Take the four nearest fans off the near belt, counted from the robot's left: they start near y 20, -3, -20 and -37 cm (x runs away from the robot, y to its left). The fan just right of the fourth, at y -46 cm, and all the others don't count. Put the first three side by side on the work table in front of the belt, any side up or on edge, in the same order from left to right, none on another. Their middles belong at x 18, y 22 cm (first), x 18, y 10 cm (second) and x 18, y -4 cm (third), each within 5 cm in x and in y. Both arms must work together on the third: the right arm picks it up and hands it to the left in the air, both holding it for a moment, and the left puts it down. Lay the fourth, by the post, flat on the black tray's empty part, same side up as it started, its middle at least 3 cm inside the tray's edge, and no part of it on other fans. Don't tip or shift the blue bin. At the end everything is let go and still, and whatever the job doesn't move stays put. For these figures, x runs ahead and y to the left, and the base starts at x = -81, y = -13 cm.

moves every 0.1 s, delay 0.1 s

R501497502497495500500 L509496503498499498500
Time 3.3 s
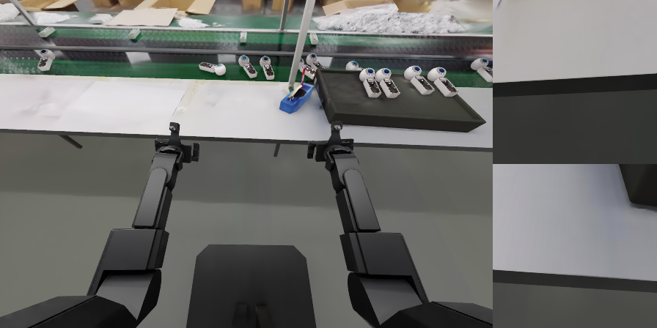C559 R580627351511551585599486496099e584606233 L442631352492556583599517498099e436606236

R503492504494491500500 L515490506497498496500
R511482510491486499491 L534482511495497492500
R515473515489482499491 L546470519495497490500
R518470518489480498488 L556461525496498488500
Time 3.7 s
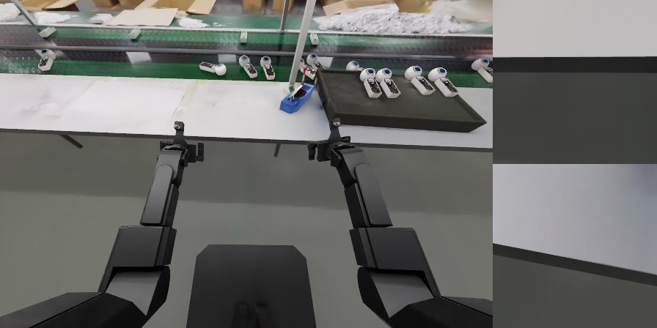C559 R577627351494563577598491515093e591603237 L449632352492566575599510502100e441606239

R515474516487479498494 L556462524495497488500
R515482514486480498491 L550467521494496490500
R514483514487481498494 L547470519495497491500
R514488512488484498492 L538476516496498492500e516490531
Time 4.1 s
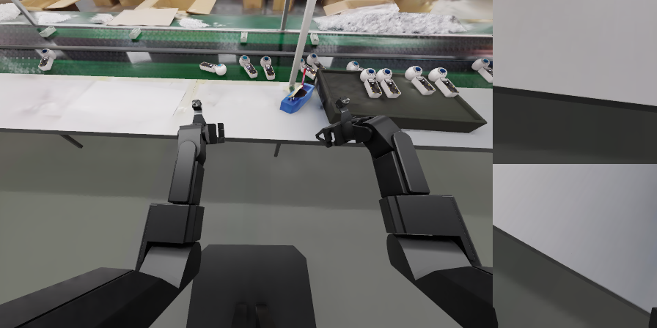C559 R579617356471576558588497547080e605593252 L470621358499574567600495507100e456606251

R514490510490488499500 L531482513496498493500e507490527
R512495507492492499500 L521491509496500497500
R510497505494495499500 L512494508497499498500
R507499503497498500500 L509497505
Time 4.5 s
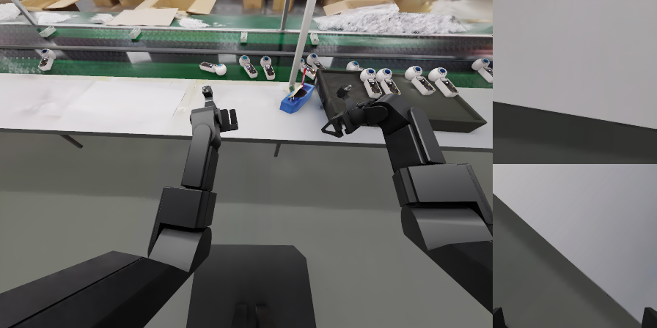C559 R581614359462583542578504563074e611584263 L480615362503578563599487510100e461603260

R508499502 L506497504e497497507
R508499500 L501498502e493498505
R507498501 L500498503
R507498501 L494498504
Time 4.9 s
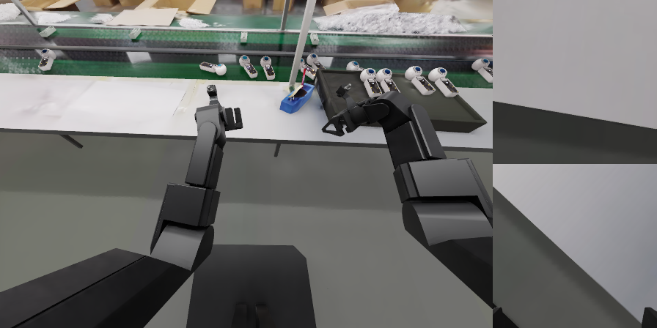C559 R581614359462583539577505564074e611583265 L484614362505578562598485510100e462602261

R506498501 L495499503
R505498501 L496499502
R502499501 L497501501
hold
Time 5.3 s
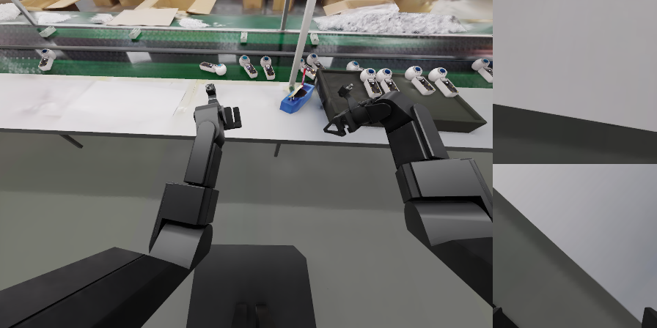C559 R582614359462584540577505563074e612582264 L483614363504578562599486510100e461602262

hold
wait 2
B505499500
B510499500
B515498500
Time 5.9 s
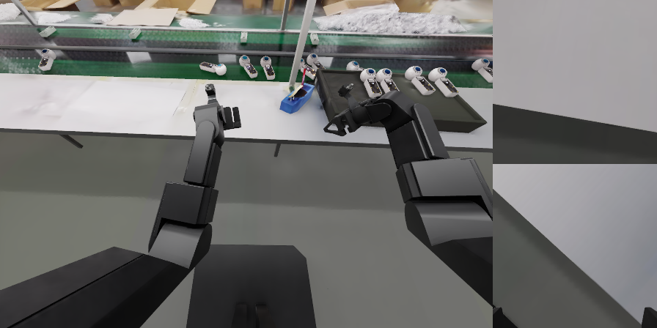C559 R583614359462584540577505563074e612582265 L483614363504578562599486510100e461602263

B519497500
B520497500
B521496500
B521496500
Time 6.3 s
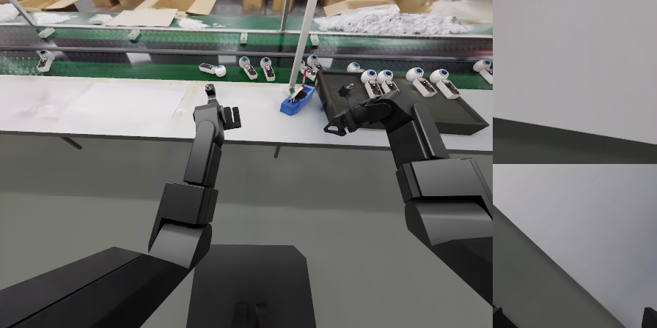C559 R575611359462584539576505564074e606579264 L475611361503578562598486512100e455599259

B520496500
B520496500
B520496500
B520496500
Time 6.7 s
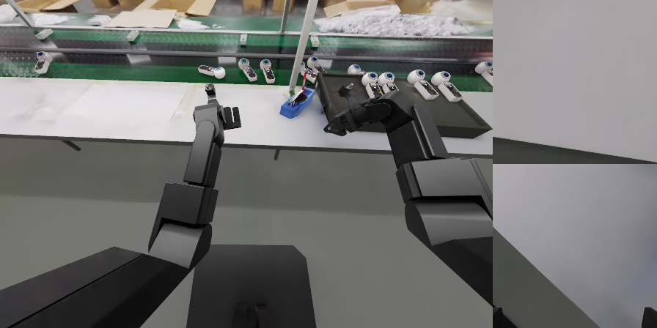C559 R578611362462584540577505563074e607580268 L478612366504578562599486511100e456600265

B521496500
B521496500
B521496500
B521496500
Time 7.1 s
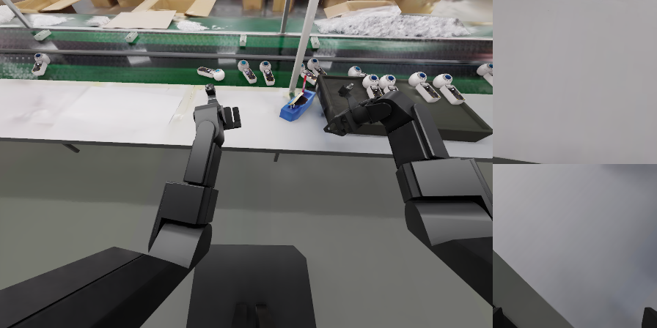C559 R577615359462584540578505563074e606584264 L477615363505578562599486510100e455604262

B520496500
B520496500
B520496500
B520496500
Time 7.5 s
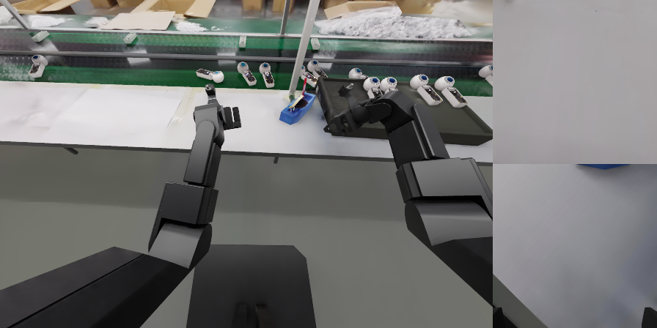C559 R579613359462584540577505563074e608582264 L479614363504578562599486510100e457602262

B520496500
B521495500
B521495500
B521495500
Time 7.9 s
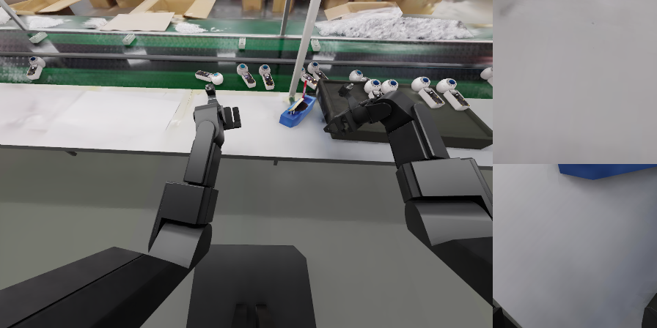C559 R577613362461584539576505565074e608582268 L477614363503578562598486513100e458602262

B521496500
B520496500
B520496500
B520496500
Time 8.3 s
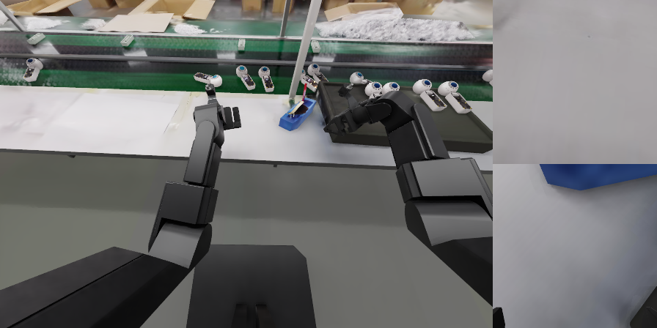C560 R576615355462584540577505563074e606583261 L476615359504578562599486510100e455603258

B520496500
B520496500
B521496500
B521496500
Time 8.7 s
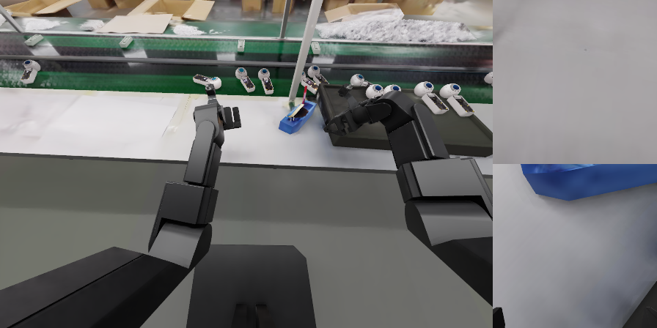C559 R577616359463584540578505563074e605584264 L477616363505578562599486510100e454604263

B521496500
B521496500
B520496500
B520496500
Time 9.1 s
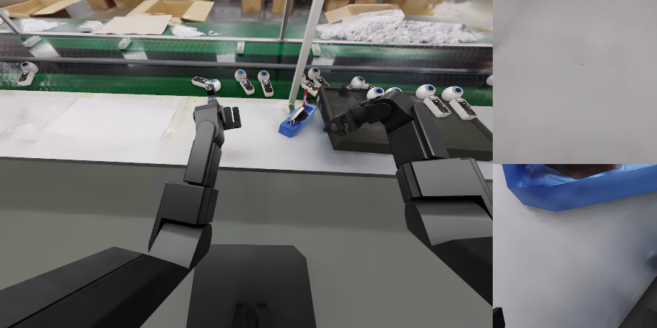C560 R576613360462584539577505564074e606581265 L476613362504578562598486511100e456601261

B520496499
B520496500
B520496500
B521495500
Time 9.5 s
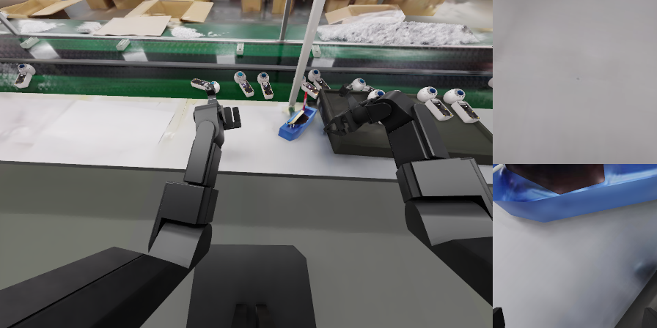C558 R581612362462584540577505563074e610581268 L480612366504578562599486510100e459601265

B521495500
B521495500
B521496500
B520496500
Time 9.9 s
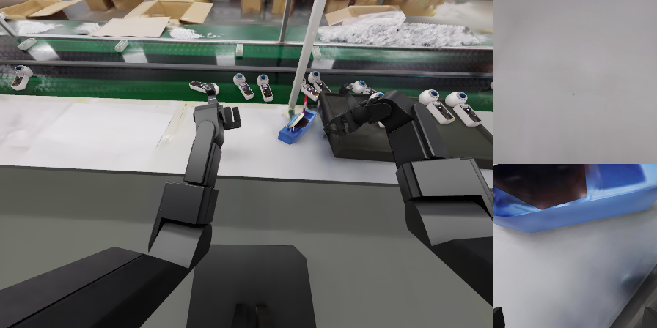C559 R578611360462584540577505563074e607579265 L478611364504578562599486510100e456599263

B520496500
B520496500
B520496500
B520496500
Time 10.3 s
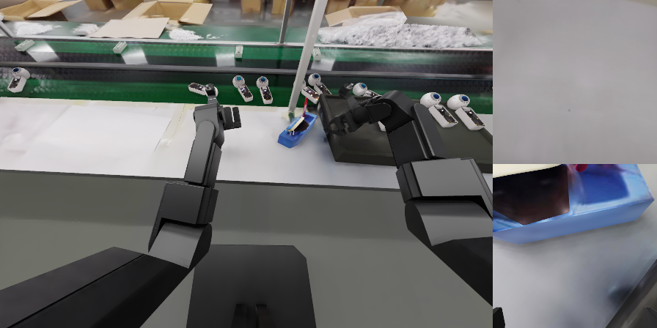C560 R577614358462584540577505564074e607582263 L477614361504578562598486511100e456602260

B521496500
B521496500
B521496500
B521496500
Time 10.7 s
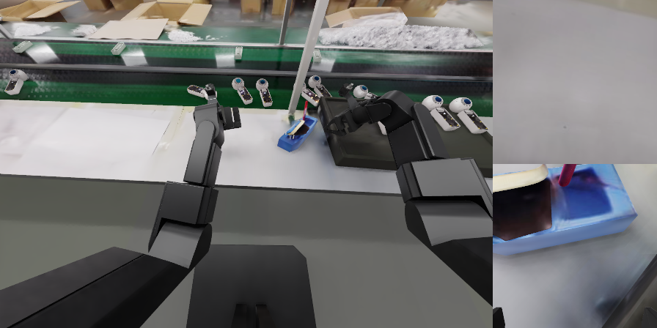C559 R575613359463584540578505562074e602582263 L475614364505578562599486508100e451602264

B520496500
B520496500
B520496500
B520496500
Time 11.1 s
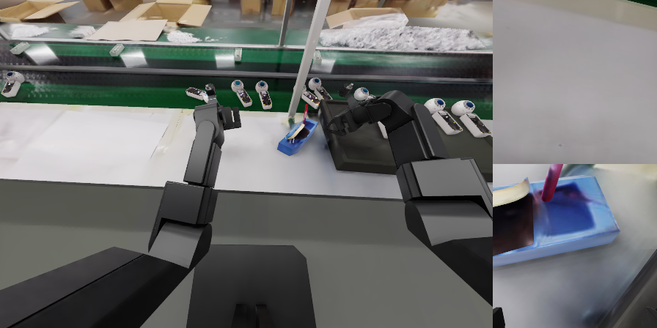C559 R578614360462584539577505564074e608582265 L478614362504578562598486511100e457602262

B520496500
B521496500
B521496500
B521495500
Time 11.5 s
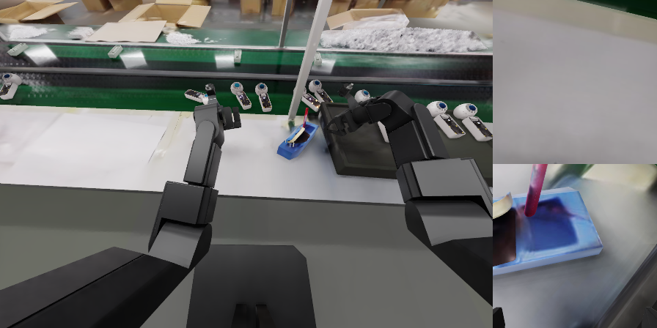C559 R577616356462584539576505565074e607585262 L476617358503578562598486512100e456605257

B521495500
B520495500
B520496500
B520496500
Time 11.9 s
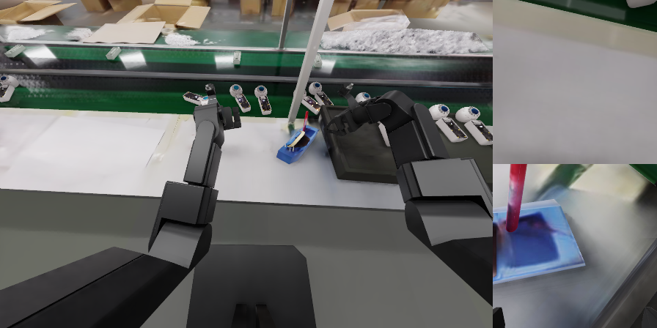C559 R577614358462584540577505564074e606583264 L477614362504578562598486511099e455603261

B520496500
B520496500
B521496500
B521496500
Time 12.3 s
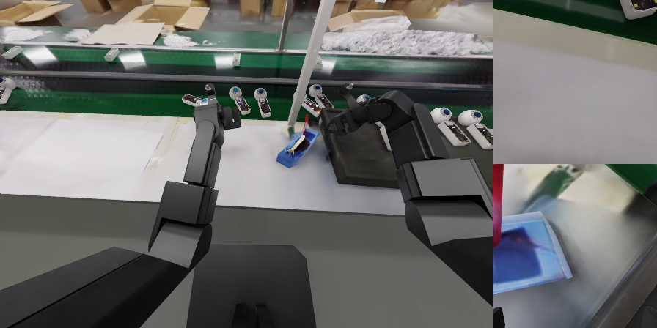C559 R577614360462584540577505564074e607583266 L477615363504578562598486511099e456603262

B521496500
B521496500
B520496500
B520496500
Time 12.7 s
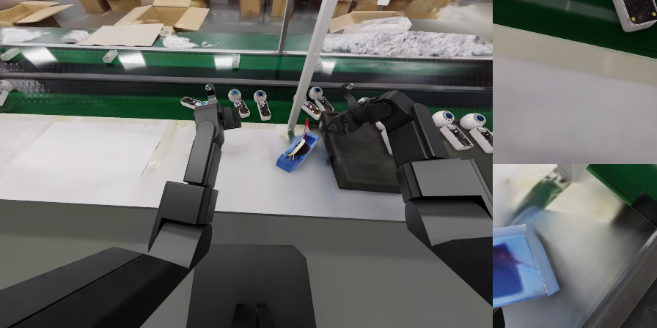C559 R574614358462584540577505563074e603583264 L474614362504578562599486510099e452603261

B520496500
B520496500
B520496500
B521496500
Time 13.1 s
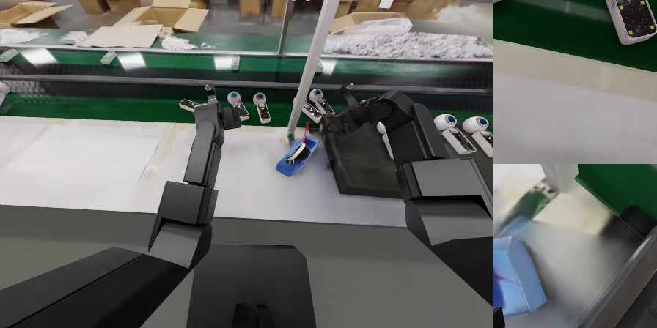C559 R580613359463584540578505562074e609582264 L480614363505578562599486509099e458602263

B521496500
B521496500
B521495500
B520495500
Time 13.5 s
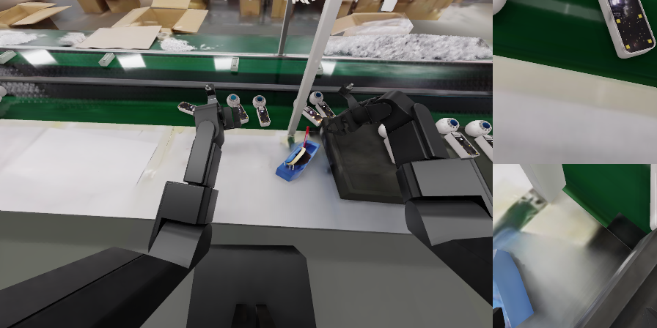C560 R580612359462584539577505564074e610580265 L480612362504578562598486511099e459600261

B520495500
B520496500
B520496500
B520496500
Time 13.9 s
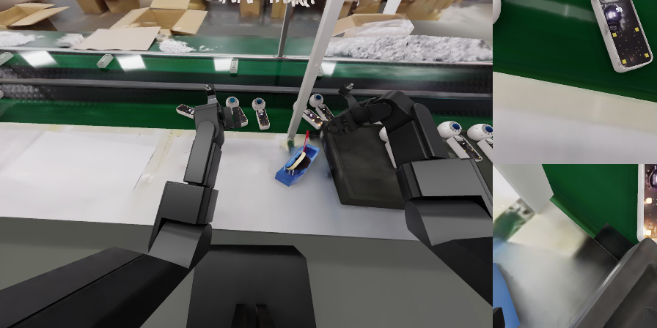C559 R577613359463584540578505563074e605582265 L477614364505578562599486510099e454602263

B521496500
B521496500
B521496500
B521496500
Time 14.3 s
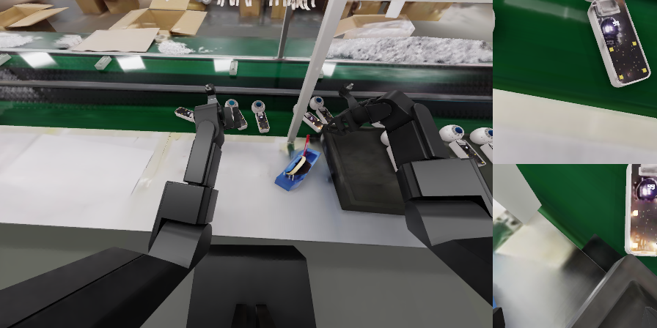C559 R577612358462584540577505563074e606580263 L477612362504578562599486510099e455600261

B520496500
B520496500
B520496500
B520496500
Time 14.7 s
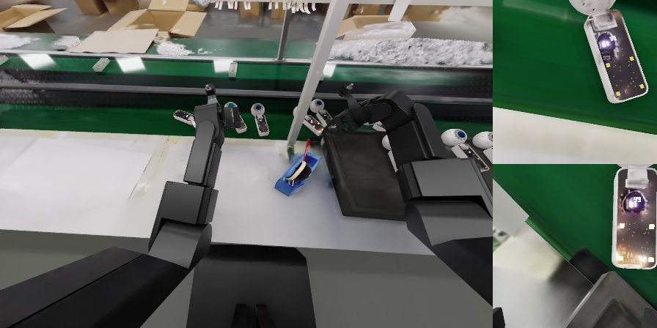C559 R580613357462584540577505563074e610581263 L480613361504578562599486511099e459601260

B520496500
B521496500
B521496500
B521496500
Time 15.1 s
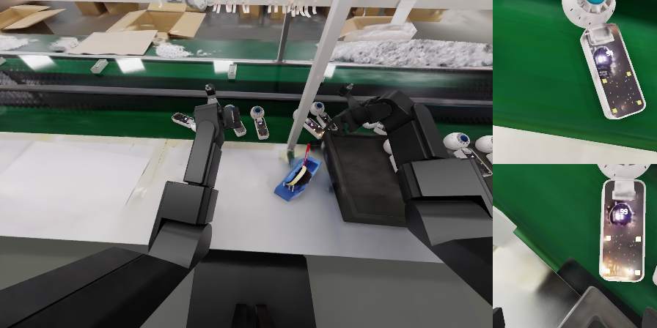C559 R576613360462584540577505563074e605582265 L476614364504578562599486510099e454602263

B521496500
B520496500
B520495500
B520495500
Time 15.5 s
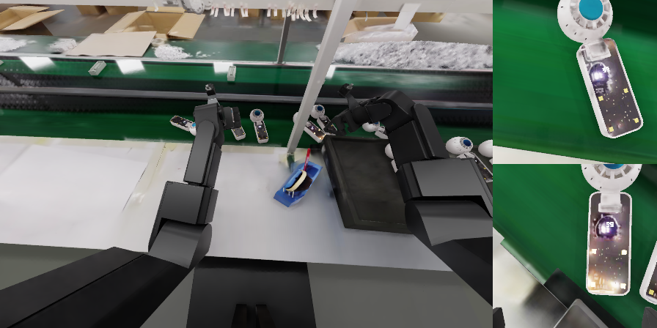C559 R577615360463584540578505562074e605583265 L477615365505578562599486509099e454603264

B520495500
B520496500
B521496500
B516497500
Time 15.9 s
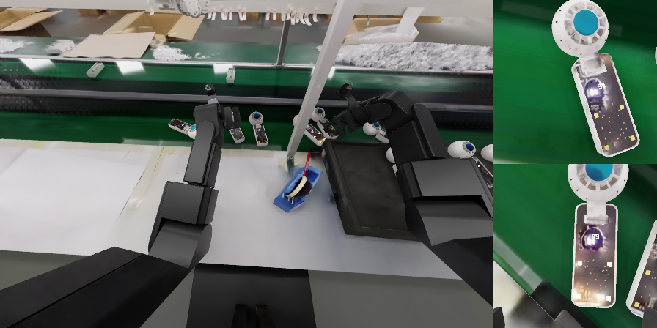C560 R579614359462584540577505564074e609582265 L479614363504578562598486511099e458602262

B511497500
B506498500
hold
hold
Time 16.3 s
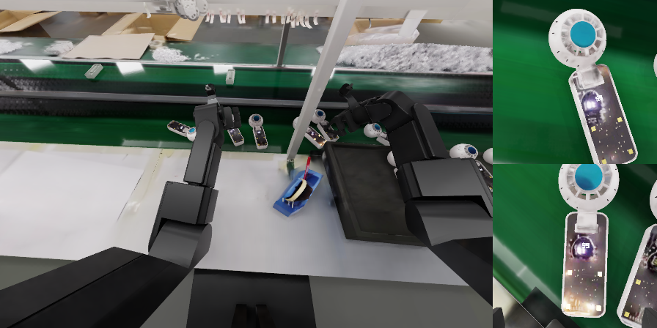C559 R578613358462584540577505563074e607582263 L478613362504578562599486510099e456602261

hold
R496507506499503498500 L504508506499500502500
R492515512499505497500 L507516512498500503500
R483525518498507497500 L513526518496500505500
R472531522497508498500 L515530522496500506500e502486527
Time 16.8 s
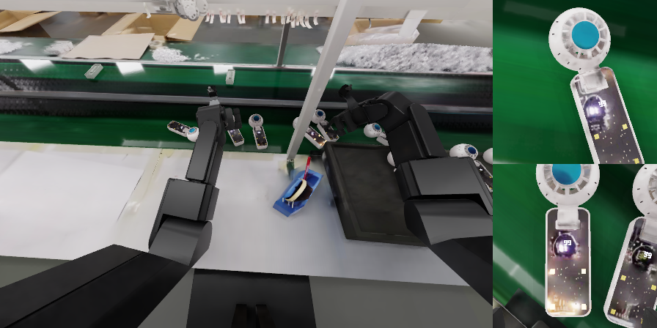C559 R580616361469585542582501558074e605582265 L477618365501579561599490511099e456600264

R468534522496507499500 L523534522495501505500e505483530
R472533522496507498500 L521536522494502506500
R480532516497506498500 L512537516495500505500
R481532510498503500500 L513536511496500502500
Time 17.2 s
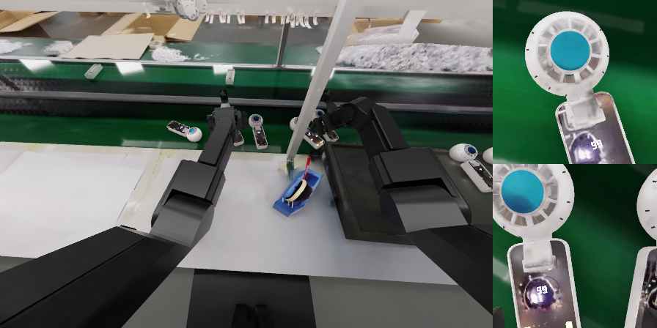C559 R573628370478588543588499547074e597582272 L482629374494580559599498512099e457595273

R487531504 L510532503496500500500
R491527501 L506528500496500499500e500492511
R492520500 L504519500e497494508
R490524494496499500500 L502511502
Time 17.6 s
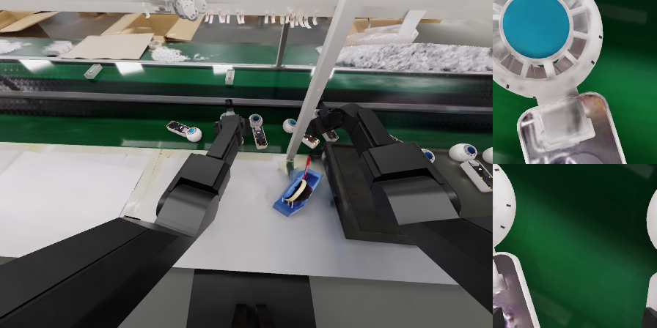C559 R571635374478587545589499545074e593581277 L486641375495583556599498512099e460592278

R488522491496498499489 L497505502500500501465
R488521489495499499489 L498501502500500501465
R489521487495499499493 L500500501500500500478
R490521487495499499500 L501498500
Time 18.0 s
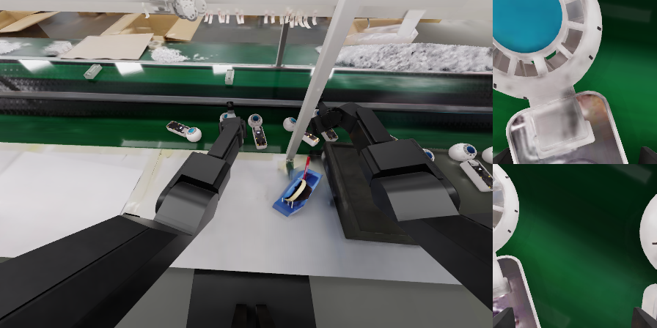C559 R571635376478586546589498545063e593580278 L485643376493583556599500512064e459591279

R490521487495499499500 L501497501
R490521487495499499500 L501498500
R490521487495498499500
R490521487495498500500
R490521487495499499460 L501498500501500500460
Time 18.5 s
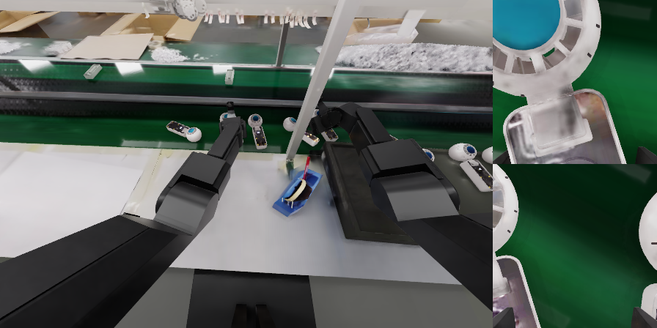C559 R571635376478586546589498545063e593580278 L485643375494583556599500512063e459591279

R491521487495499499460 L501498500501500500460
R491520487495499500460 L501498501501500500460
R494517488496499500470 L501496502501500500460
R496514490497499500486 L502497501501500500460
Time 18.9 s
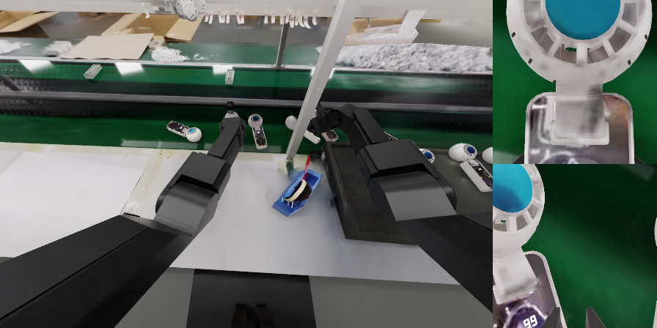C559 R570638375479587544589499545007e592580278 L485643375494583556599500512044e459591279

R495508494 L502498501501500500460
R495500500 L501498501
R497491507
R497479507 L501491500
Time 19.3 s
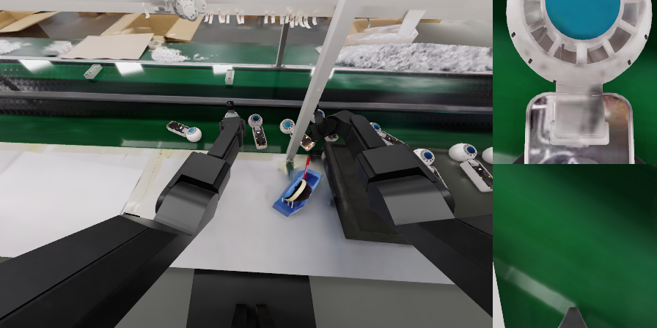C559 R569643371479589540589500546000e591582277 L485642376494583556599500512044e459591279

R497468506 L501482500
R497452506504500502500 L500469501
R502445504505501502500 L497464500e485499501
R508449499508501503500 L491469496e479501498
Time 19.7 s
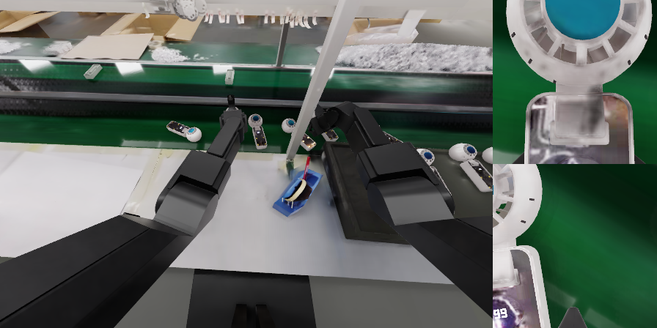C559 R567633371478590538588501548000e592583276 L487634376494583556599499512044e459591279

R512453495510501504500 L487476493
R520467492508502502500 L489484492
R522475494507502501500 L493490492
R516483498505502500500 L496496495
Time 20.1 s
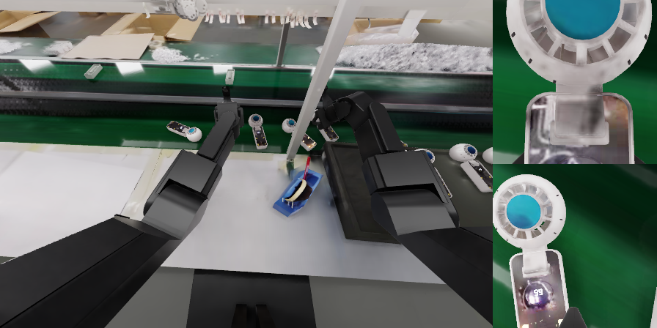C559 R566620369474585546588501548000e594586271 L483625373494582557599499512044e453592278

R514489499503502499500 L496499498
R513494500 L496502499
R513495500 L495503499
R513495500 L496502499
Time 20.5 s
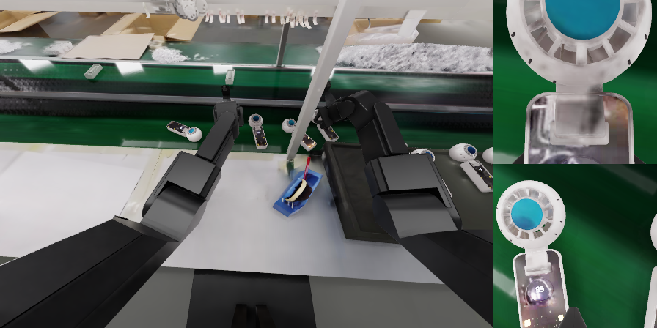C559 R566618368473584548588501548000e595586269 L483624373494582557599499511044e452592277

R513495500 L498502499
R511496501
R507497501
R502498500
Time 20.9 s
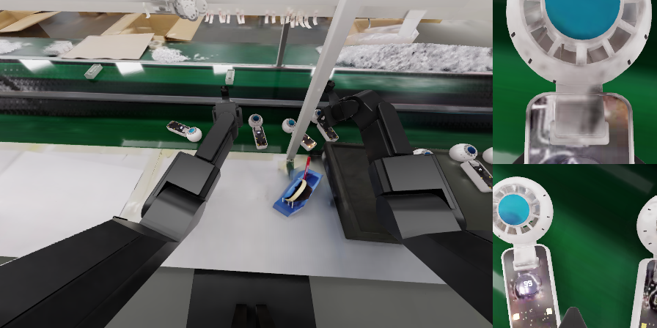C559 R569617368475584549588499547000e596586268 L482624373494582557599500512044e452592277

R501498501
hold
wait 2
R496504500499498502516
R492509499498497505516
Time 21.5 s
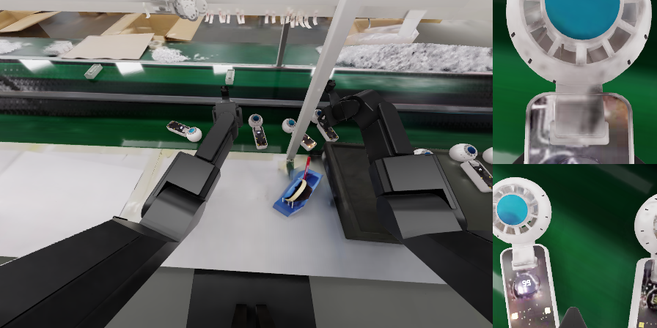C559 R569616368474583549588500547000e596586268 L482624373494582557599500512044e452592277

R490514499497497505531
R489515499496496505519
R485515499496496505527
R485513502497496505518
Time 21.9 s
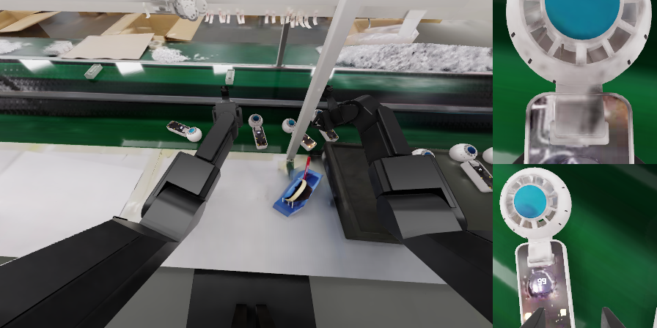C559 R567621367467583545586507551033e596586269 L482624373494582557599500512044e452592277

R483511502497496506528
R481511502497496506519
R478513502497495506527
R476515501497495506518
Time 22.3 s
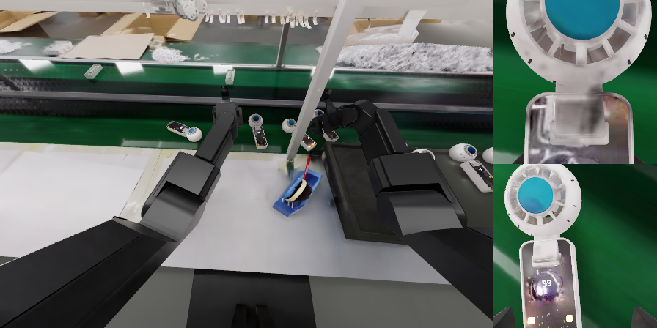C559 R566625366460582541583514554066e596585270 L482624373494582557599500512044e452592277

R477519502497496504517
R478523502497496503508
R481524502497497502505
R484524502498498501500
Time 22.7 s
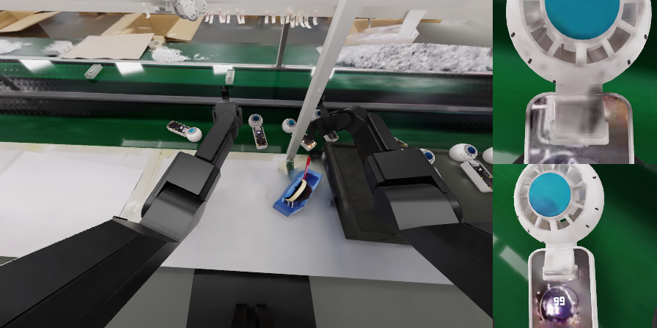C559 R562632367454580538580520556086e594583273 L482624373494582557599500512044e452592277

R486520501
R487516500
R487509501499498500484
R487506502499498500484
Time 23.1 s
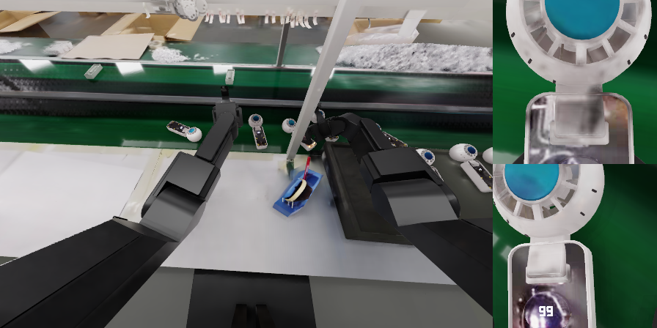C559 R561639367453580538580520556083e593582275 L482624373494582557599500512044e452592277

R486503502499498500481
R486502502499498500492
R487500502500498500494
R489501502
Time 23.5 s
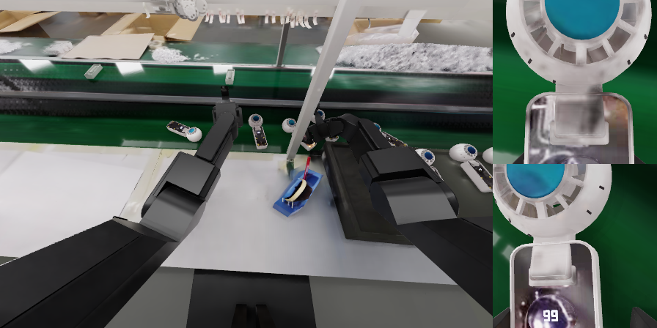C559 R561640367453580537580521556062e593582276 L482624373494582557599500512044e452592277

R489501501
R489501501
R490499501500499501460
R493499501500499501460
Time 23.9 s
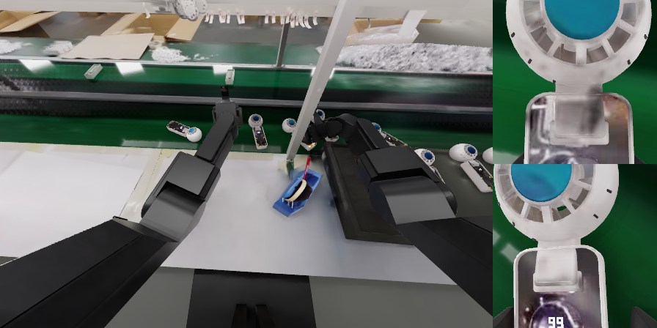C559 R559640367453580536579521557055e592582277 L482624373494582557599500512044e452592277

R497499501500500500460
R499500501500500500460
R499499501500500500460
R499500500500500500460
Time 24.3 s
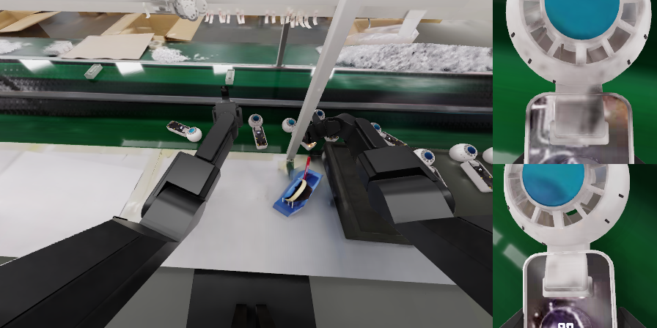C559 R558640368453580536579521557046e592582277 L482624373494582557599500512044e452592277

R499487500
R499475500
R500460501
R503451502503500501490
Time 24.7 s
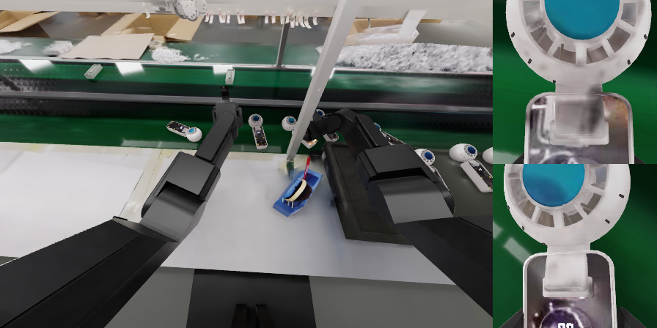C559 R557635367454582533579521557046e591582277 L482624373494582557599500512044e452592277

R510452502504500501490
R517456502504501501490
R520469500
R523478500502502500490
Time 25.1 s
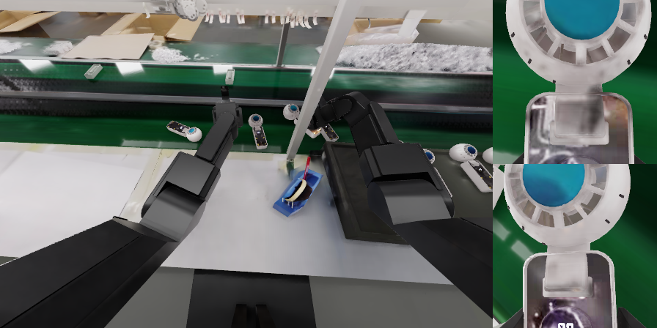C559 R557619368452581534578522559046e592583275 L482624373494582557599500512044e452592277

R519488500
R514493500
R511496500
R511496500
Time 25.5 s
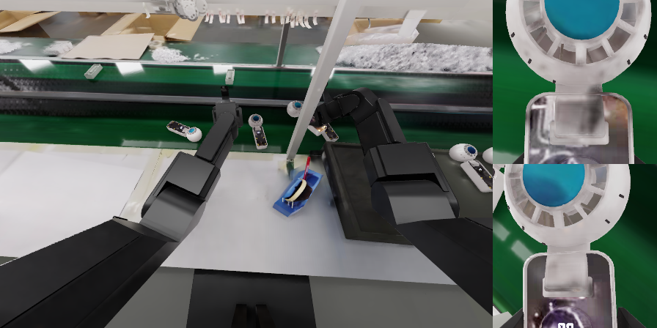C559 R559617367452581534578522559046e593583275 L482624373494582557599500512044e452592277

R511496500
R511496500
R510497499
R506498499
R502499500
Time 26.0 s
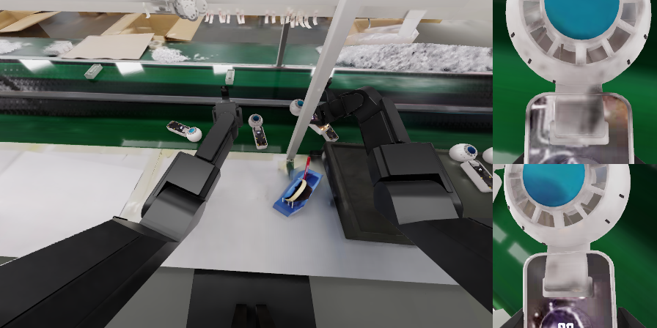C559 R562615368453581535579521558046e594582274 L482624373494582557599500512044e452592277

hold
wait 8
R511500494 L493500491500501499490
R521499488 L486500481500502499490
R539499478 L472498466501503499490
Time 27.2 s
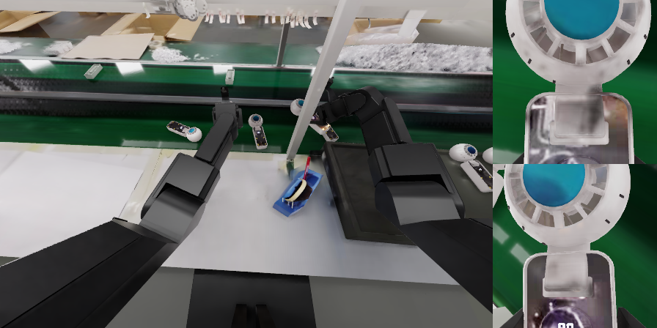C559 R563615366452580535578522558046e596583272 L482625370494583556599499511044e450594274

R548496472501502499490 L464494459502504499490
R548494463502508498490 L461490454504504498490
R542494457502512498490e531508444 L461489452504505498490
R528493447503515499490e524512432 L460488451504505497490
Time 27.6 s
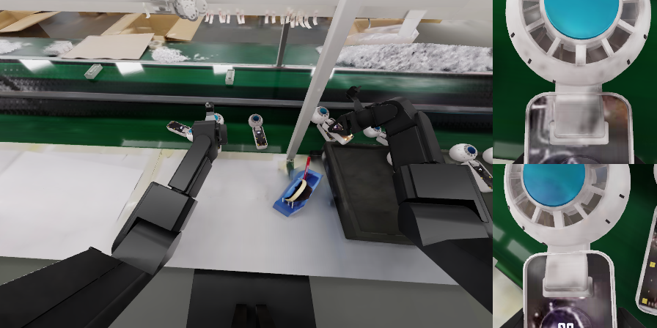C559 R581615354454580538583523550046e605585258 L469627353498583555600499505044e436600258

R525492443502518497490 L457488451504504498490
R517489440504519499490 L458488452503503498490
R515488442505519499490 L461488453503504498490
R515489445504519499490e497504431 L465492461504504499490
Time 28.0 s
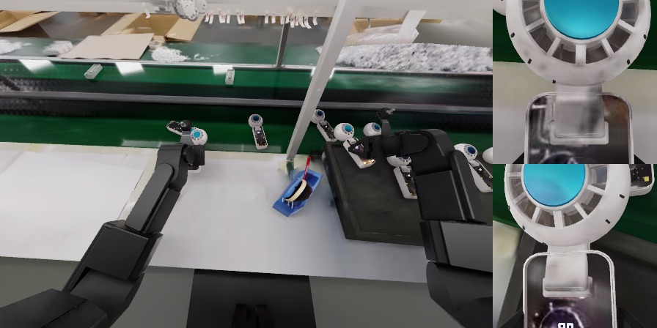C559 R594615330468581549594522524046e610590230 L453627333504583556600496498044e419600237

R510491448504518501490e493501436 L468497467503503500490
R506500457502513499490 L480509480
R507505468503511500490 L488517490
R497516485502506502490 L495524497
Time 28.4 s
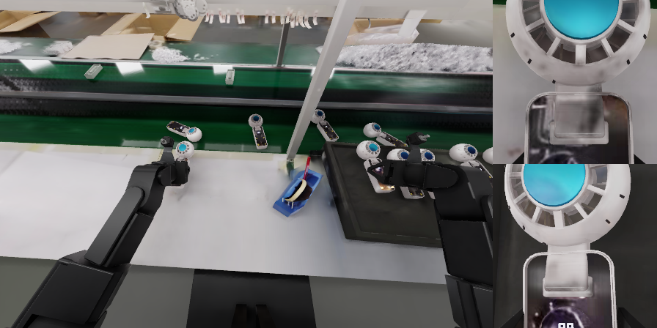C559 R601615311482581557598521501046e608591207 L444629322507581558600496494044e409597223

R496524493 L495530497
R496523499 L496527497
R496523497 L500521498
R495517497 L502512499
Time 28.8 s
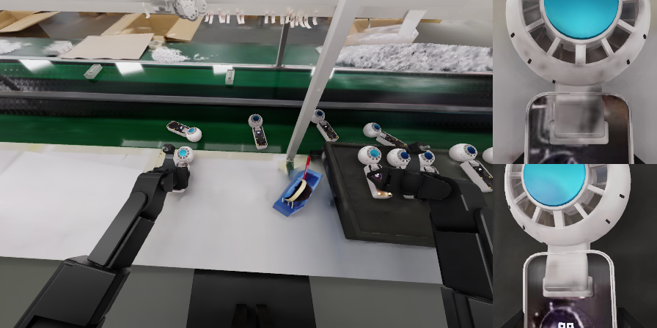C559 R602620309485579560598521497046e605592203 L441638321505581559600498494044e410597221

R493514498 L503508499
R492510498499499501526 L503504499500500498530
R492508498499499501526 L504504499500500498530
R492507498499500501525 L504503499499500498528
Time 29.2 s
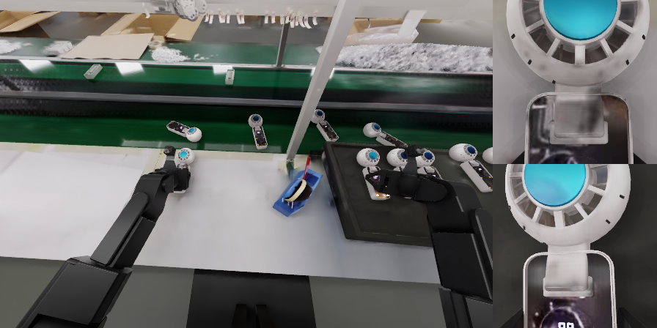C559 R603622309485579560598521497056e604592202 L441639322505580559600498494055e410597221

R492507498499500501507 L503504498499500498508
R492507498 L503503498
R494505498 L502503498
R498503499 L501503498
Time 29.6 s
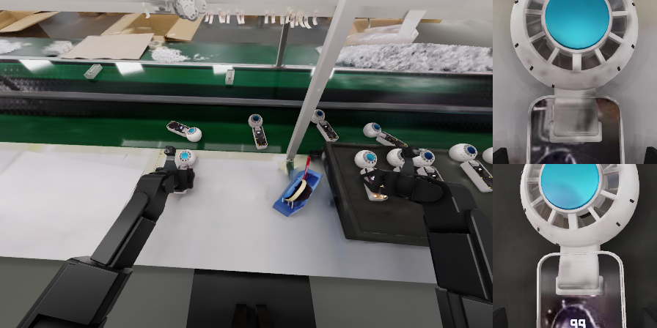C559 R601623309484579559598521497071e604593202 L442640321506580559600497494072e410597221

R499502499 L501502499
R499502499
hold
hold
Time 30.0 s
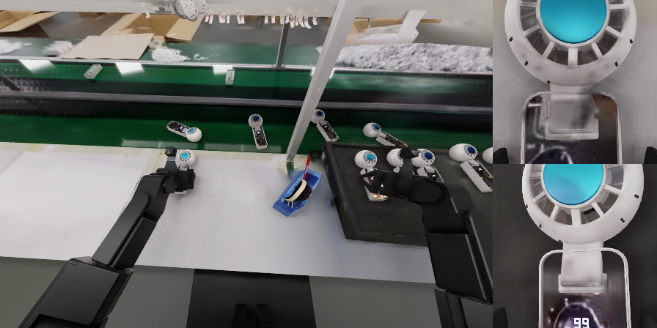C559 R601624309484579559598522497071e603593202 L442640321507581559600496494072e410597221

hold
hold
R500489499 L500489498
R500478498 L500478497
R498459498503499499500 L500461500502499500500
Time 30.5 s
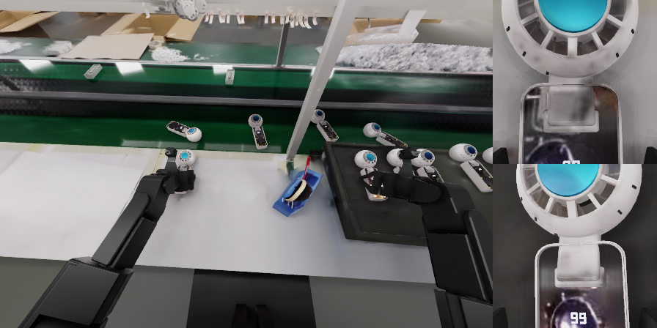C559 R601624308484580557598522496071e603593202 L442640320507582556600496494072e410597221

R497446499505498498500 L499447506504498500500
R483448503510496494500 L497450522505491499500
R469455507513493490500 L496460536506484498500
R449466508515491490500e492506503 L501470556507477496508
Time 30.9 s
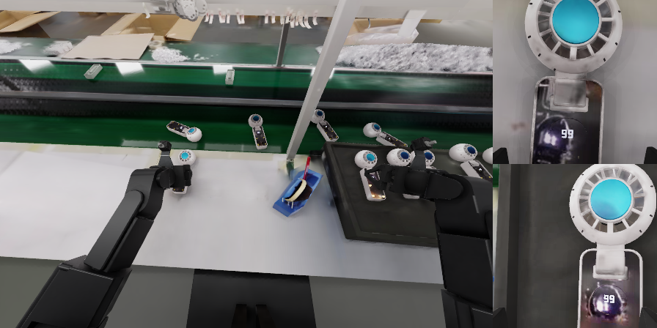C559 R596610307486578561598518500071e602593202 L442629320503584555600494504072e413598223

R434474509516489491500e482512505 L506483561504474495508
R427482507513489493500 L504495562501472494510
R429484508511492496500 L501496561501472495506
R428487511508494499500 L500496558501473495507
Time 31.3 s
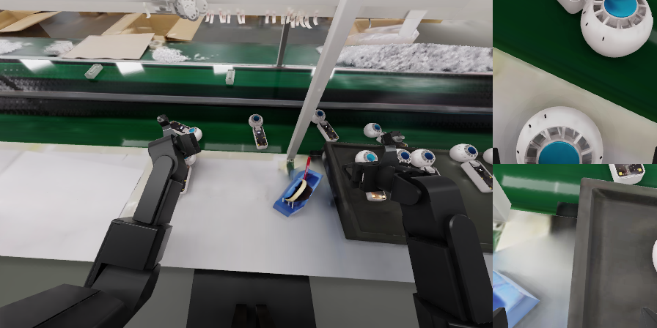C559 R575604310491570571599501512071e595598204 L444623342487581557591487540083e431603244

R430487514506496501500 L499496556501474495500
R430490513504497502500 L498497547500478496505
R431493512503498502500 L498497539499481497500
R431495513502499503500 L497498526500487498500
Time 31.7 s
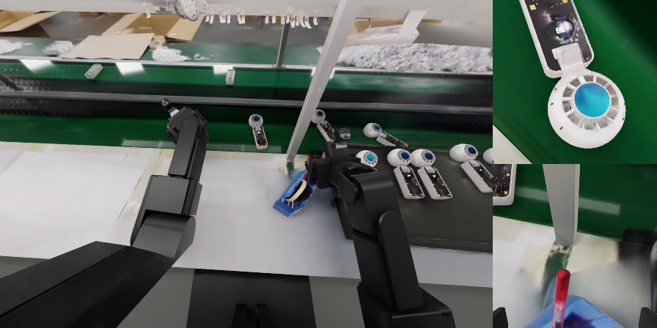C559 R552603313490566574599498515071e579605210 L445623359476582552573480565089e446600264

R432499513501499503500 L497497519500491499500
R434501514 L496497510500495500500
R436502514e467502529 L498496507
R447506522498498501500e481500539 L497493505e491495506
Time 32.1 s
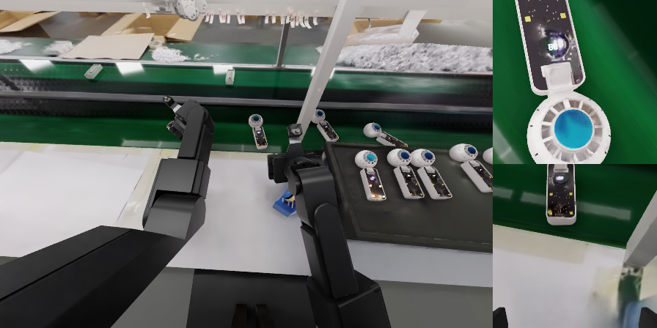C559 R524604318489565575599500514071e556609218 L444624366470583547564481575090e452595272

R457508529498496498500 L497492505e490495506
R477512540496500498505 L494489506502500503500
R487517546495500499505e503494555 L491490505
R502520556494501499507e517490564 L496496502
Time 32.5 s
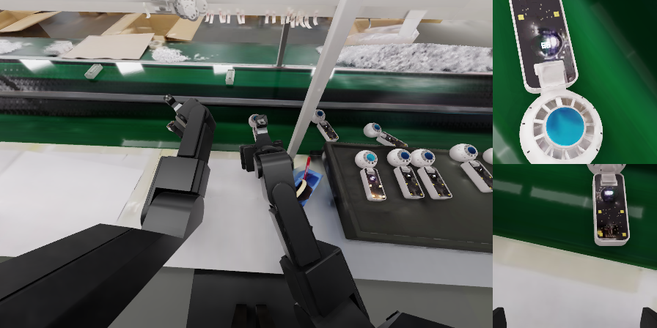C559 R508608329487568572599502516074e549608233 L445623367471583548564480574090e451595273

R516523563494499494505 L498499500
R523526559493501494506 L498499500e490498502
R525525555492502496500 Le490497502
R522521546493502497505e518482545 L500497501
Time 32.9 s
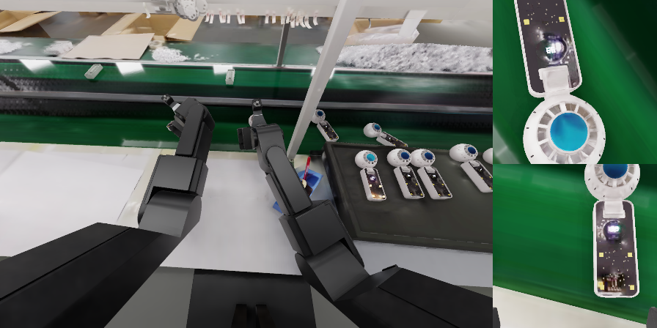C559 R507615349487575565598501519080e552604254 L444623367470583547562480575090e449594274

R522516540495503497500e519481540 L502498501
R522511529498501495500 L502500500
R514507519498501497500 L502500500
R510503511 L502500500
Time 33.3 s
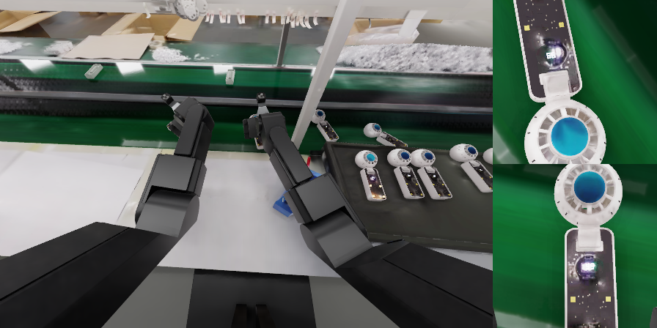C559 R512621361489579561599501517083e556598266 L444622367469582548563480575090e448594274

R510498508
R509495507
R508495506
R509495506
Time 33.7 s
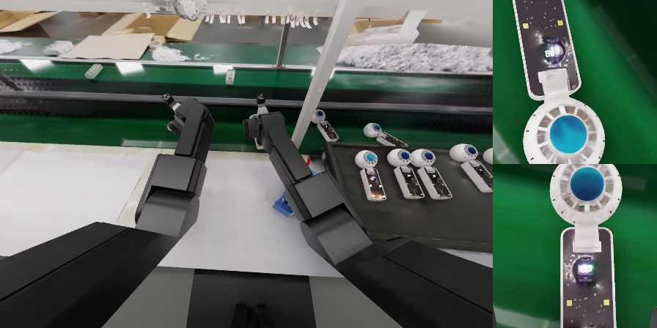C559 R512623362490580560599500517083e556598267 L444622367470582548563480575090e448594274

R508495506e509496506
R509495506
R507496504
R501499501
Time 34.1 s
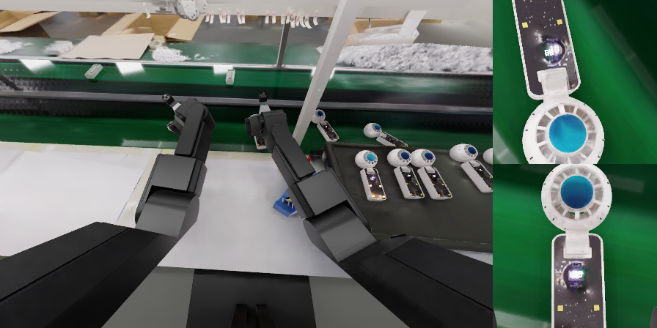C559 R514622363490579560599500516083e558597268 L444622367470583548563480575090e448594275

hold
hold
R499506507499499500500 L489501506498500497500
R498513513498499500500 L479501512496501494500
R499523520496500499500 L462502519493500493500
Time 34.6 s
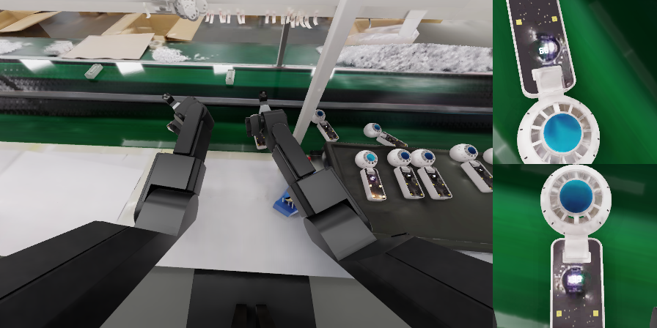C559 R514623365490579560599500517083e558596270 L444622369473584547564478574090e446592276

R496530523495500500500 L452506520491499492500
R495533517494499500500e495484523 L455512517491498492500
R492532509495500501500e494486518 L462517513491498493500
R495528503 L478530506493499495500
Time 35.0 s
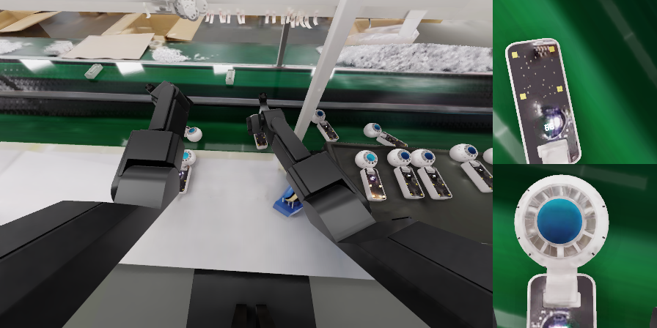C559 R515632374490581558599500517083e557591277 L429622379483590541562478575090e438584285

R496528498497499499500 L488539501495499497500
R493520497 L497542495495499498500
R490513497 L501540492495499498500
R488505498 L504527496497500498500
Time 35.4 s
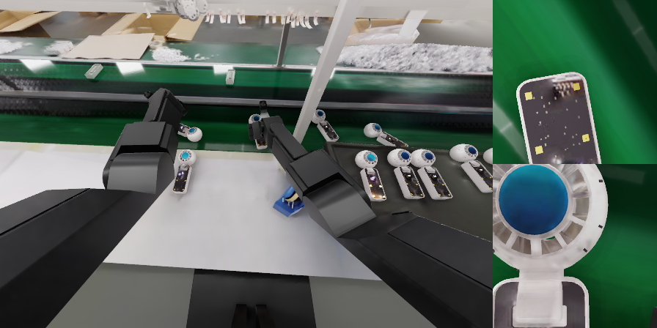C559 R517641375492582556599499517083e557589280 L423633381484591537561480576090e436579289

R488501498 L504520497
R489498499e499496505 L505515498499500498481
R489498499e500495506 L506512497499500498481
R494498501501499499479 L506509497499500498481
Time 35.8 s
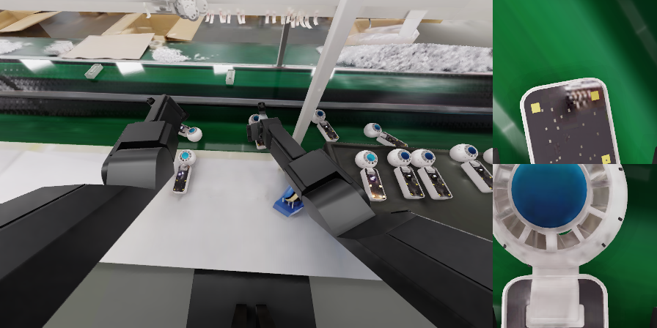C559 R514642374489582556598501518083e557589280 L422639381483591537561480576075e436578291

R499500500500501500479 L507507497499500498493
R500501499499501501488 L507505498
L507505498
L507505498
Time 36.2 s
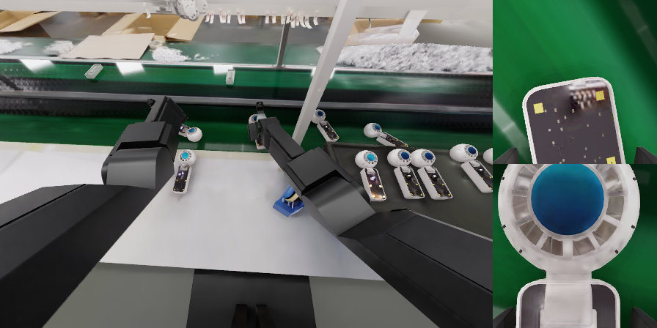C559 R514642374490582556598500518061e556588281 L422639380483592537561480577062e436578291

L507505498
R500500500500500500460 L507504498499500498460
R499499500500500500460 L505503499499500499460
R500500500500500500460 L502502499499500499460
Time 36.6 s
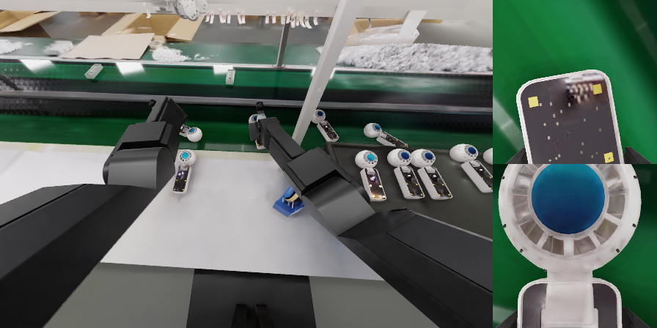C559 R513642374490582556598501517047e556588281 L423640380484592536561480577050e436578291

R500499501500500500460 L501502499499500499460
R500500500500500500460 L501502498500500500460
R500499501500500500460 L501502498
R500491500 L501491500
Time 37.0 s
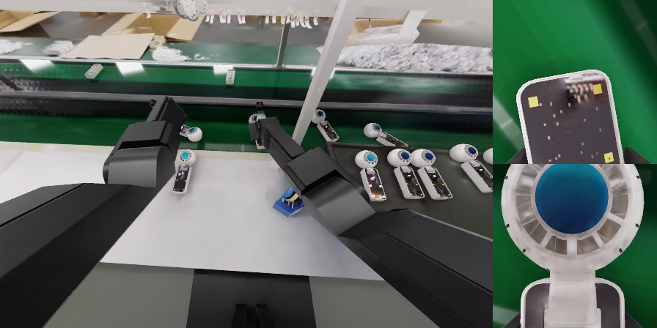C559 R513642374490582556598501517044e556588281 L423640380485592536561480577049e436577291

R500482501 L501478502
R497470500 L499465503502500502490
R497462500503499500490 L495455502504501505490
R497465497504499500490 L494456499507501507490
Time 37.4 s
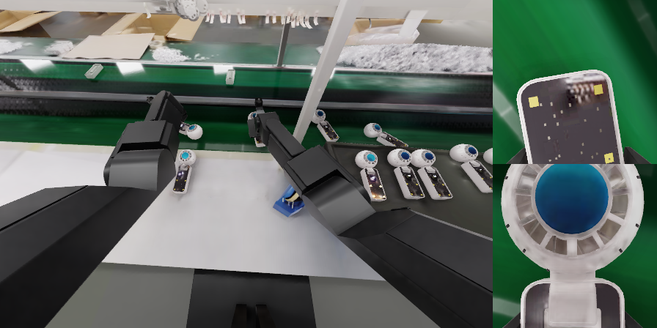C559 R512635373489584553598502517044e557588282 L425634379488594533559480578049e436579289

R496472493503500500490 L491462495509500509490
R495483491e508501498 L490474492507499509490
R496491491e508501498 L489479493506499508490
R501497494 L490484497504500505490
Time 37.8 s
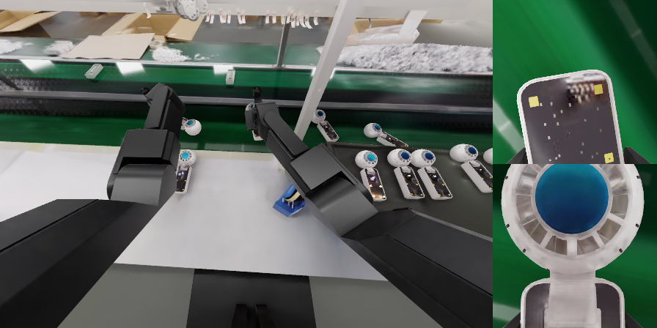C559 R509625372489583555599501517044e558588282 L426624377482590539560479577049e436583285

R504497499 L491488499503500504490
R505500499 L491493500502500504490
R505501499 L491494500501500504490
R505501499 L491495499501500504490
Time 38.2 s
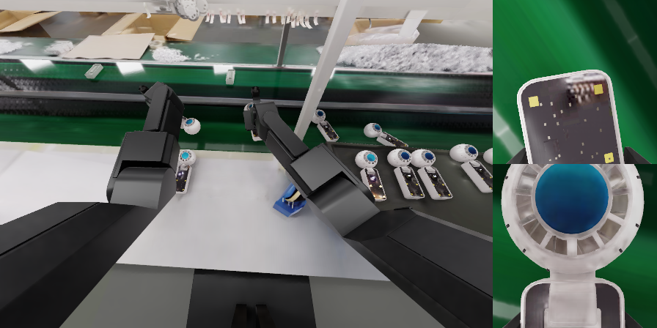C559 R508624371489582555598501518044e559588282 L426622376481589541560478577049e436584284

R506501499 L491495499501500504490
R505502498 L493496499
R503502498 L496497500
L499498500
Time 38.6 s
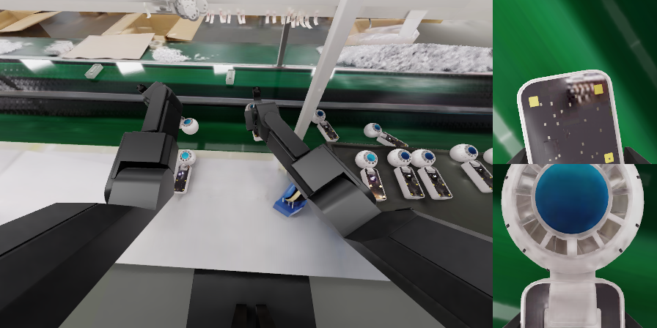C559 R509624371489582556598501518044e559588281 L424621376479589541561479577049e435584283

hold
hold
hold
hold
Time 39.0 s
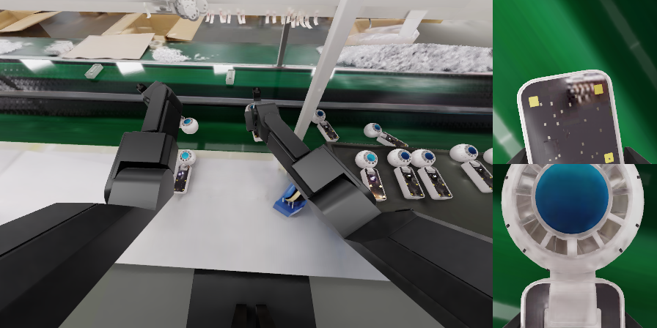C559 R509624371489582556598501518044e559588281 L424620376478588542561479577049e434585283

R492495493 L498500492500506500490
R484490486 L496500485499512499490
R473486480500499507490 L490501472499519500490
R468484476500499513490 L490500466499524499490
R467484476499500519490 L489497461499527499490
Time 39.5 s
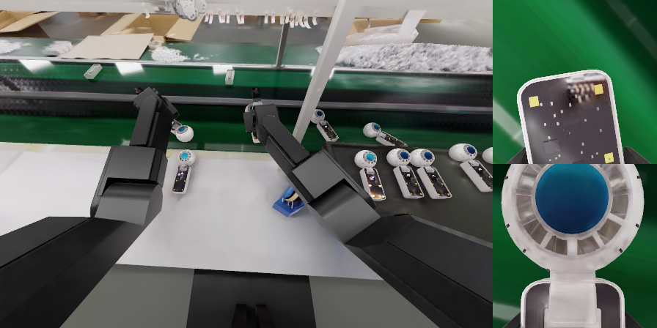C559 R508622366489582556599502516044e559590278 L422622368488590542576480563049e426588274

R467484478499501523490e495512482 L489496461499528499490
R474484482500502524490e498512482 L489494462500528500490
R480484484501502523490 L489496461499527499490
R484488483499503524490 L489498461498526499490
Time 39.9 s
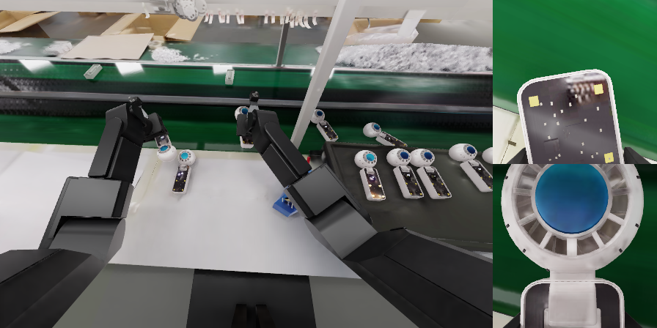C559 R497618358467576555594531514044e558596270 L419622352508591540594480526049e409589256

R485490483498503524490 L486498463499524499490e458478467
R480486483499502525490 L487502470499519499490e463477475
R478484483499502526490e494510477 L487509473498517502490
R480485483498503526490e495509478 L497520484498511499490
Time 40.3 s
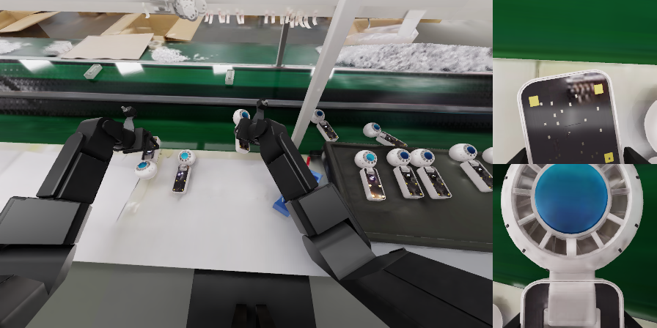C559 R493615351446563556579560509044e557601259 L414622339521592534598480494049e394583244

R484488484499503523490 L499531489498505499490
R487490484499503524490 L498535494497501498490
R484490483498503525490 L498535495497499498490e502501502
R481487483498503525490e492506477 L499528498498498499490e503501504
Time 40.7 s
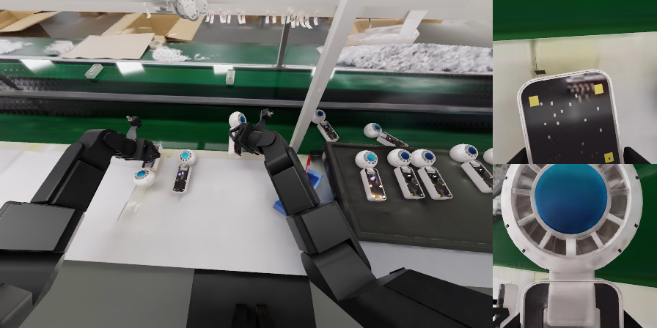C559 R488612345430543557556583506044e555605249 L414630336524591533597480485049e392581242

R482486484498503525490e495505480 L501522497497499499490
R485488484499502522490 L501514500
R485492483498502524490 L501511500
R485493485497503523490e494503482 L503508500499499499525
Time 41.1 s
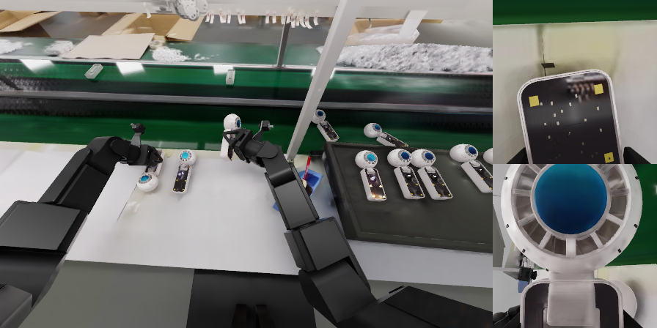C559 R483607339422518560526597504044e553607241 L413637335523592532597480486049e392581242

R484496488496503520490e498501489 L503505501499499499525
R487500488498500511490 L504504501499500498523
R491505490497499508490 L504504501500500498506
R494504495498500505490e509500503 L503493500
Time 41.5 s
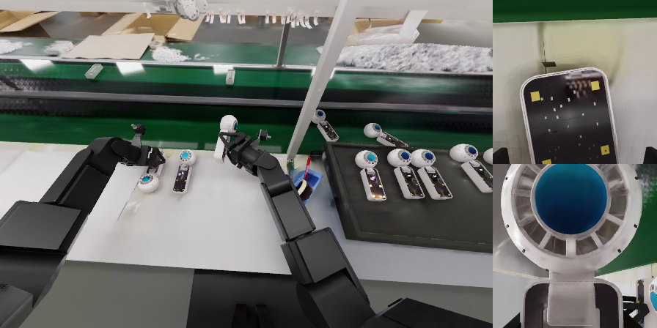C559 R480603335422500563502600502044e552608235 L413637335523592532597480486072e392581242

R496502499e514499509 L501480499
R495504496500497499490 L501461500
R499499503 L501447501503500498500
R497496504 L507449498503500492500
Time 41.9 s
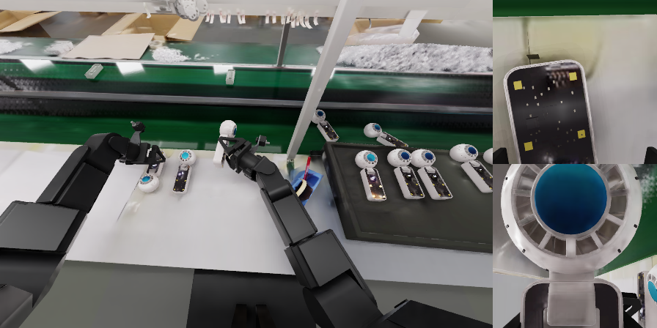C559 R479605333423500563499600500044e555608235 L415631334525593528597478487073e392581242

R497496504e513497514 L516459494502499486500
R497498502e516497514 L528474488501498479500e494497487
R499502499501498497490 L536482485500498473500e497500484
R501503500 L535488482499499475500
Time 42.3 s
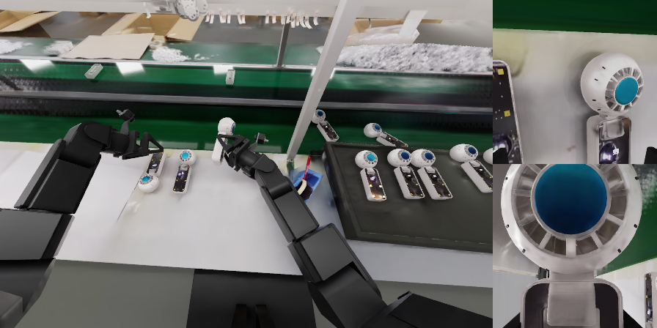C559 R478604334422498562498600500044e558608239 L424617331548583530588453490073e390580238

L538488483499497472500
Re511498508 L542486485500497470505e513516482
Re513497509 L544487485500498470505e514515482
L538489484499498473505
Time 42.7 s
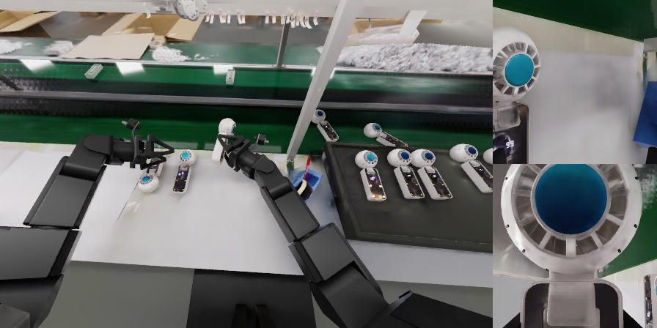C559 R478604334422499563498600499044e559608239 L439612324576558530562422494075e394585231

R502498502 L542488484499497470500
R500497502 L542488484499497471500
R500498501 L537487485499497472500e526518481
Re510497508 L530487489500497477500e520513485
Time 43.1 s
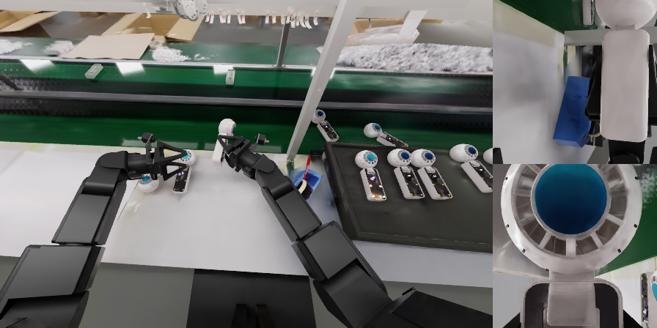C559 R478604334422499563499600500044e561607241 L455608318592524532526403500079e404593225

Re511497508 L525492489500498483500
L521493491500499486500
L516494493501500490500
L506495497501500495500
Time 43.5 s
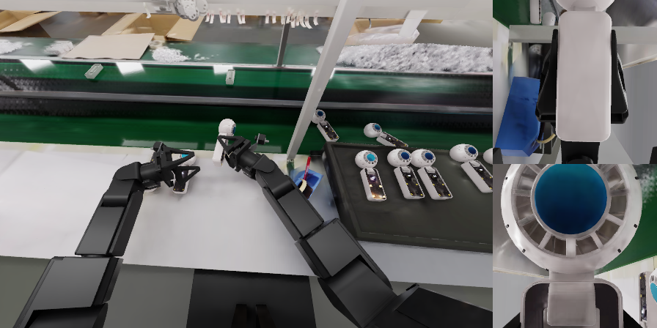C559 R478605334422500562500600500044e564607243 L463606315594505534504400502079e410597220

L501497499
L500498499
L500497499
L500497499
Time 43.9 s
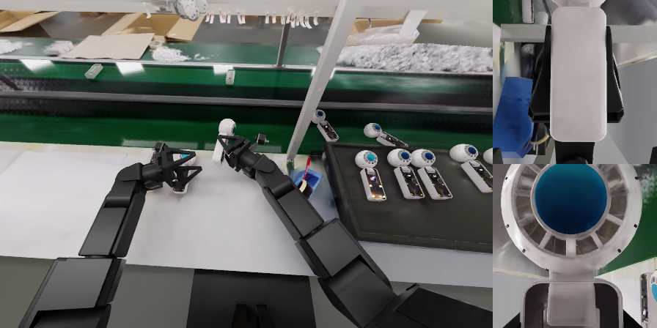C559 R478605334422499563499600500044e564607243 L465605315594501534501400501079e412598220

L500498499
L501498499
hold
hold
hold
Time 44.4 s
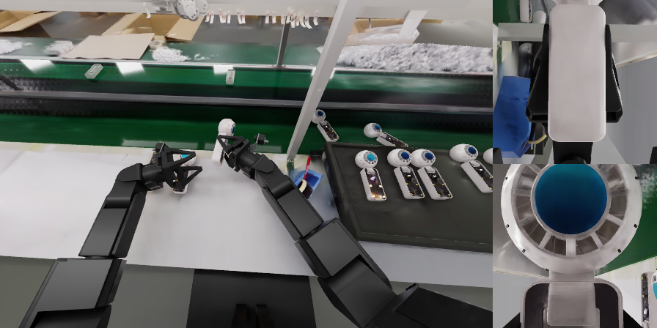C559 R478604334422499563499600500044e564607243 L465605314594500534500400501079e412598220

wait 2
L508500503
L516499506500499500500
L525498510
L530498511502500501500
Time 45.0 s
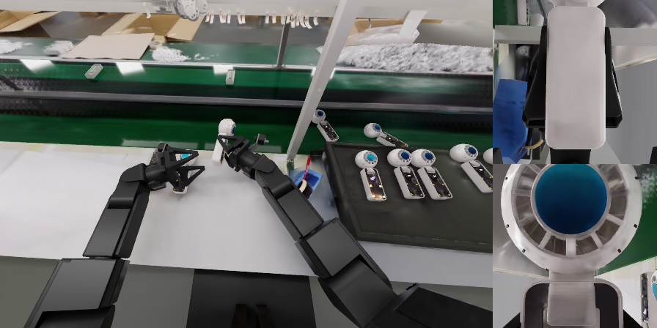C559 R478604334422499563499600500044e564607243 L468605315593500536499400502079e414599220

L527497512
L523494513
L517496511
L514497509
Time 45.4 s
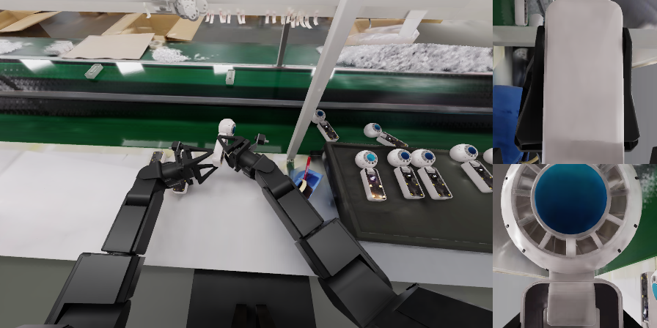C559 R478604334422499563499600500044e564607243 L478605317593499536499400501079e419602223

L508498507501500501486
L504498506501500501486
L501499505501500501493
L501499505
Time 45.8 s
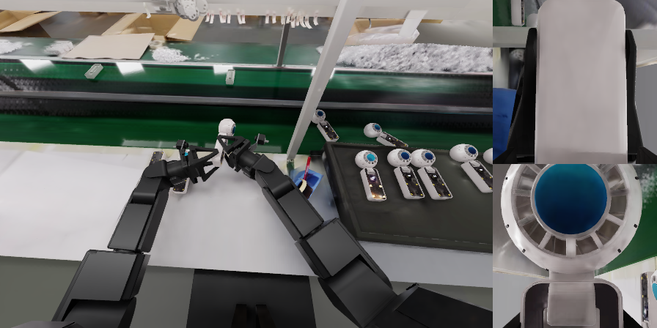C559 R478604334422499563499600500044e564607243 L480605318593499536498400501064e421602224

L501499505
L501499505
L501499504500500501460
L500500502500500501460
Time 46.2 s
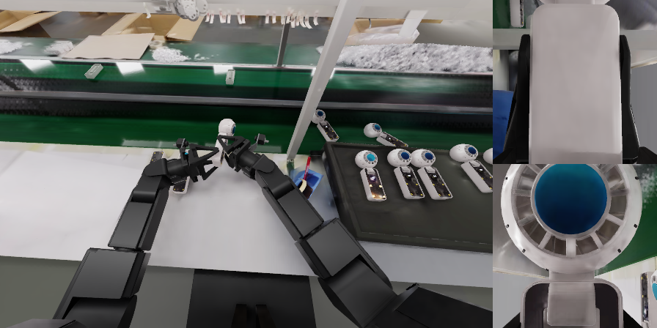C559 R478604334422499563499600500044e564607243 L480604319593499536499400500058e421602225

L500500500500500501460
L500500500500500500460
L500500500500500500460
L500501500500500500460
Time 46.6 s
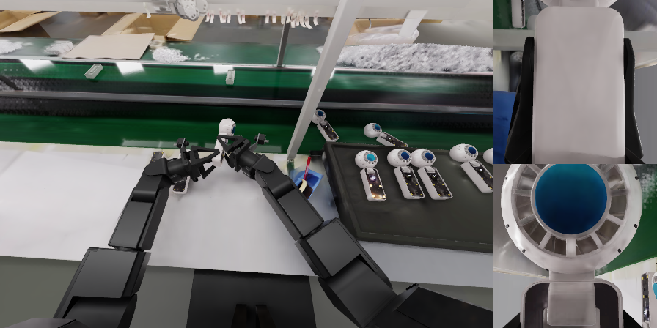C559 R478604334422499563499600500044e564607243 L481604319593500536499400501044e421602225

hold
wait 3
R500500501500500500532
R500500500500500500532
R500499500500500500530
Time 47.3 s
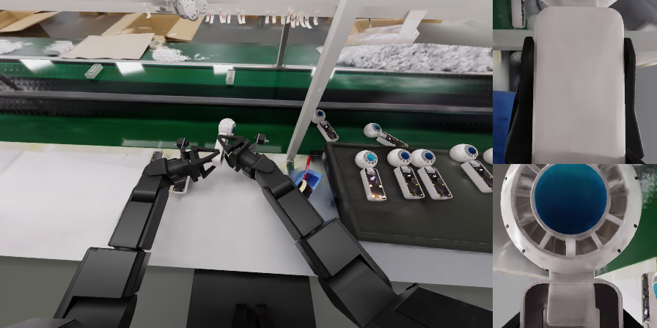C559 R478604334422499563499600500045e564607243 L481604319593500536499400500044e421602225

R500500500500500500510
hold
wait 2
R509498493
R517497486
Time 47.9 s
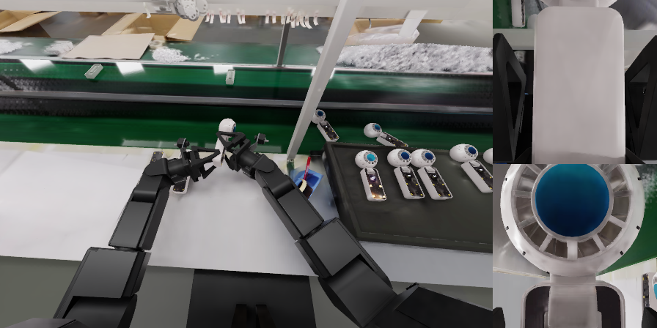C559 R478604334422499563499600500074e565607242 L481604319593500536500400500044e421602225

R532490476500503497500 L499502499501500506490
R540489467498505493500 L499505497502499512490
R541474467500510488500 L498507493503499520490
R540464474501514484500 L498506488505499527490
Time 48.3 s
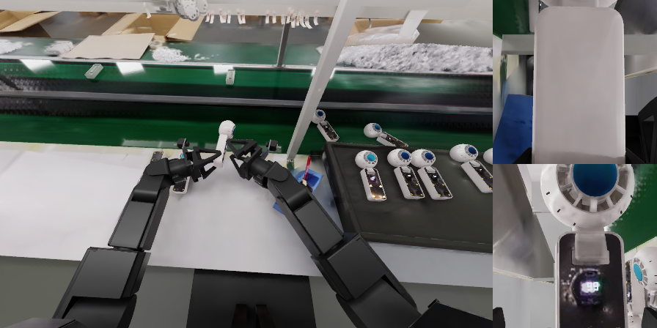C559 R489604325426510566509599495074e573607234 L481607320592510538511401500044e420602225

R529456476503511488500 L498506486506499529490
R523461478503509490500 L501506482505500529490
R517475483501507492500 L502508481504500529490
R509482485501504495500 L502505483505501528490
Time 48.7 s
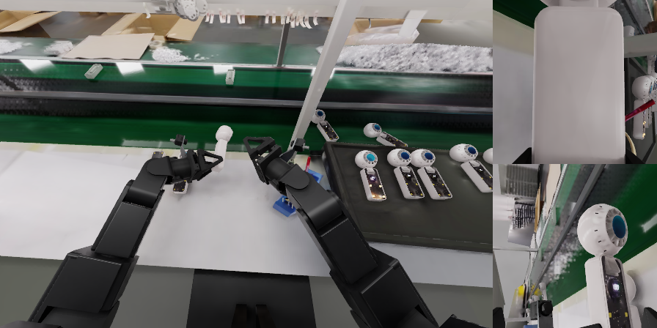C559 R502593319442524578529595492074e578606229 L479613318578545544552414496044e413599225

R504492490 L502505483505501528490
R500496493 L502505484505501528490
R500501495 L504505485505501527490
R500502496 L504505487505501527490e503500515
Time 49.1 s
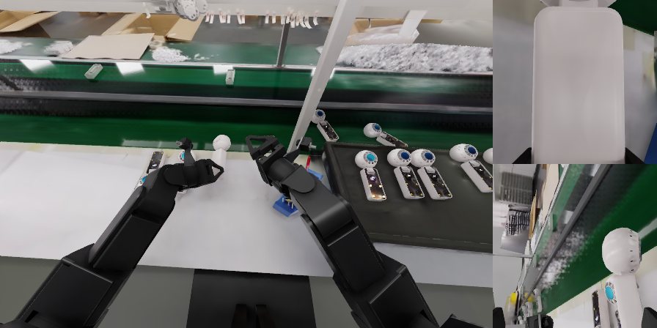C559 R504589316445525580532595492074e578606229 L477619313551571548583444495044e409597228

R501502496 L504505489505501525490e506502517
R501503496 L506509489504500523490
R501501497 L509512489503501521490
L508517491501501518490
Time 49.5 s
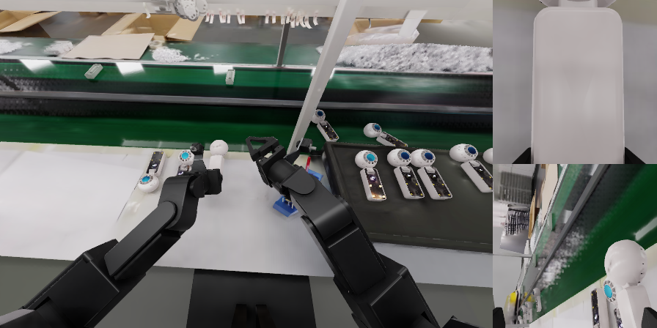C559 R504590316445526579532594491074e578606228 L475622309519581555598481494044e411597234

L502526493500500514490
L500532495499499510490
L498533496499499506490
L499534495498500503490
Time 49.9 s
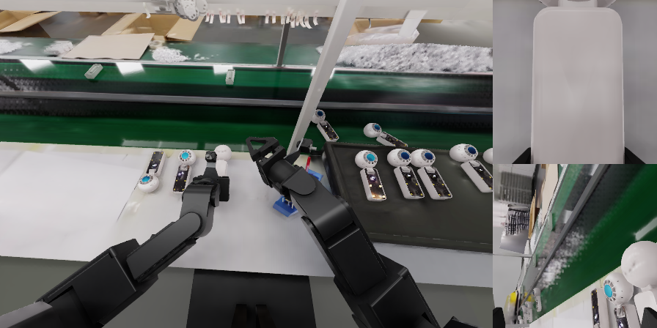C559 R504590316445526579532594492074e578606228 L477629309506581558600498494044e415599236

L499529494497500501490
L498525492497499501490
L499517493
L499512494
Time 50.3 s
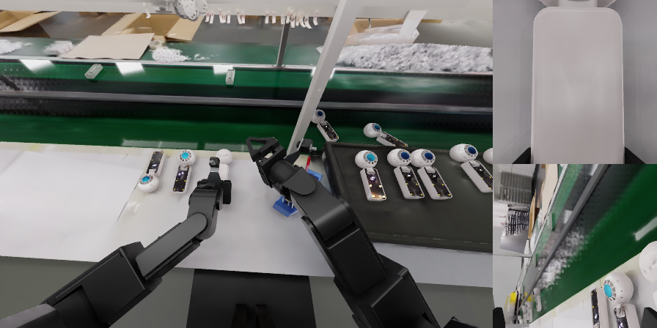C559 R504590315445526579532594492074e578606228 L477637309504581559600500494044e417600235

L499508494498500500530
L499506494498500500530
L498506495499500500528
L498506494498500500508
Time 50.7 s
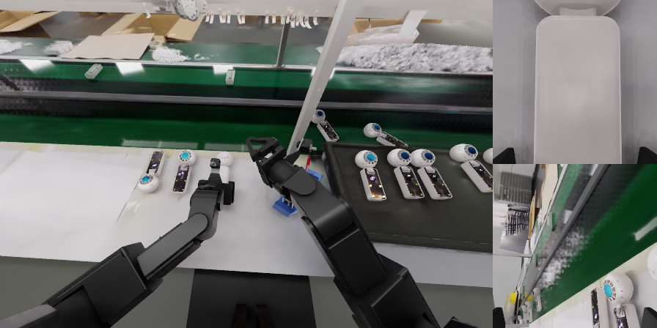C559 R504590315445526579532594491074e578606228 L477638309504581559600500493069e417600235

L497506493
L497505495e502501493
L497503498e502501494
L498502499
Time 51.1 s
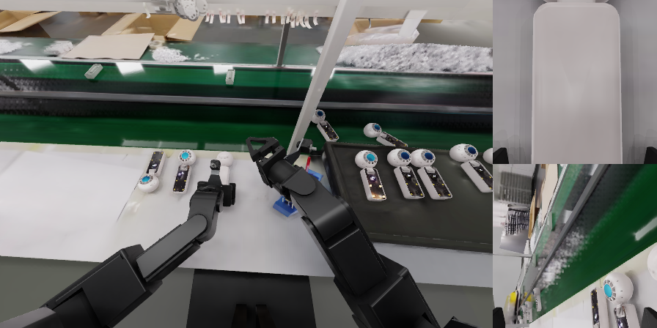C559 R504590315445526579532594492074e578606228 L477640308505582557600499493072e417600234

hold
hold
hold
hold
hold
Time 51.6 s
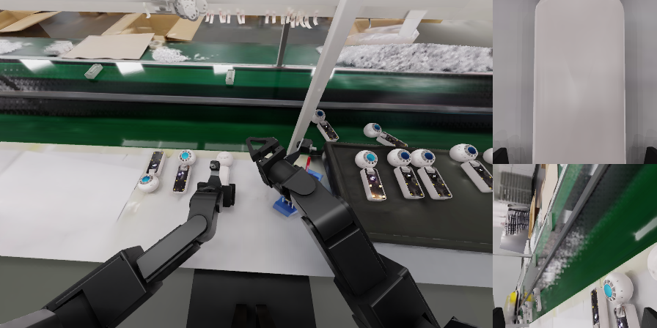C559 R504590315445526579532594492074e578606228 L477640307505582557600499493072e417600233

hold
L500490501
L500481500
L501465502
L501453501504502498500
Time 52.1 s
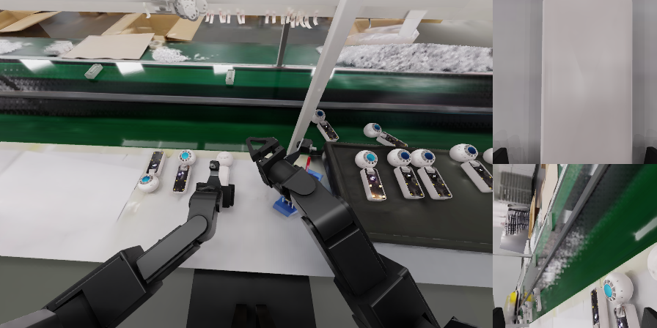C559 R504590315445526579532594492074e578606228 L476640306503584554600501494072e417600233

L495451498508506497500
L485456491509510498500
L481468484508511499500
L483477481507511499500
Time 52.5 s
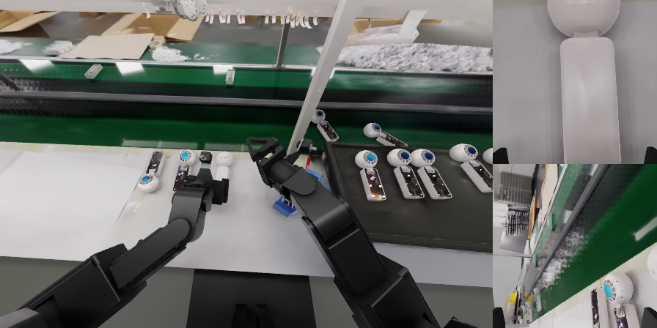C559 R504590315445526579532594492074e578606228 L472623305508579560599500487072e409596233

L488485483503508499500
L489486489503505499500
L496489496503503498500
L498494496
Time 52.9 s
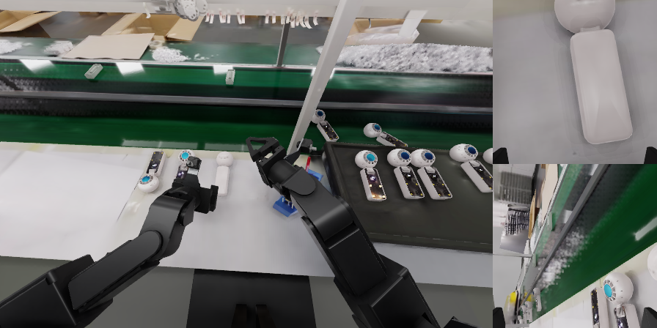C559 R504590315445526579532594492074e578606228 L468619300514576564598500478072e399590229

L500496498
L500495499
L500495499
L500495499
L499496499
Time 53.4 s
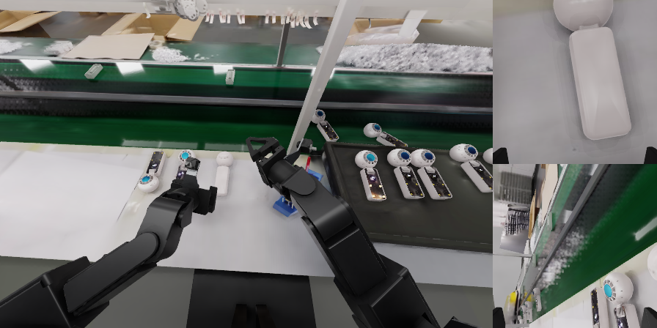C559 R504590315445526579532594492074e578606228 L468618300515576563597500477072e399589228

L499498499
hold
hold
hold
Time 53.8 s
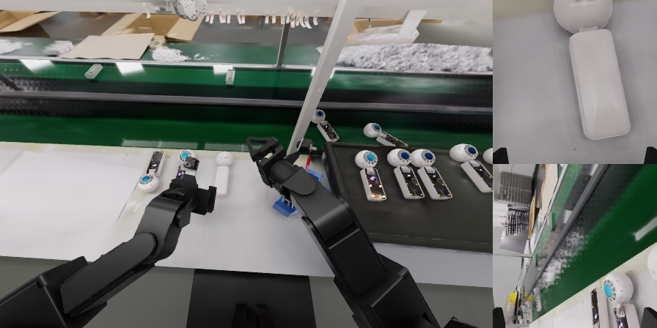C559 R504590315445526579532594492074e578606228 L468618300516575564597499477072e398589228

hold
hold
hold
hold
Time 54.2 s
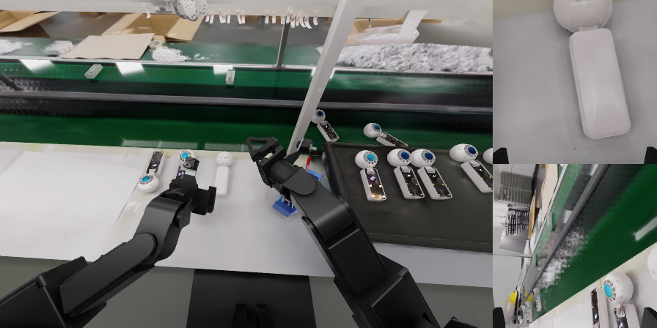C559 R504590315445526579532594492074e578606228 L468618299516576564597499477072e398589228

hold
hold
hold
hold
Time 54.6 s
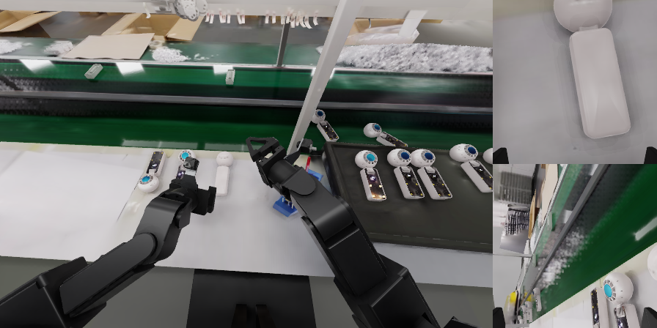C559 R504590315445526579532594492074e578606228 L468618299516576564597499477072e398589228

hold
hold
hold
hold
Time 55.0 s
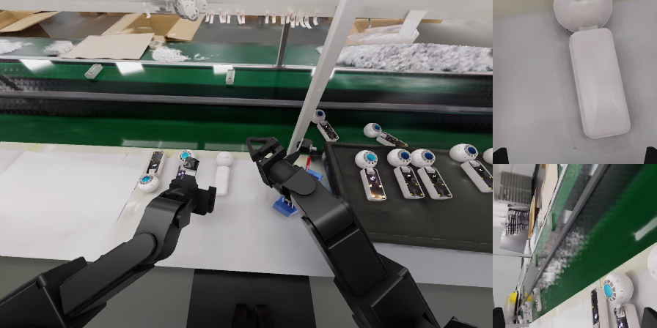C559 R504590315445526579532594492074e578606228 L468618299516576564597499477072e398589228

done
